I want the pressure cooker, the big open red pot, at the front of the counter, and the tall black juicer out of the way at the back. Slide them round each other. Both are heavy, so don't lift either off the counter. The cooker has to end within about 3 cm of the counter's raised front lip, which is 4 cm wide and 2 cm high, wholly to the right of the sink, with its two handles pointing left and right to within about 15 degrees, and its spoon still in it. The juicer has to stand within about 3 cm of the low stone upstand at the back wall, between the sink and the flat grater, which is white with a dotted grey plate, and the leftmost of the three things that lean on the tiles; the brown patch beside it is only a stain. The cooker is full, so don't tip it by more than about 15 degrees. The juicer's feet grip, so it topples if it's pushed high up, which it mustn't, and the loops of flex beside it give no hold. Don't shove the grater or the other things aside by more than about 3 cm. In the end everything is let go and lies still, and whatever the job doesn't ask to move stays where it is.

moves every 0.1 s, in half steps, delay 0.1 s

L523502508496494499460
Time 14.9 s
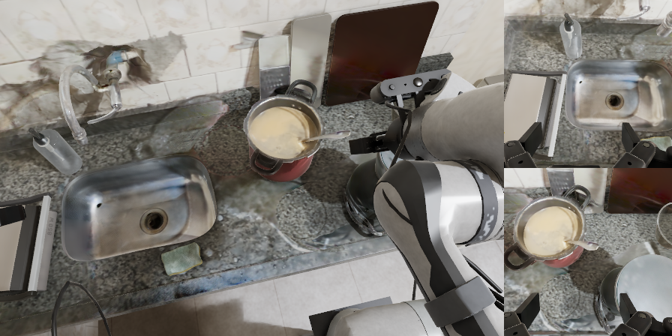C562 R559646344491588546598499521088e574601193 L382649305492588547597497523088e431601163

L545506519494490499460
L572508530490484498460
L588510537486480497460
L598510541485478495468
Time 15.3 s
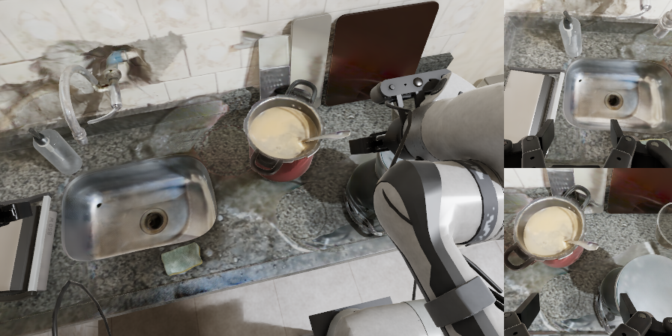C562 R559646344491588546598499521088e574601193 L389651308488589544596498529056e432599165

L575504533487484495477
L575502533487484493487
L581502534485482493500
L594504539485478493500
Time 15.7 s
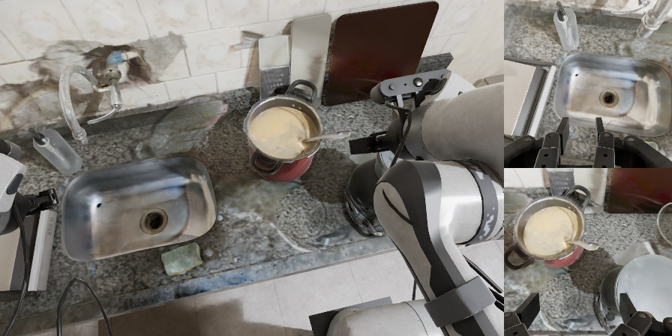C562 R559646344491588546598499521088e574601193 L399652312485591538593500537033e433595170

L581502534487482493500
L583504534485482493500
L587504535485480493500
L594506539483478493500
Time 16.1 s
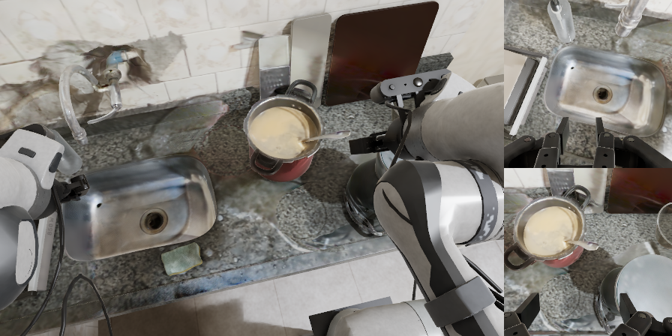C562 R559646344491588546598499521088e574601193 L410654317483593532589501546033e434590176

L579504532485482493500
L579504534485482493500
L581506536485480493500
L588508539483476495500
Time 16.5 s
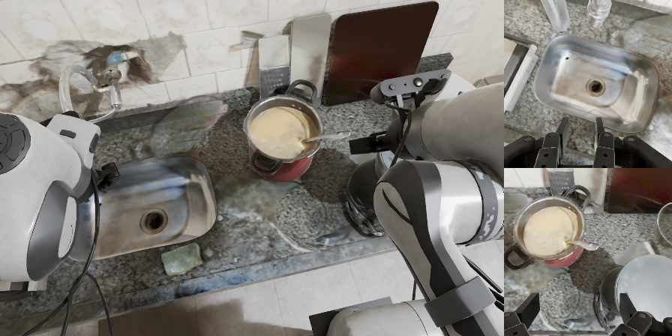C562 R559646344491588546598499521088e574601193 L422656321483595525585502553033e435585185

L573506534485480495500
L574506537485480495500
L578508538485478495500
L588510541483476495500
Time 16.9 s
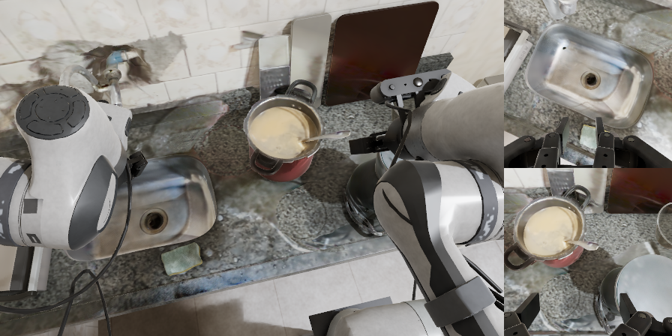C562 R559646344491588546598499521088e574601193 L433658326481597518580504560033e435581195

L575506535485480495500
L576508537485480495500
L576508539485478495500
L583510543484476497500
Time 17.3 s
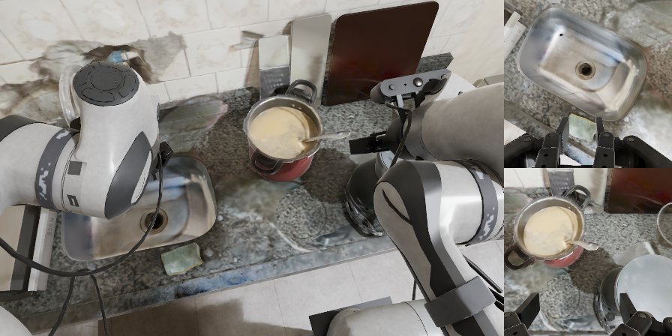C562 R559646344491588546598499521088e574601193 L444661330482598510574506567033e435577206

L568506536486482497500
L570508538486482499500
L572510540484480499500
L579512544484478499500
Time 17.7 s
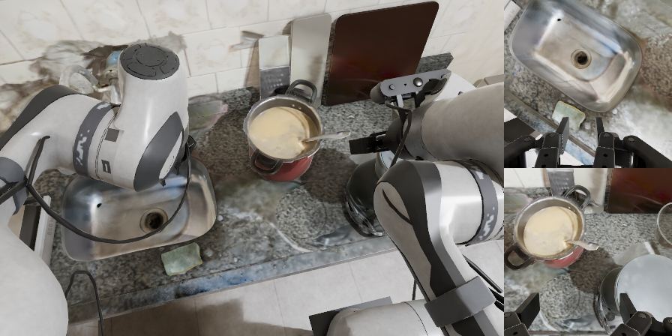C562 R559646344491588546598499521088e574601193 L455664334483598503568510573033e433575219

L568508540486482497500
L569512542485480495500
L573516543485478495500
L583518545482478497500
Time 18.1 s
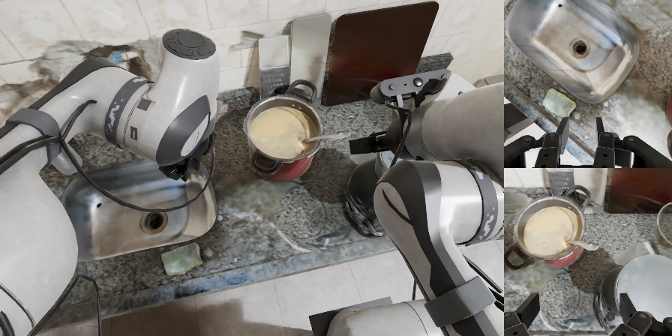C562 R559646344491588546598499521088e574601193 L465667338483598496561513578033e427575235

L572514538485482495500
L576520539485482495500
L579526542485480495500
L588530541484478497500
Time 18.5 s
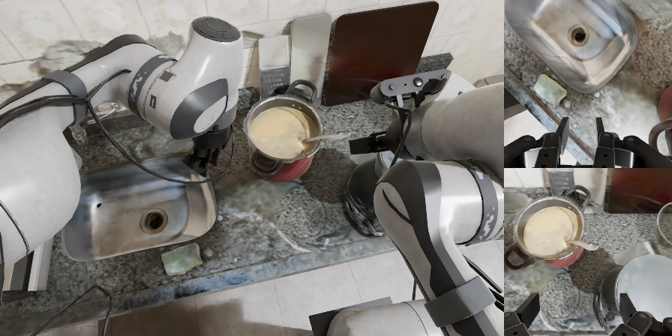C562 R559646344491588546598499521088e574601193 L475671343486598489554517582033e420579252

L572524536486482497500
L570530536488484500500
L568536540488484500500
L573540543489486502500
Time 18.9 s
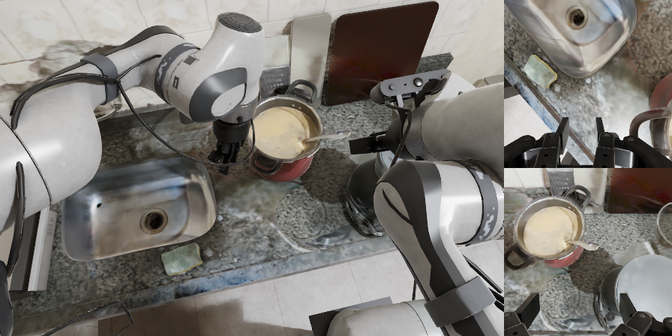C562 R559646344491588546598499521088e574601193 L486677346489598482547521585033e419587267

L562532536491488502500
L557536533495492503500
L549536532497496504500
L543534531
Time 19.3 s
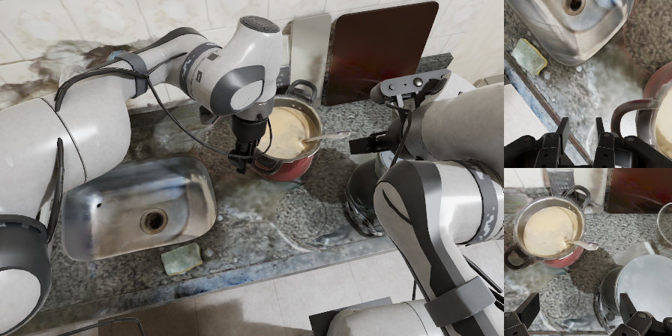C562 R559646344491588546598499521088e574601193 L495684350491597478544524586033e423594277

L537528530
L532524526
L522512523
L515510519
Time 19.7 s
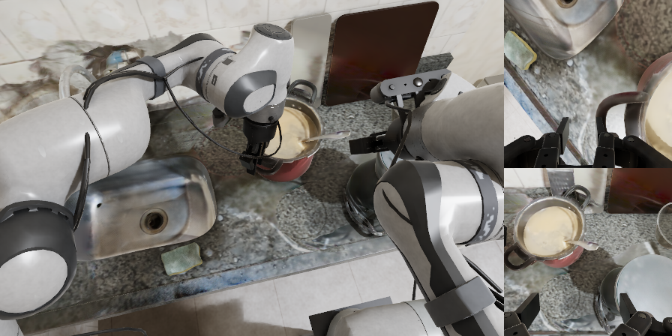C562 R559646344491588546598499521088e574601193 L500690352491597477544524586033e426599282

L511506518
L509508518503498505500
L509508516503498505500
L511510516503498505500
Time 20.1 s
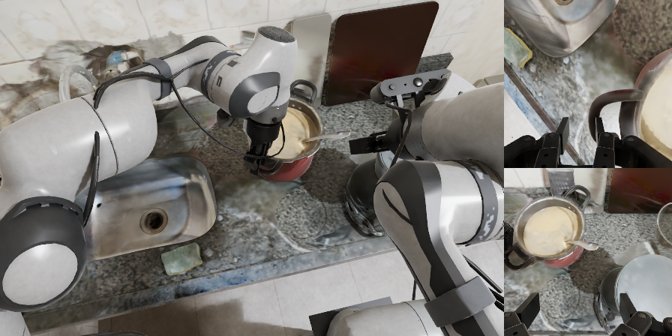C562 R559646344491588546598499521088e574601193 L501692352491597477544525586033e427601283

L511510516
L511508518
L509504518
L507500518
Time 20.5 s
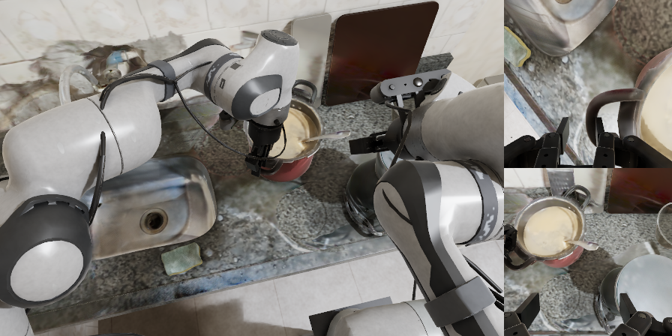C562 R559646344491588546598499521088e574601193 L502694353491597476544525586033e428603284

L507496518
L505494515506498503500
L505494515506498503500
L505494515505498505500
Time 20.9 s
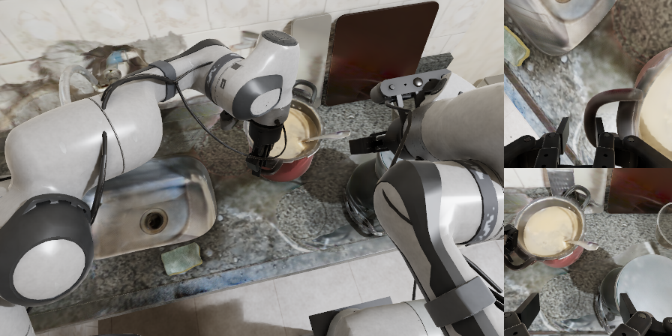C562 R559646344491588546598499521088e574601193 L502694353491597476543525586033e428603284

L504496513
L503498507
hold
hold
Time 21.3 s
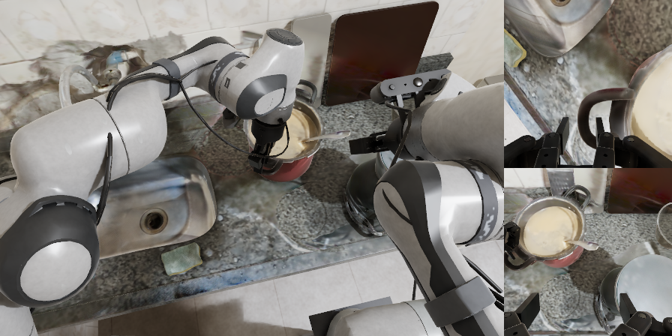C562 R559646344491588546598499521088e574601193 L504693355489597479543523587033e429603284

L494500499
L496500499
hold
hold
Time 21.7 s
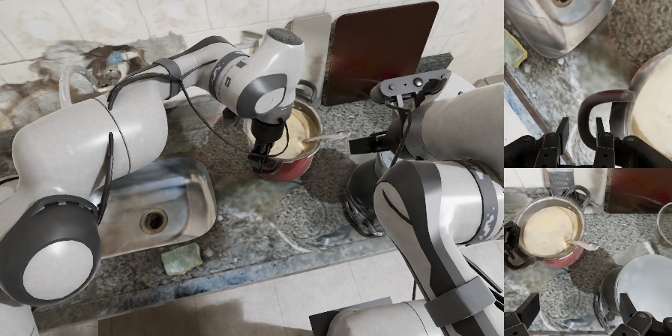C562 R559646344491588546598499521088e574601193 L503694355489597478542524587033e430604285

hold
hold
R515498499497504504460 L501516494500498498500
R531498500495508505460 L502532490500496498500
R559496499491514513460 L500544488
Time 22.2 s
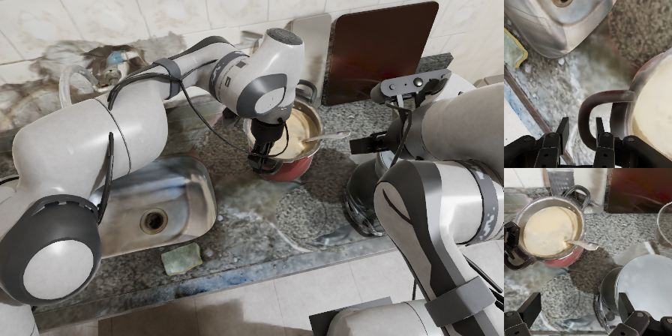C562 R560647344491588546598500520076e574601194 L503694354489597478542525587033e430604285

R580494497489520516460 L500550488
R595494496486522520460 L500548490
R601494495484524519467 L498542491
R591496495484520517476 L498534491
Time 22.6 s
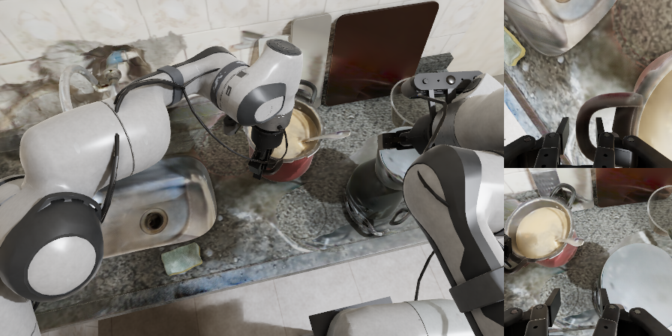C562 R572646343488589543599510508038e572599195 L503701353489597477541526587033e429605286

R593498496485520515486 L496522487502498498489
R593502494484520517500 L496512481502498498489
R589504493485518515500 L496506481504498499492
R592508489484518517500 L501502474505494497500
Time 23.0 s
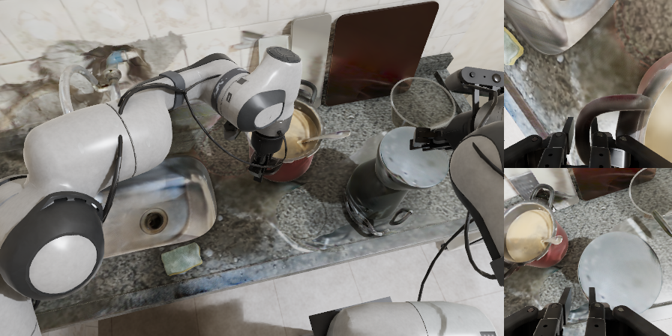C562 R586647342484591539598519496023e571596199 L503703352489596476541526587022e429605286

R592510487484520517500 L508500467505488497500
R586510488486518518500 L512498461502486498500
R588516487486518518500 L522498449500482498500
R589520485484520519500 L531498435501478496500
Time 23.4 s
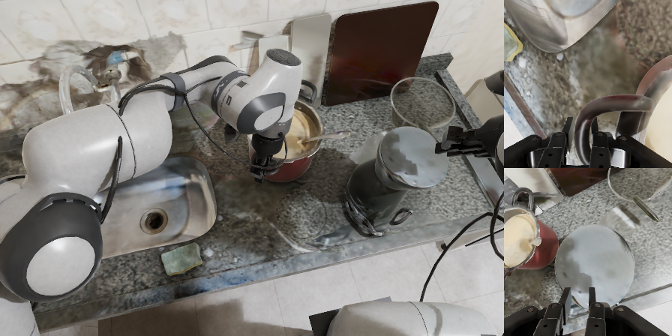C562 R599649340480592535595527483023e571591204 L503703352489597478535525590023e429604285

R580520485486518520500 L536496428499478496500
R578528485486518520500 L545496413497476495500
R579534483486520522500 L549494404497474495500
R572536483486518520500 L547494403496474497500
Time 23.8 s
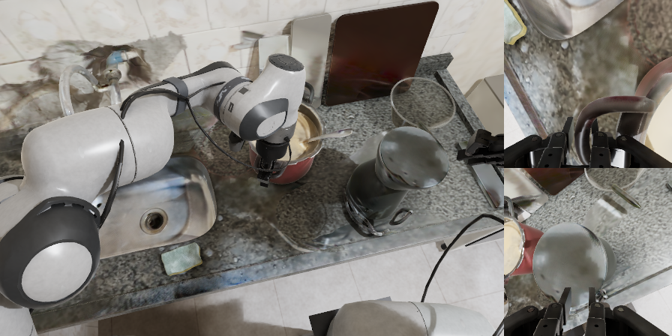C562 R611654338475592532589534471023e573587209 L508704347493597478525523594023e430602283

R569546483486520520500 L546494399496474497500
R565554482486520522500 L543492396496474499500
R558554483486518520500 L538492399496476499500
R552562484486518520500 L534490401496476499500
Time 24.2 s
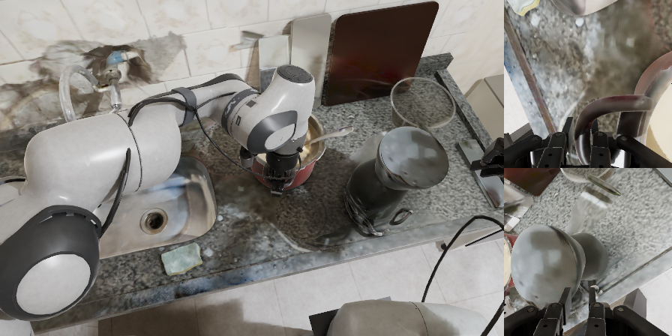C562 R620662334470591529582540459023e575583216 L516704340496597478514522596023e431600281

R545570486486520520500 L532490400496478499500
R537568489488520518500 L527490403494480499500
R529576496488520518500 L523490401494482501500
R522582500488520518500 L523490401494482501500
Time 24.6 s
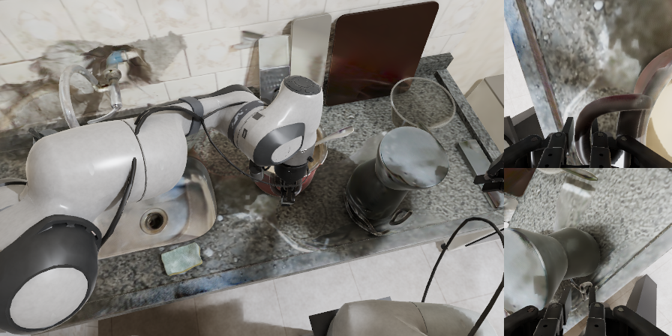C562 R626673331464590525572544447023e577580224 L520704334499597478505522597023e432598278

R515576505491518517500 L519490404496484501500
R509580506494512511500 L520490398496486499500
R504582509497506506500 L521490392496486499500
R498572508 L518490385494486499500
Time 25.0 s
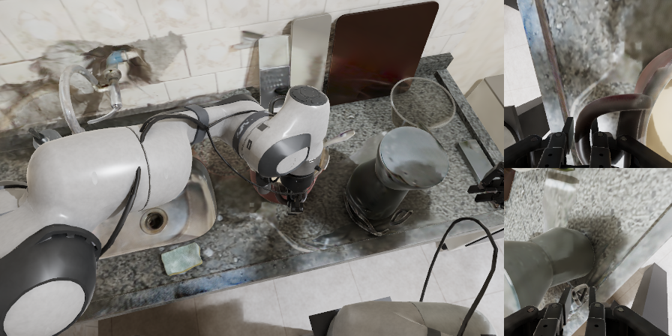C562 R628685330459588524565546440023e580577233 L524704328501598478498522597023e433595276

R495562507 L517490379494488501500
R495540507 L511490378496490501500
R497520507 L507488377496492501500
R498508508 L499488380
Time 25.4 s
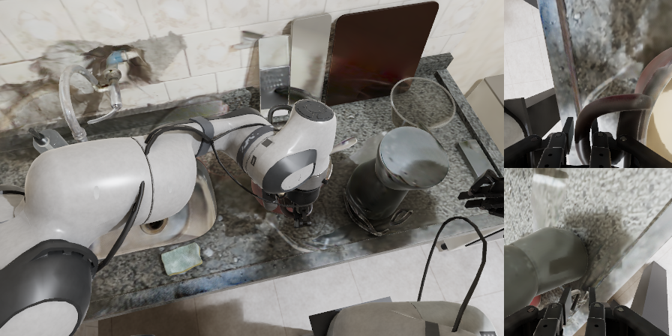C562 R627692330459589522565545439023e581576238 L527704319502597477494523597023e434592272

R500502510506502499500 L493488380496498501500
R498500510506502499500 L484488383498502502500e499444412
R498500508506500501500 L477490386498504502500e497444408
R495500505 L467490388498508500500
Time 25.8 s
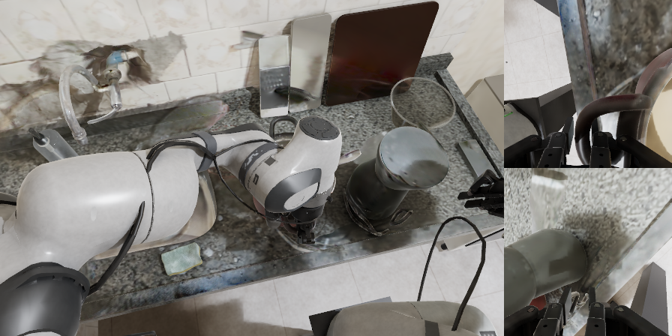C562 R627693331460589523565545439023e581576239 L528704309501597476495524597023e434588266

R495500505 L456490392498512500500
R497498504 L439490396500516500500
R498498502 L429490403500518500500
L433492416500514502500
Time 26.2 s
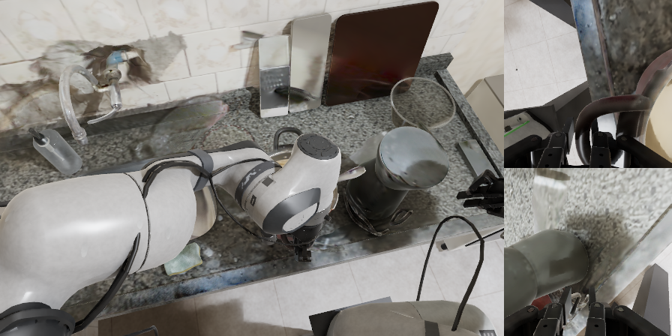C562 R627693331459588524565546440023e581576239 L524703299500597475502525597023e433584258

L431494427500514502500
L433496438502514502500
L433496444500512502500
L437498449500510502500
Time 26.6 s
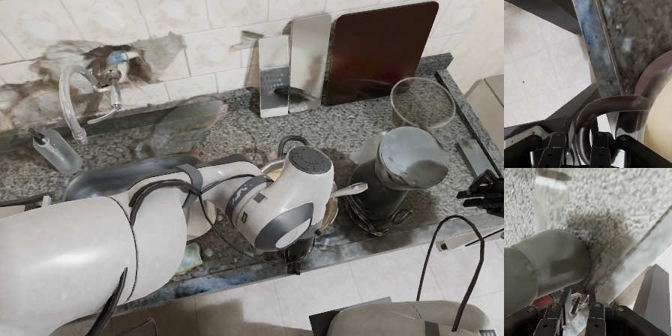C562 R627692331459588525565547440023e581576238 L519702294499597476510524597023e432580252

L449500460499506504500
L461502470
L470504478
L475506483
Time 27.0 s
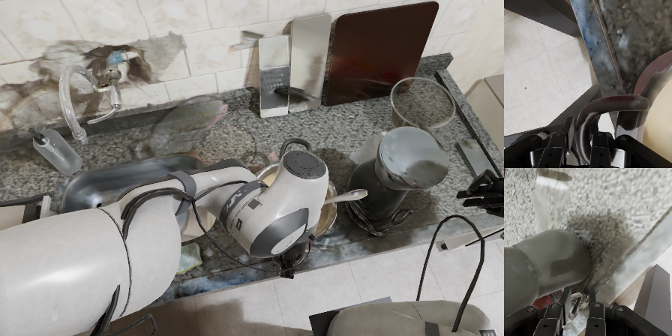C562 R627692331459588525564547440023e581576238 L517702293499597476513524596023e432579249

L478508488
L480508488
L480508488
L480508488
L480508488
L480508488
L480508488
L480508488
L480508488
L480508488
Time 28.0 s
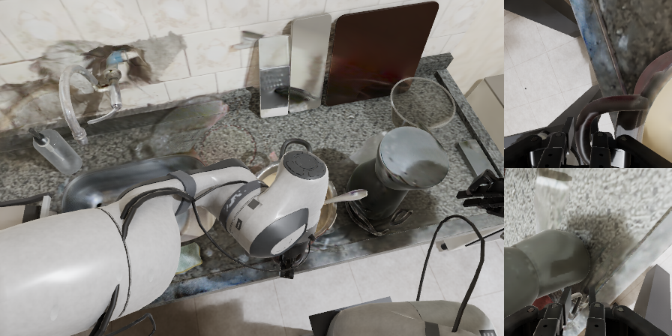C562 R627692331459588525564547440023e581576238 L517702293498597476513524596023e431579249

L480508488
L480508488
L480508488
L480508488
L480508488
L480508488
L480508488
L485506485
L487506483499496504500
L473506481499502504500
L459504480499508504500
L437504478499518504500
L415502475499526504500
L390500477499534504500
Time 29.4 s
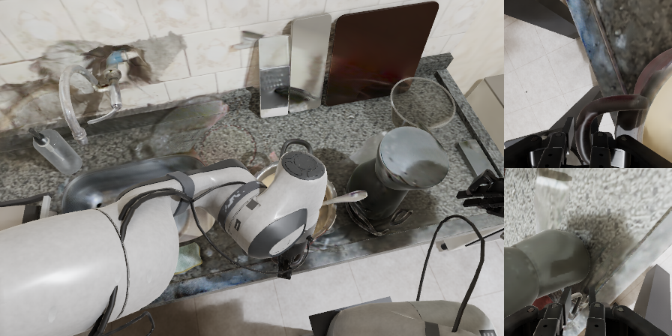C562 R627692331459588525564547440023e581576238 L515702293497597476520524595023e431578247

L373498482499538506500
L363496490501540506500
L364494498503540505500
L367494505503542505500
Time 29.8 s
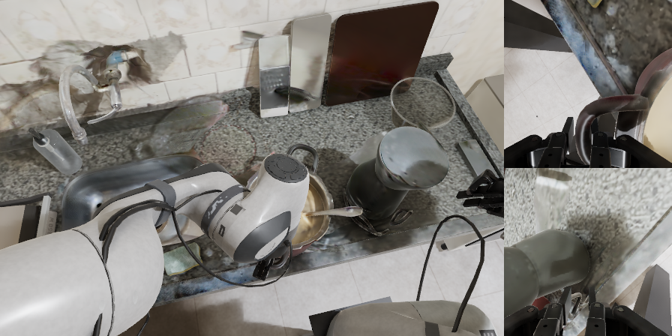C562 R627692331459588525565547440023e581576238 L502702292492597477540524589023e430576240

L370494509501542504500
L375494515501542504500
L378492519501542504500
L381492528501542504500
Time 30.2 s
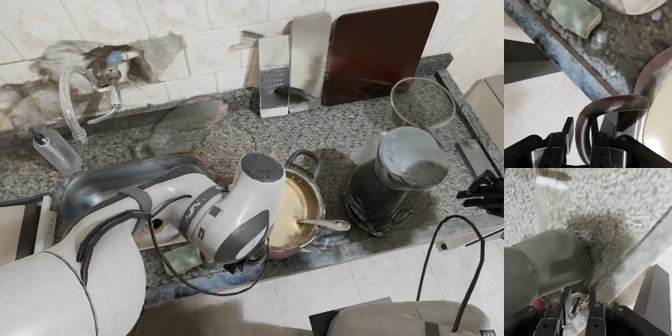C562 R627692331459588525565547440023e581576238 L489703295488597479558524578023e429575233

L379492534503542505500
L382492542503544505500
L384492551505544505500
L389492558505544505500
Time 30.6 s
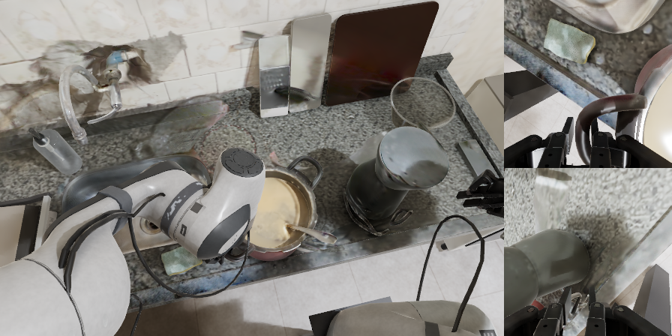C562 R627693331459588525565547440023e581576238 L478702300484597482574524563023e428574231

L394494565506544503500
L402494573506544503500
L409492580506544501500
L418494586506544499500
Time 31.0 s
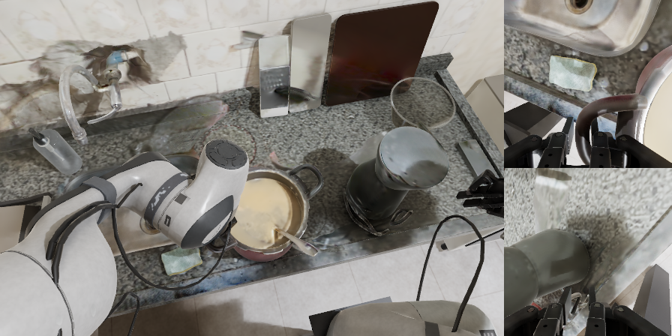C562 R627693331459588525565547440023e581576238 L467702308478597486586526544023e427574231

L430494588506542499500
L447496573507532497500
L458496571505528497500
L466496571505526497500
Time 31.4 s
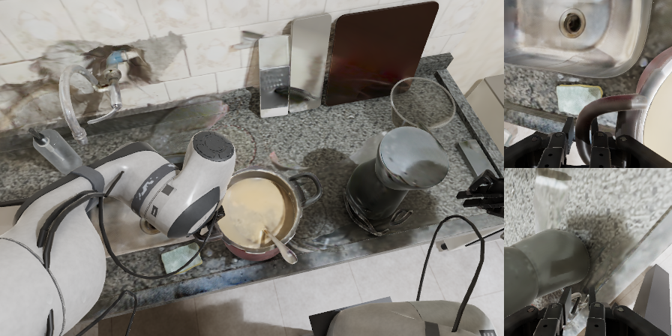C562 R627693331459588525565547440023e581576238 L460702315476596490592526529023e426574233

L471496566505522497500
L475498566505518495500
L477498565505516495500
L480498561507514495500
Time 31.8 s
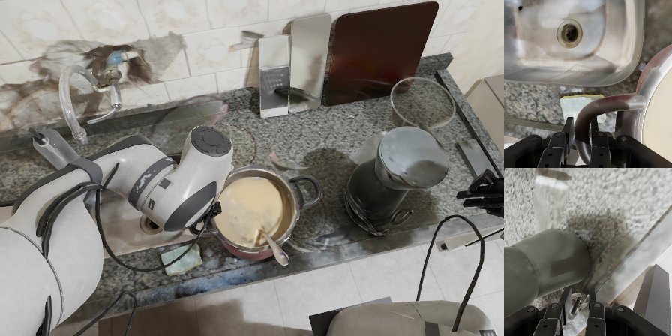C562 R627693331459588525565547440023e581576238 L458702319474596492594527519023e425574235

L483498554507510495500
L485498546507506495500
L491500537507504493500
L496502532507504493500
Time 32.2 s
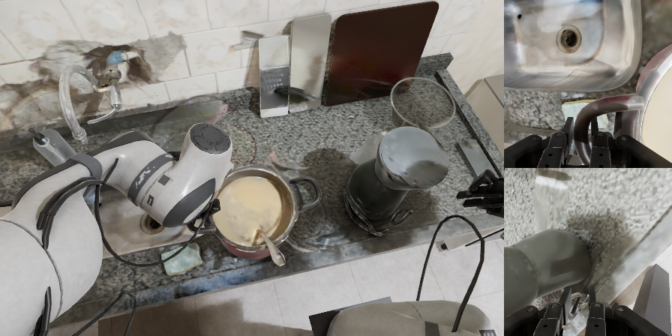C562 R627693331459588525565547440023e581576238 L457702321474596493595527517023e425575236

L499504528507502493500
L504504523507502493500
L506506520507502493500
L506506520507502493500
L506506520505502495500
L505506517505502495500
L505506517505502495500
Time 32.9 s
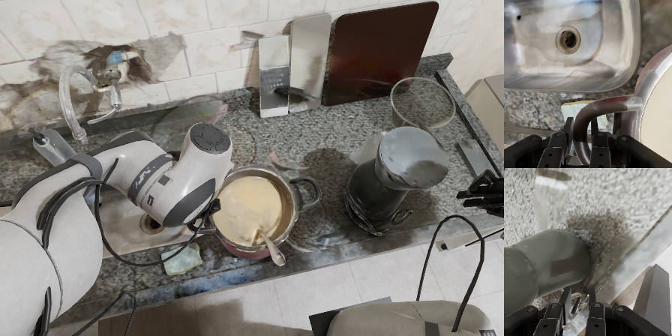C562 R627693331459588525565547440023e581576238 L458702321474596493595527517023e425575236

L505506517505502495500
L505506517505502495500
L503506515505502495500
L500506510
L500504510
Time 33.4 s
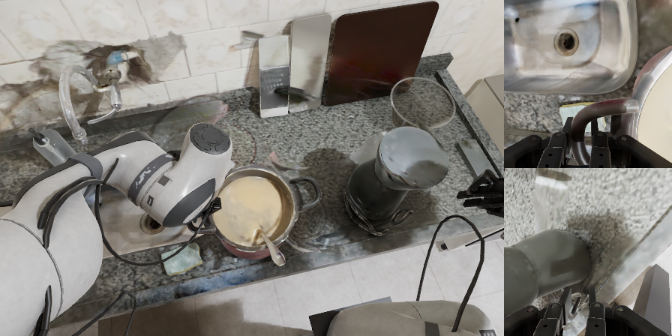C562 R627693331459588525565547440023e581576238 L458702322474597495595526516023e425575237

L500504508
L500504508
L500504508
L500504508
L500504508
L500504508
L500504508
L500504508
L514506511
L528508512
L545508519
L562508526
L581508532
L599508534501498494500
R496512501 L614508534500496492500
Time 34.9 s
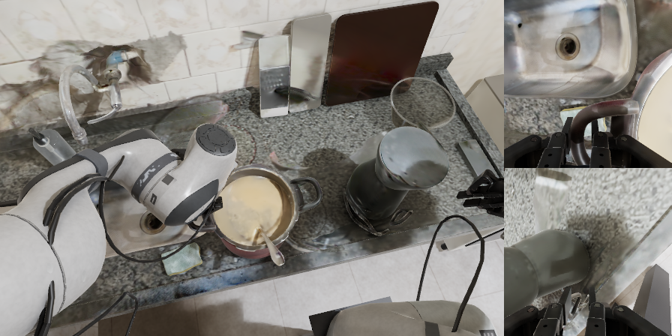C562 R627693331459588525565547440023e581576238 L459702324471596497595529515023e425575240

R490524500 L624508532500496490500
R484546501500502500500 L629508527498496487500
R477564504 L631508519498496487500
R470578508504504501500 L630508515498496487500
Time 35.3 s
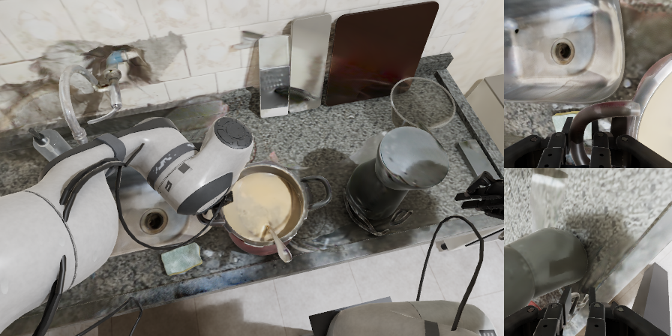C562 R626696331459588523564546438023e581576240 L465702328471596497595529514023e425577245

R500500500500500500500 L500500500500500500500
R500500500
R506486503 L496500497
R500492500 L496500497
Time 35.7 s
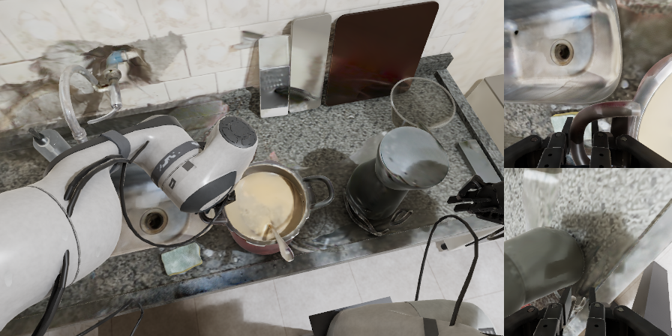C562 R625699331460589523564545438023e582576242 L465702328470595497594530514023e425577246

R494496499 L496500497
R494496499 L496500497
R490508500502502502500 L505498497501500494500
R486520499 L515498497500500490500
R477540502 L527498495501500486500
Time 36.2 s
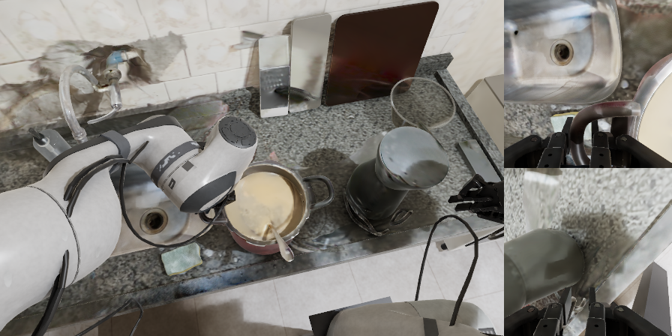C562 R625699331460589522564545438023e582576243 L465702328471596497595529514023e425577246

R471560504504504501500 L540498493501500484500
R468576510506504501500 L554498496501500482500
R467584512506502499500 L570498497502500480500
R469588510 L584498498500500478500
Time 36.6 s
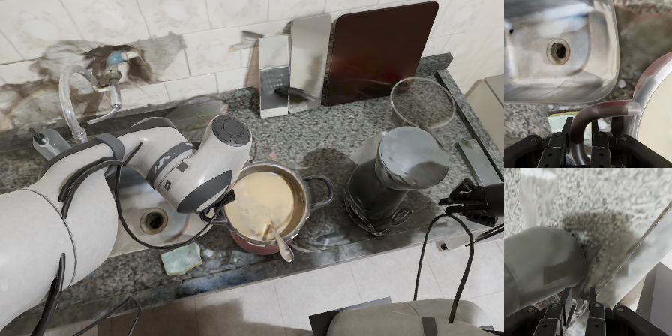C562 R620707332458588524562547437023e582575247 L466702328474596497595526514023e425577245

R473588511503502496500 L600498501501500474500
R476588510 L612498501503500476500
R480590508501502494500 L622498501502500478500
R484588507502502492500 L626498502499500482500
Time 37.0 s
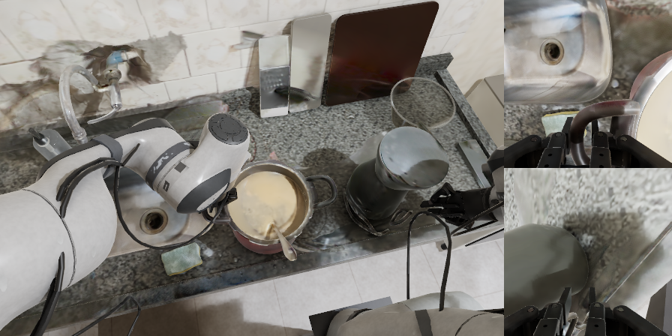C562 R613717335456585528559551437023e581575260 L469702329478598498597522514023e425577245

R493586503500500490500 L630498501499498484500
R500574498496498489500 L632500503499498485500
R500562498496498491500 L634500503498498487500
R500500500500500500500 L500500500500500500500
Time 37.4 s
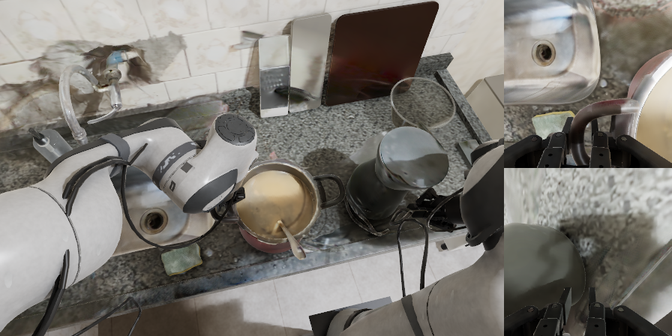C562 R610728336458586528559549436023e575577277 L473702330480598499597520514023e425577247

R500500500500500500500 L500500500
R502490502 L496500497
R499492504 L496500497
R500494502 L496500497
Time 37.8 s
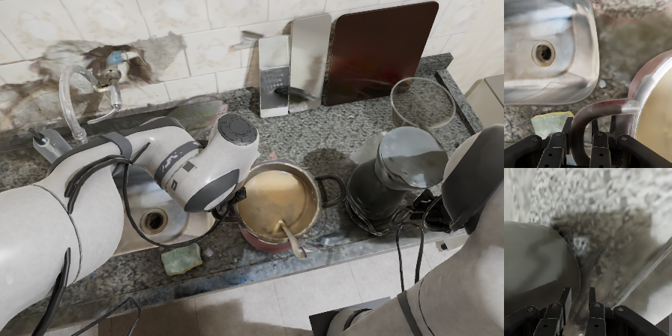C562 R610728335458587526560548436023e573578281 L473702330479598499597521514023e425577247

R500494502 L496500497
R500494502 L513498496499500496500
R500494502 L529496496498498491500
R499494504 L550496495498498487500
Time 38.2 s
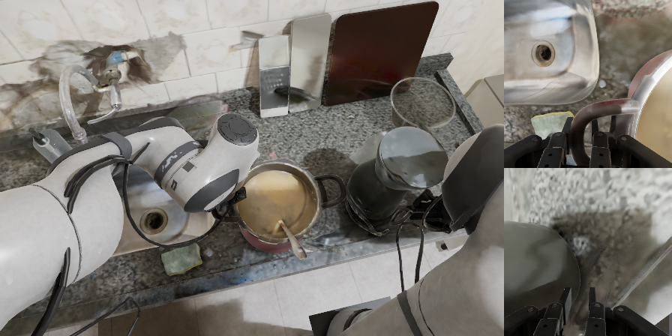C562 R610728335458587526559548435023e574577281 L474702330480598499597520514023e425577247

R497494504 L570496497497498485500
R495496503 L590496499499500485500
R496500501 L609496503499500485500
R496502499 L626496504499500485500
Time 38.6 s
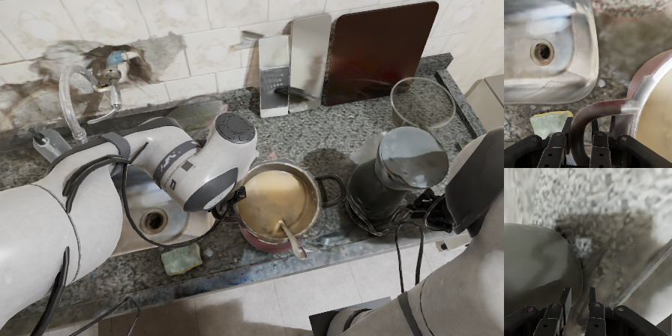C562 R610727336458586528559549436023e574577280 L474702330481598498597519514023e425577248

R498504498 L637498506498500487500
L636498504498498487500
L626498502498498489500
L606498500498498491500
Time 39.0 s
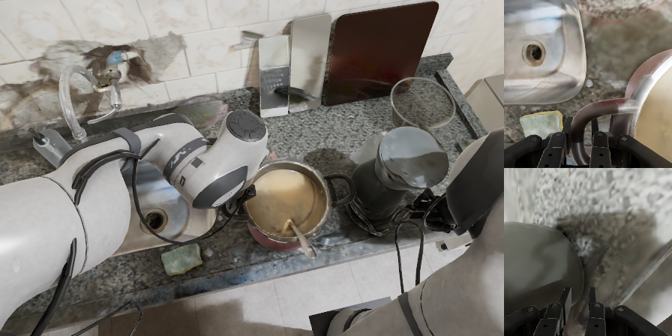C562 R610727336458586528558550436023e574577279 L482702331483599499598517514023e425579251

L588498499497498493500
L562500498497498493500
R502502498 L545500497497498493500
R502502498 L535500497497498493500
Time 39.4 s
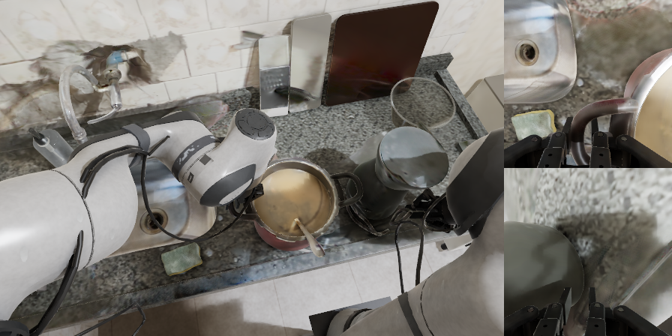C562 R610727336458586528559550436023e574577279 L485702331484599498598516514023e426579253

R502502498 L529500496497498493500
R502502498 L523502496497498493500
L517502497497498493500
L511502496
L507502497
L503502496
L503502496
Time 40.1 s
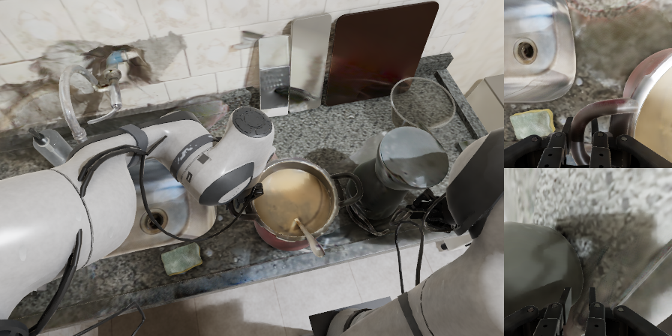C562 R610727336458586528559549436023e574577279 L485702331486599498598515514023e425579253

L503502496
L503502496
L503502496
L503502496
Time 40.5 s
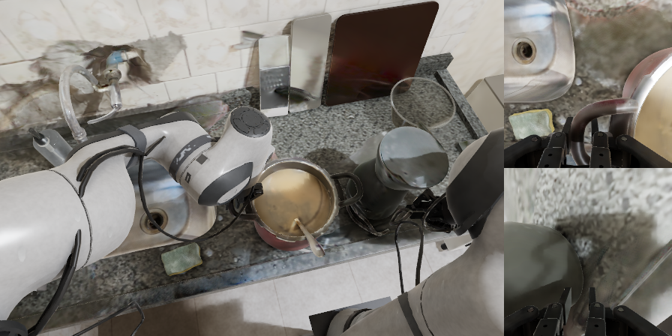C562 R610727336458586528559549436023e574577279 L485702331486599498598514514023e425579253

L503502496
L503500496
L503500496
L503500496
L503500496
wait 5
R499508504 L501500496500500500511
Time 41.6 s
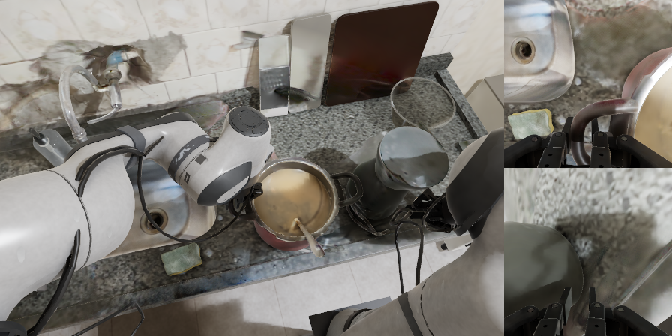C562 R610727336458586528559549436023e574577280 L485702331487599497598513514023e425579252

R500518508500498500500 L497498495500500500511
R500526510 L496492497500500502508
R504530513502496500500 L498480500
R506532513 L501456504
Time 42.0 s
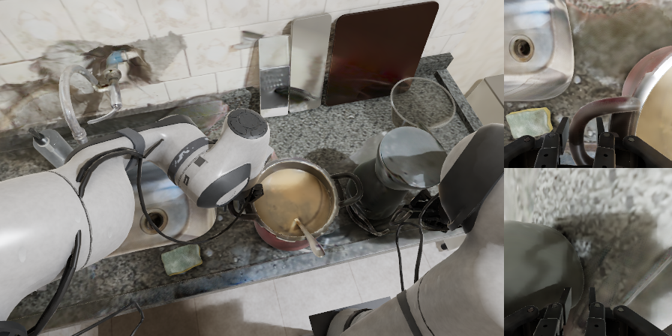C562 R608730337459587528560549437023e572578283 L485703330488599497598513515034e425579252

R509530518502496500500 L505434505
R507520518 L507406505
R505512517 L511386504
R503504517 L506396501
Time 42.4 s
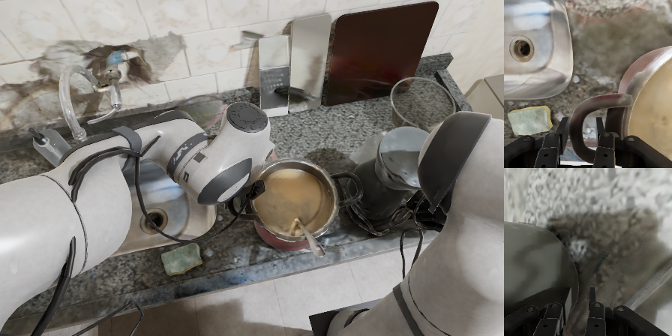C562 R608734338460588526562547438023e570581290 L487696331489599498598511515034e426578248

R501498516503500505500 L493396497503502505540
R499494516505500505500 L481396492504500503540
R497494516505502505500 L474406489504500503540
R492492519505502505500 L455408481506498503540
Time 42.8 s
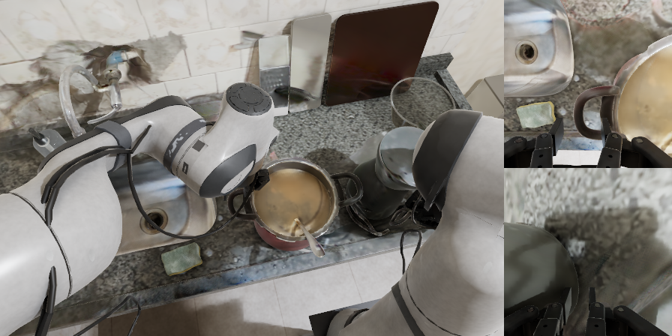C562 R608734338460588526562547438023e570581291 L487683331490600500598510515055e426576240

R488492522505502505500 L440412474506498503533
R485490524505502505500 L427416468507498503524
R481488527505502505500 L412426461507498503515
R471486533505502505500 L403434453509498504506
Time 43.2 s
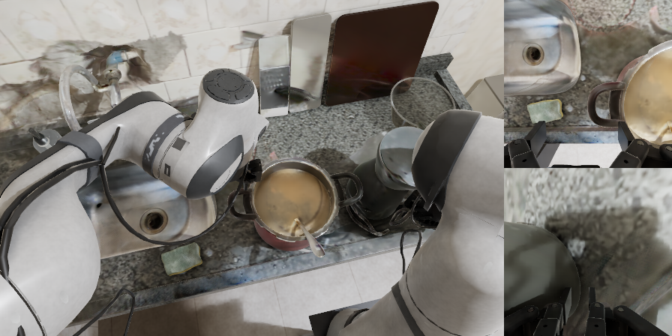C562 R607734339459588526562547438023e570581291 L481673330492600503598507517088e427574227

R464484538505502505500 L400442448509498504500
R456482547505500505500 L399450444509498504500
R449480553505498507500 L401456442507498503500
R442480560504498509500 L405460441508498502500
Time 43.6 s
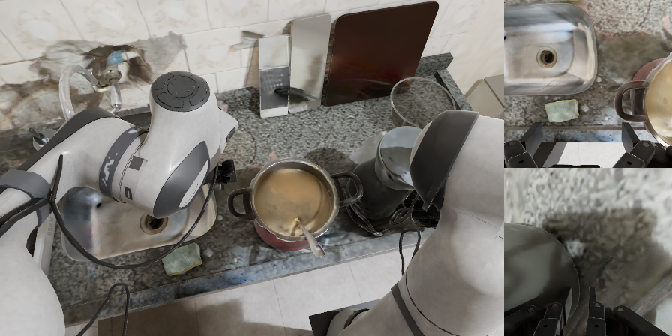C562 R607735339461589525564546438023e569582291 L467667325493599508598506518087e427575211

R436478565506496509500 L408466439508500500500
R436478569506494509500 L408470437508500500500
R438478569506494511500 L412474438508500500500
R438478567506494511500 L412478438508500500500
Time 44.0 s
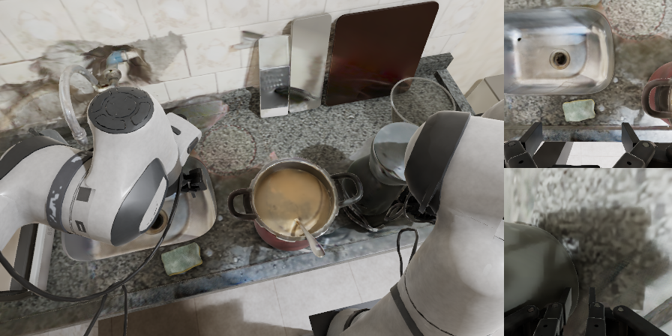C562 R604735344461589523567545441023e567582292 L453663319493599512598504520087e426578196

R438480567506494511500 L414480439509500498500
R441482564504492511500 L418482441509500498500
R438482565504492513500 L418484441509500496500
R438484565504492513500 L418486441509500496500
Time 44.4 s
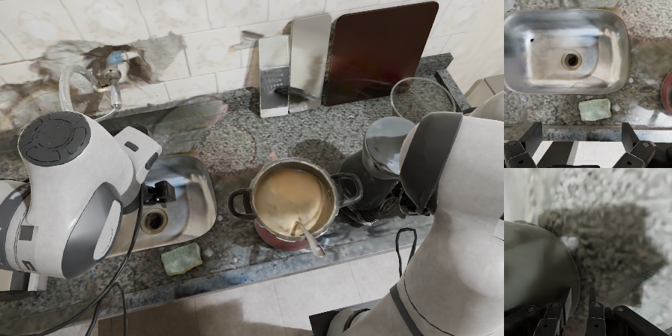C562 R600734349460589523569546444023e566582293 L439662313495598517598502521087e425583184

R440486560502492513500 L429488447509500498500
R435488561502490513500 L455490459
R431488564500490512500 L479490471
R426488567500488512500 L493490482
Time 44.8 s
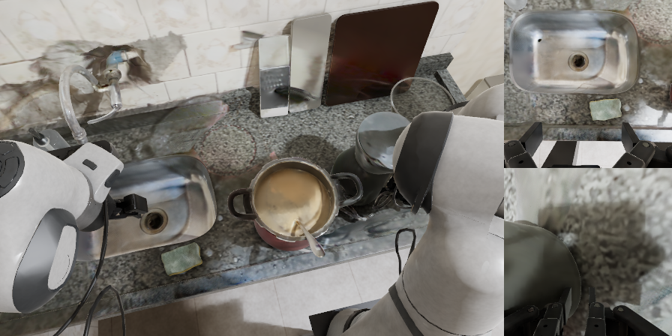C562 R597733354459588521572546448023e565583294 L430661308497598521597498523087e423589175

R422490568500488512500 L498490487
R420490566500488510500 L500492492
R421490562500488512500 L502492492e498500500
R433490550498492512500 L500492492e500500500
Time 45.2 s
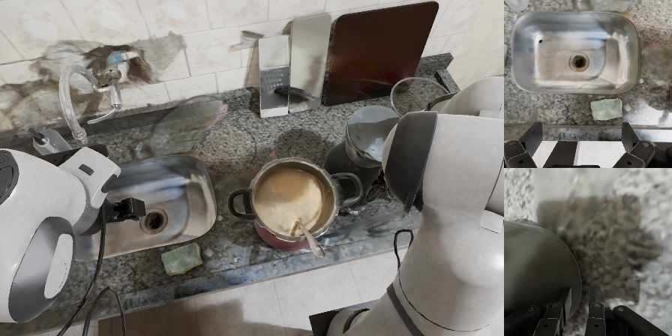C562 R591733360457588519575546453023e563584296 L430661307497598521598498522087e423590173

R443490540498496512500 L497492493
R451492531498498512500 L497492493
R465492522500498512500 L497494495
R472494517500498512500 L500494498
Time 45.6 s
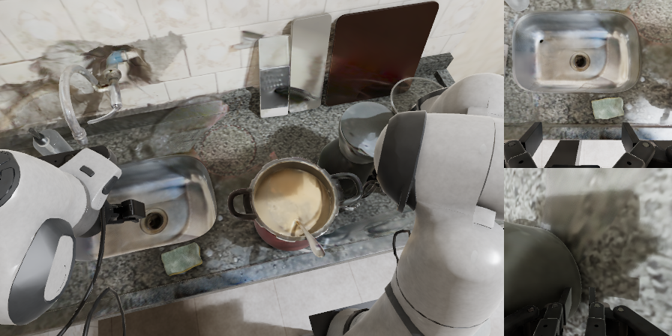C562 R589733362457589518576546454023e561585297 L430661306496598521598500521087e423590172

R479494514500498512500 L500496500
R483496513500498512500
R488496510500498510500
R495498507500498510500
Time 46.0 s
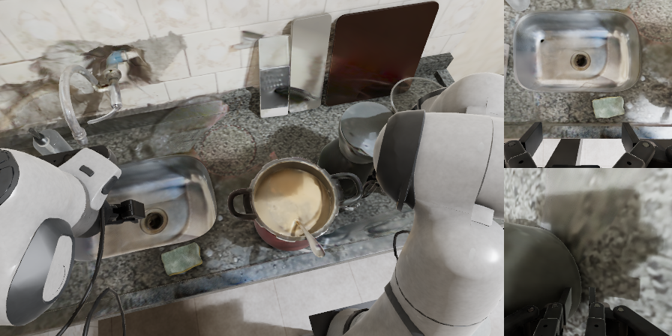C562 R589734362456588517576547454023e561585298 L430660306496598521598500521087e423590172

R499498506500498508500
R501498504500498508500
R501498504500498508500
R501498504501500506500
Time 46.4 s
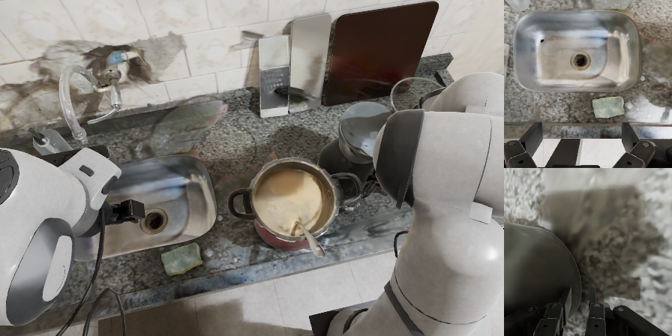C562 R589734362455588517575547454023e562585299 L430660306496598521598500521087e423590172

R501498504501500506500
R499498506501500506500
R499498506501498506500
R501500504
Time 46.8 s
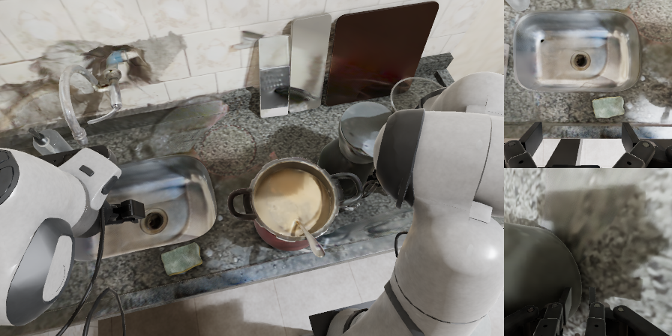C562 R589733362454587517575549454023e562586299 L430660306496598521598500521087e423590172

R501500504
hold
hold
hold
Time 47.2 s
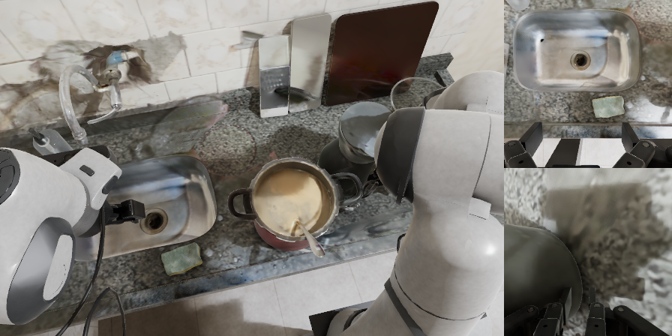C562 R590733363452586517574550455023e562586300 L430660306496598520598500521087e423590172

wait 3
R493500505
R490498510
R479496516
R466494520
R452492527500496500500
R438490535
R427488543500492502500
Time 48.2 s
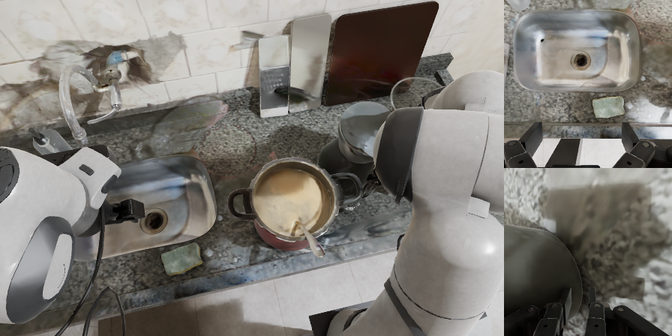C562 R589734364453587517575549456023e562586300 L430660306496598520598500521087e423590173

R419490548500488502500
R415490549500488502500
R417492549498488502500
R418494545495488503500
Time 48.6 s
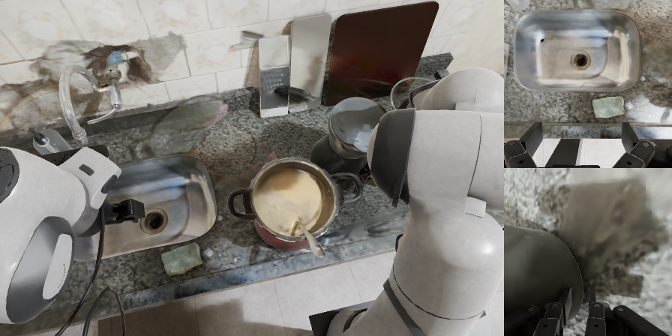C562 R582733370452587515578549462023e560587301 L430660306496598520598500521087e423590173

R418496543495488503500
R417496539495488503500
R417496537493488505500
R416496535491488504500
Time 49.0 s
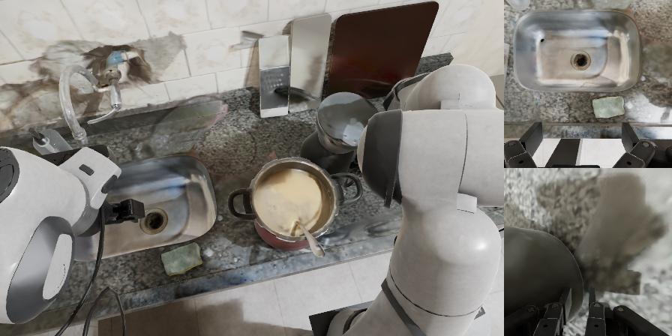C562 R575733375452587512580549467023e557588303 L430660306496598520598500521087e423590173

R414496532491488504500
R413496530491490504500
R411496528491492504500
R410496525491494504500
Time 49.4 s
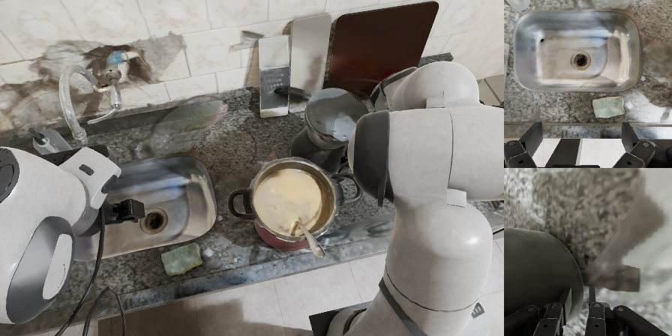C562 R569733379451587508582549470023e555590304 L430660306496598520598500521087e423590173

R408496523491494504500
R408496521491496504500
R409496519491496504500
R409496517491498502500
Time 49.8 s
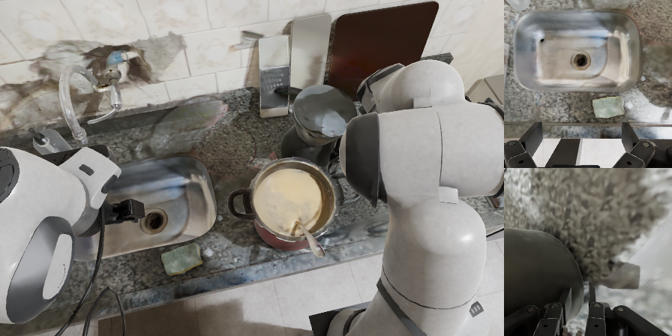C562 R561733382450586505582549471023e553591305 L430660306496598520598500521087e423590173

R409496515491500502500
R406496512491502502500
R406496514491504502500
R404496514493506503500
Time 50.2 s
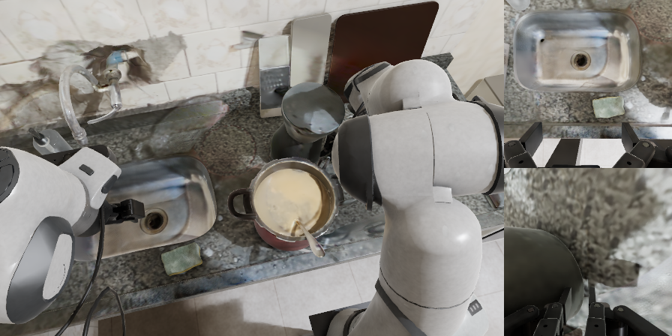C562 R553733384449586503582549471023e551592305 L430660306496598520598500521087e423590173

R406498514493508503500
R406498512493510503500
R408496515495510503500
R408496515495512503500
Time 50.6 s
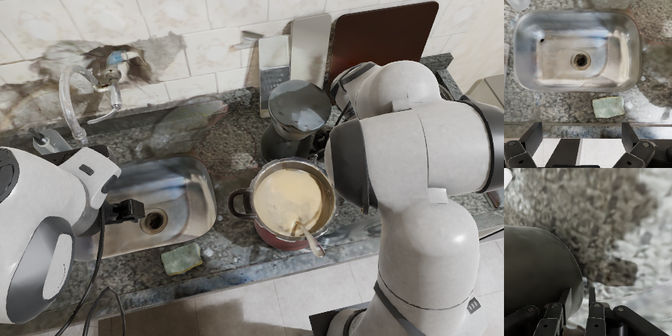C562 R545733385449586502581549468023e548592305 L430660306496598520598500521087e423590173

R407496517495512503500
R409496517495512503500
R413496518496512501500
R430496515498510502500
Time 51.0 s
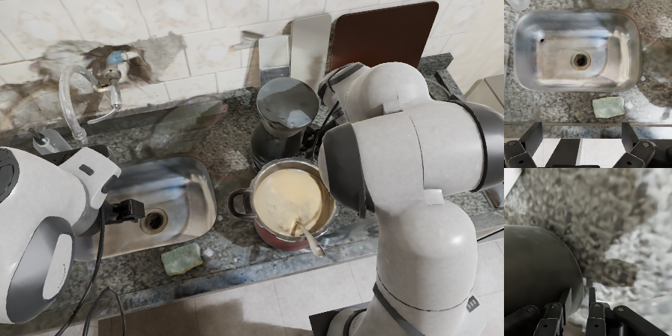C562 R536733387448585502579549464023e546592305 L430660306496598520598500521087e423590173

R443496511498508502500
R453496509498508500500
R470498508500506500500
R478500506
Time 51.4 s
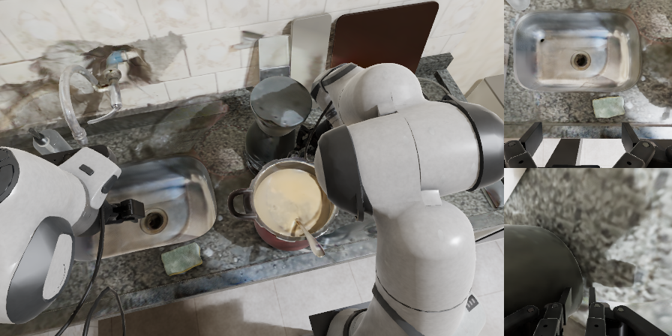C562 R534733387448585503579549462023e545592304 L430660306496598520598500521087e423590173

R485500503
R489502502
R496502501
R500504498
R507504497
R507504497
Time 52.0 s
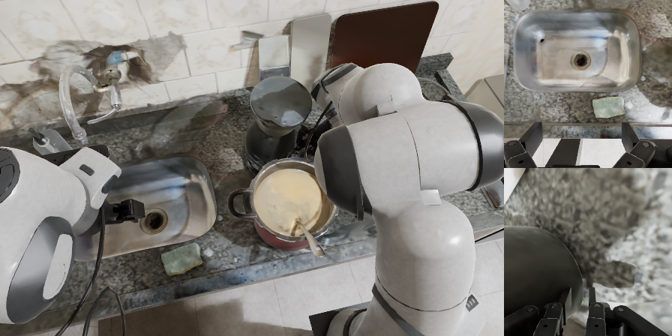C562 R534733387448585503578549461023e545592305 L430660306496598520598500521087e423590173

R507504497
R505502497
R505502497
R503502496
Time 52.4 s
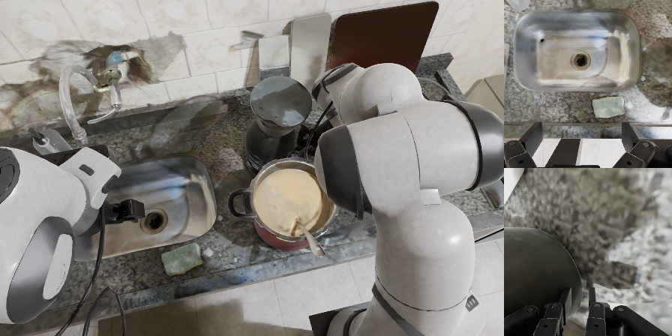C562 R535733387448585503578549461023e545592305 L430660306496598520598500521087e423590173

R503502494
R503502494
R503500496
hold
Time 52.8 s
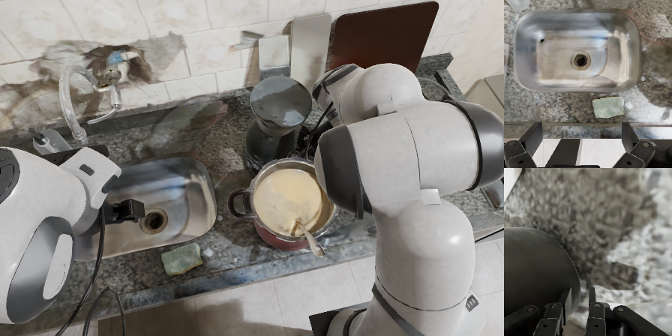C562 R535734387448585504578549461023e545592305 L430660306496598520598500521087e423590173

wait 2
R498496500
R498496500
R498496500
R498496500
R498496500
R490496500498504502500
R484498501498508502500
R473496503498508502500
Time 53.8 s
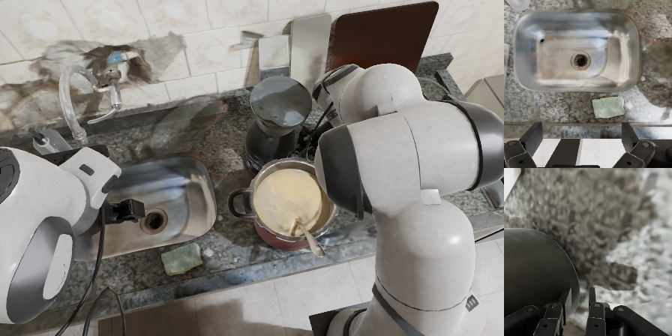C562 R535734387448585504577549460023e545592305 L430660306496598520598500521087e423590173

R464494505498506500500
R453490509496506501500
R437486512496506501500
R421486517495508503500
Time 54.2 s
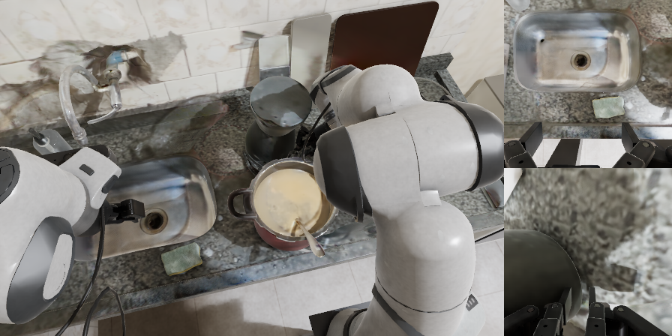C562 R534734387449586506577548459023e544592304 L430660306496598520598500521087e423590173

R409488519495508505500
R400488521495510507500
R401490526493510507500
R403490528495512507500
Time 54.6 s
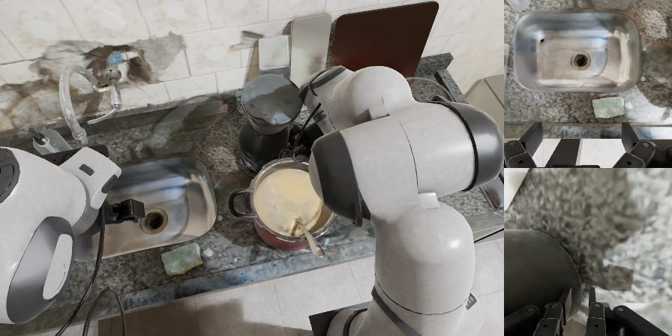C562 R526733388449586506576548455023e543592303 L430660306496598520598500521087e423590173

R404492530495512507500
R406494533497514506500
R406496535497514506500
R407496537497512506500
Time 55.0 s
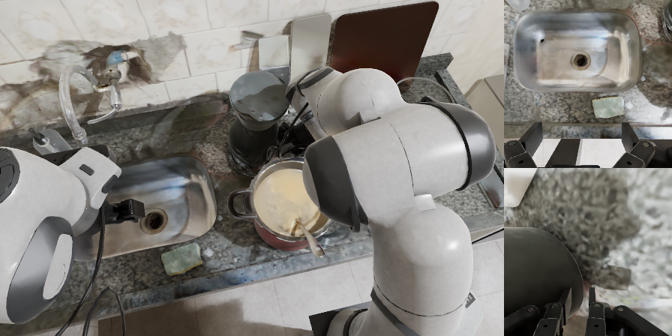C562 R518733390449586509573548451023e540592302 L430660306496598520598500521087e423590173

R407498539497512506500
R410500544497508504500
R412504546497506504500
R417506549
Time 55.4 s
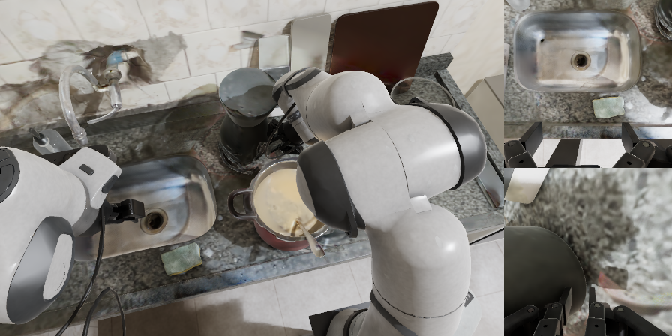C562 R510731393449585511570548448023e538592302 L430660306496598520598500521087e423590173

R419510551
R425512551497500504500
R427512549497498504500
R500500500500500500500
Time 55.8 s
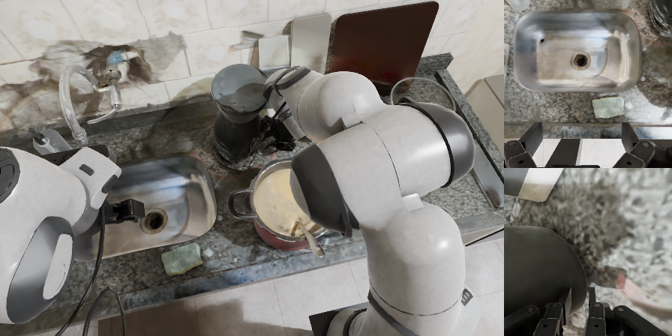C562 R506731395449585511570549448023e537594302 L430660306496598520598500521087e423590173

R500500500
R505502495
R501500494
R501500496
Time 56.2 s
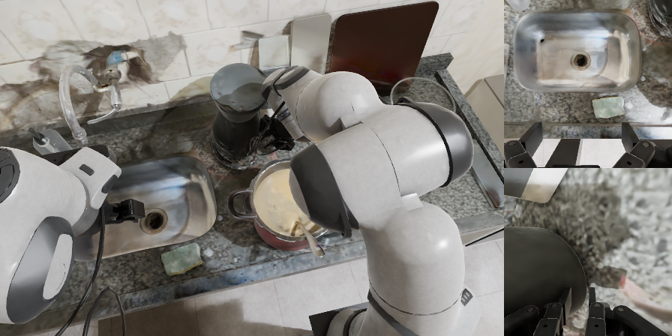C562 R506731395450586512570549448023e537594302 L430660306496598520598500521087e423590173

R501500496
R498508487493508507500
R498516477486516511500
R492518478481520513500
R487518483481518515500
R478510496484512511500
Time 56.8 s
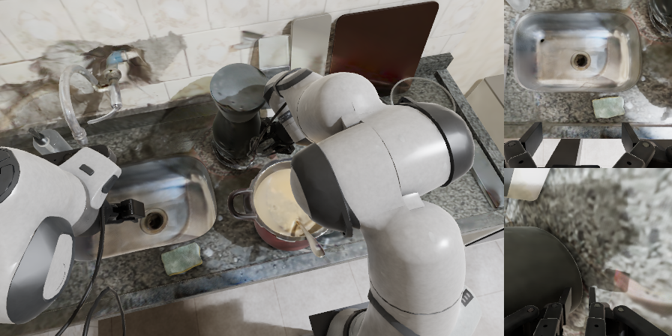C562 R505733393447584511564549441023e537594303 L430660306496598520598500521087e423590173

R474506507488508508500
R466502518491506506500
R461502525493504505500
R455502532495502505500
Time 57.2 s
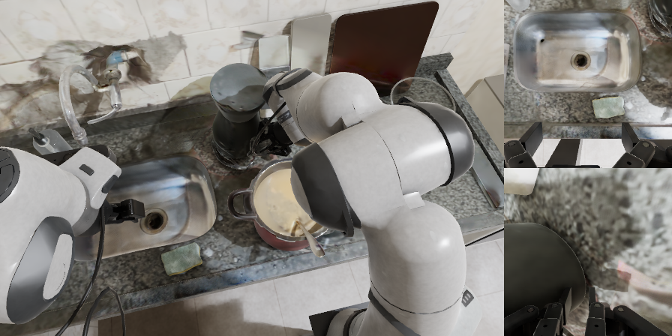C562 R503732393446583511562548438023e537594303 L430660306496598520598500521087e423590173

R445502540495500503500
R438502545
R434504548
R438506545
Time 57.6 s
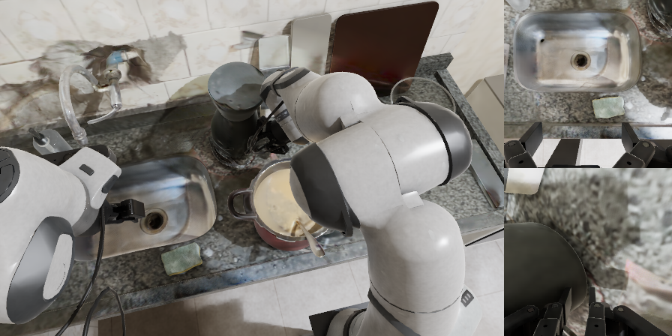C562 R500731395445583511561548437023e537594303 L430660306496598520598500522087e423590173

R446510538
R455510532
R500500500500500500500
hold
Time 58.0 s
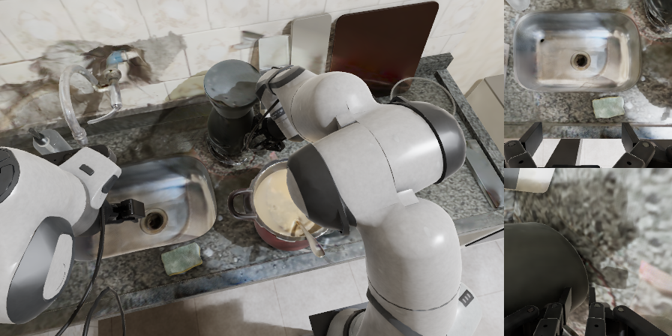C562 R498731396445583511561548437023e536595304 L430660306496598520598500522087e423590173

hold
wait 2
R509484496
R520470492
R540436492
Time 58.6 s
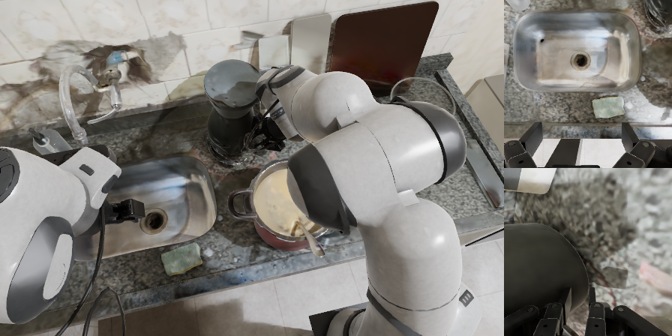C562 R499730396445583512561549437023e537594303 L430660306496598520598500522087e423590173

R559406491
R571380491498500502540
R571364489495500503540
R570358487493500503540
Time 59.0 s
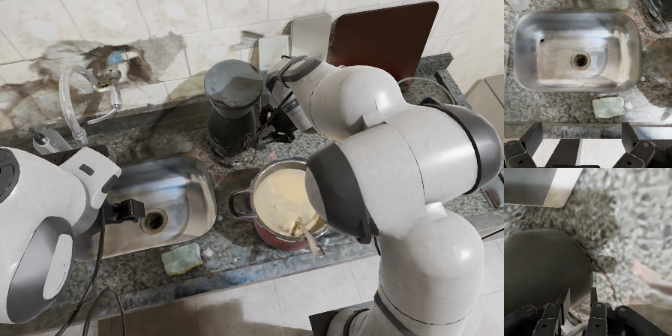C562 R507716398446583513562550439035e543587297 L430660306496598520598500522087e423590173

R566360484493502503540
R564364486491502502540
R563368488491502502535
R561374489492500500526
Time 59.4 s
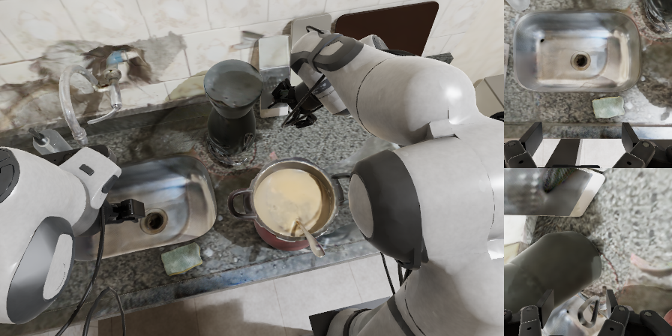C562 R517694399445583514561551439071e553580287 L430660306496598520598500522087e423590173

R560380495492500500517
R549402499492502498508
R540422502492502498500
R526458501493502497500
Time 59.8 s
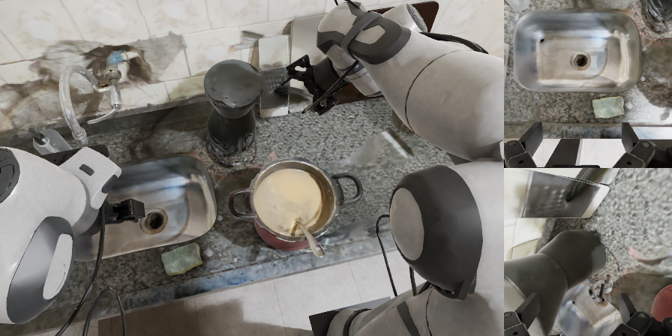C562 R525677398444582514561552440088e560576279 L430660306496598520598500522087e423590173

R516484501491502496500
R510500500491500496500
R510506502491500496500
R510506502493500497500
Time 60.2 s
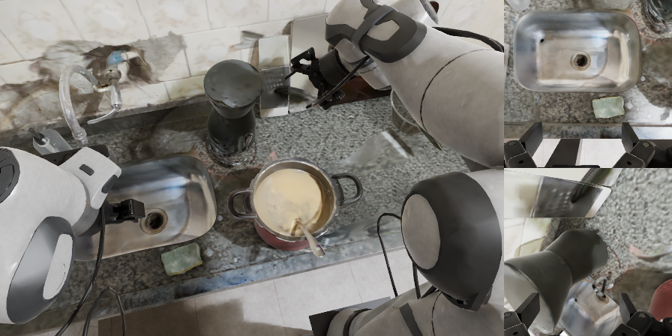C562 R525674398444582514560552439088e561576277 L430660306496598520598500522087e423590173

R511506504493502497500
R509506506493502497500
R507506507
R502506509
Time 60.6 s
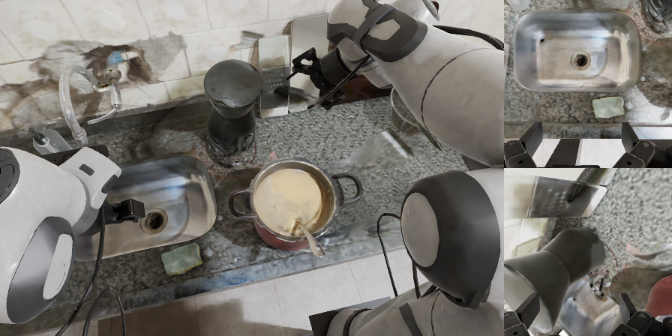C562 R527674398445583511561549438088e561576278 L430660306496598520598500522087e423590173

R499504506
R497504504
hold
hold
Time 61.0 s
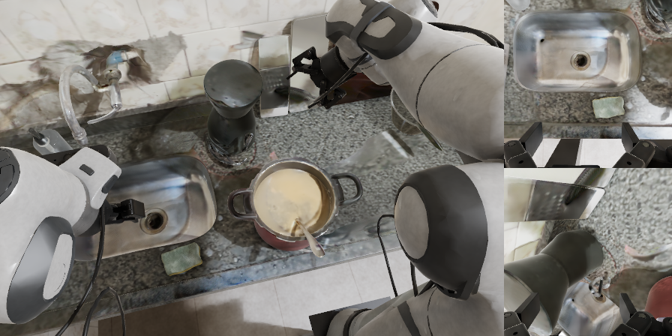C562 R527675399446583511561548437088e560576279 L430660306496598520598500522087e423590173

R498496498
R498496498
R498496498
R499498496
R499498496
R501498496
R501498496
R501498496
R499498496
R499498496
R499498496
R499498496
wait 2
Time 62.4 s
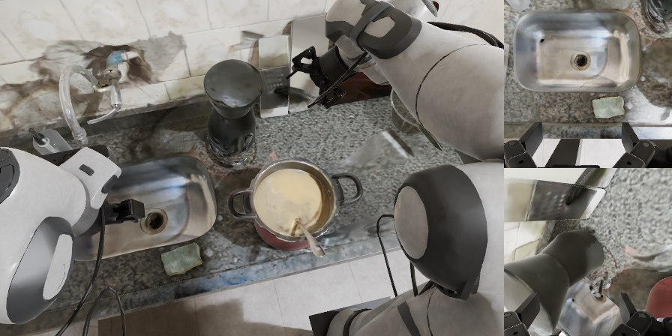C562 R527674399445583511561548437088e560576279 L430660306496598520598500522087e423590173

hold
hold
hold
hold
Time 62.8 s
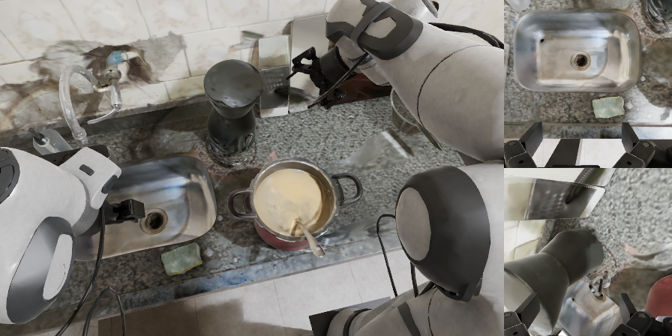C562 R526675398445583511561548437088e561576279 L430660306496598520598500522087e423590173

done
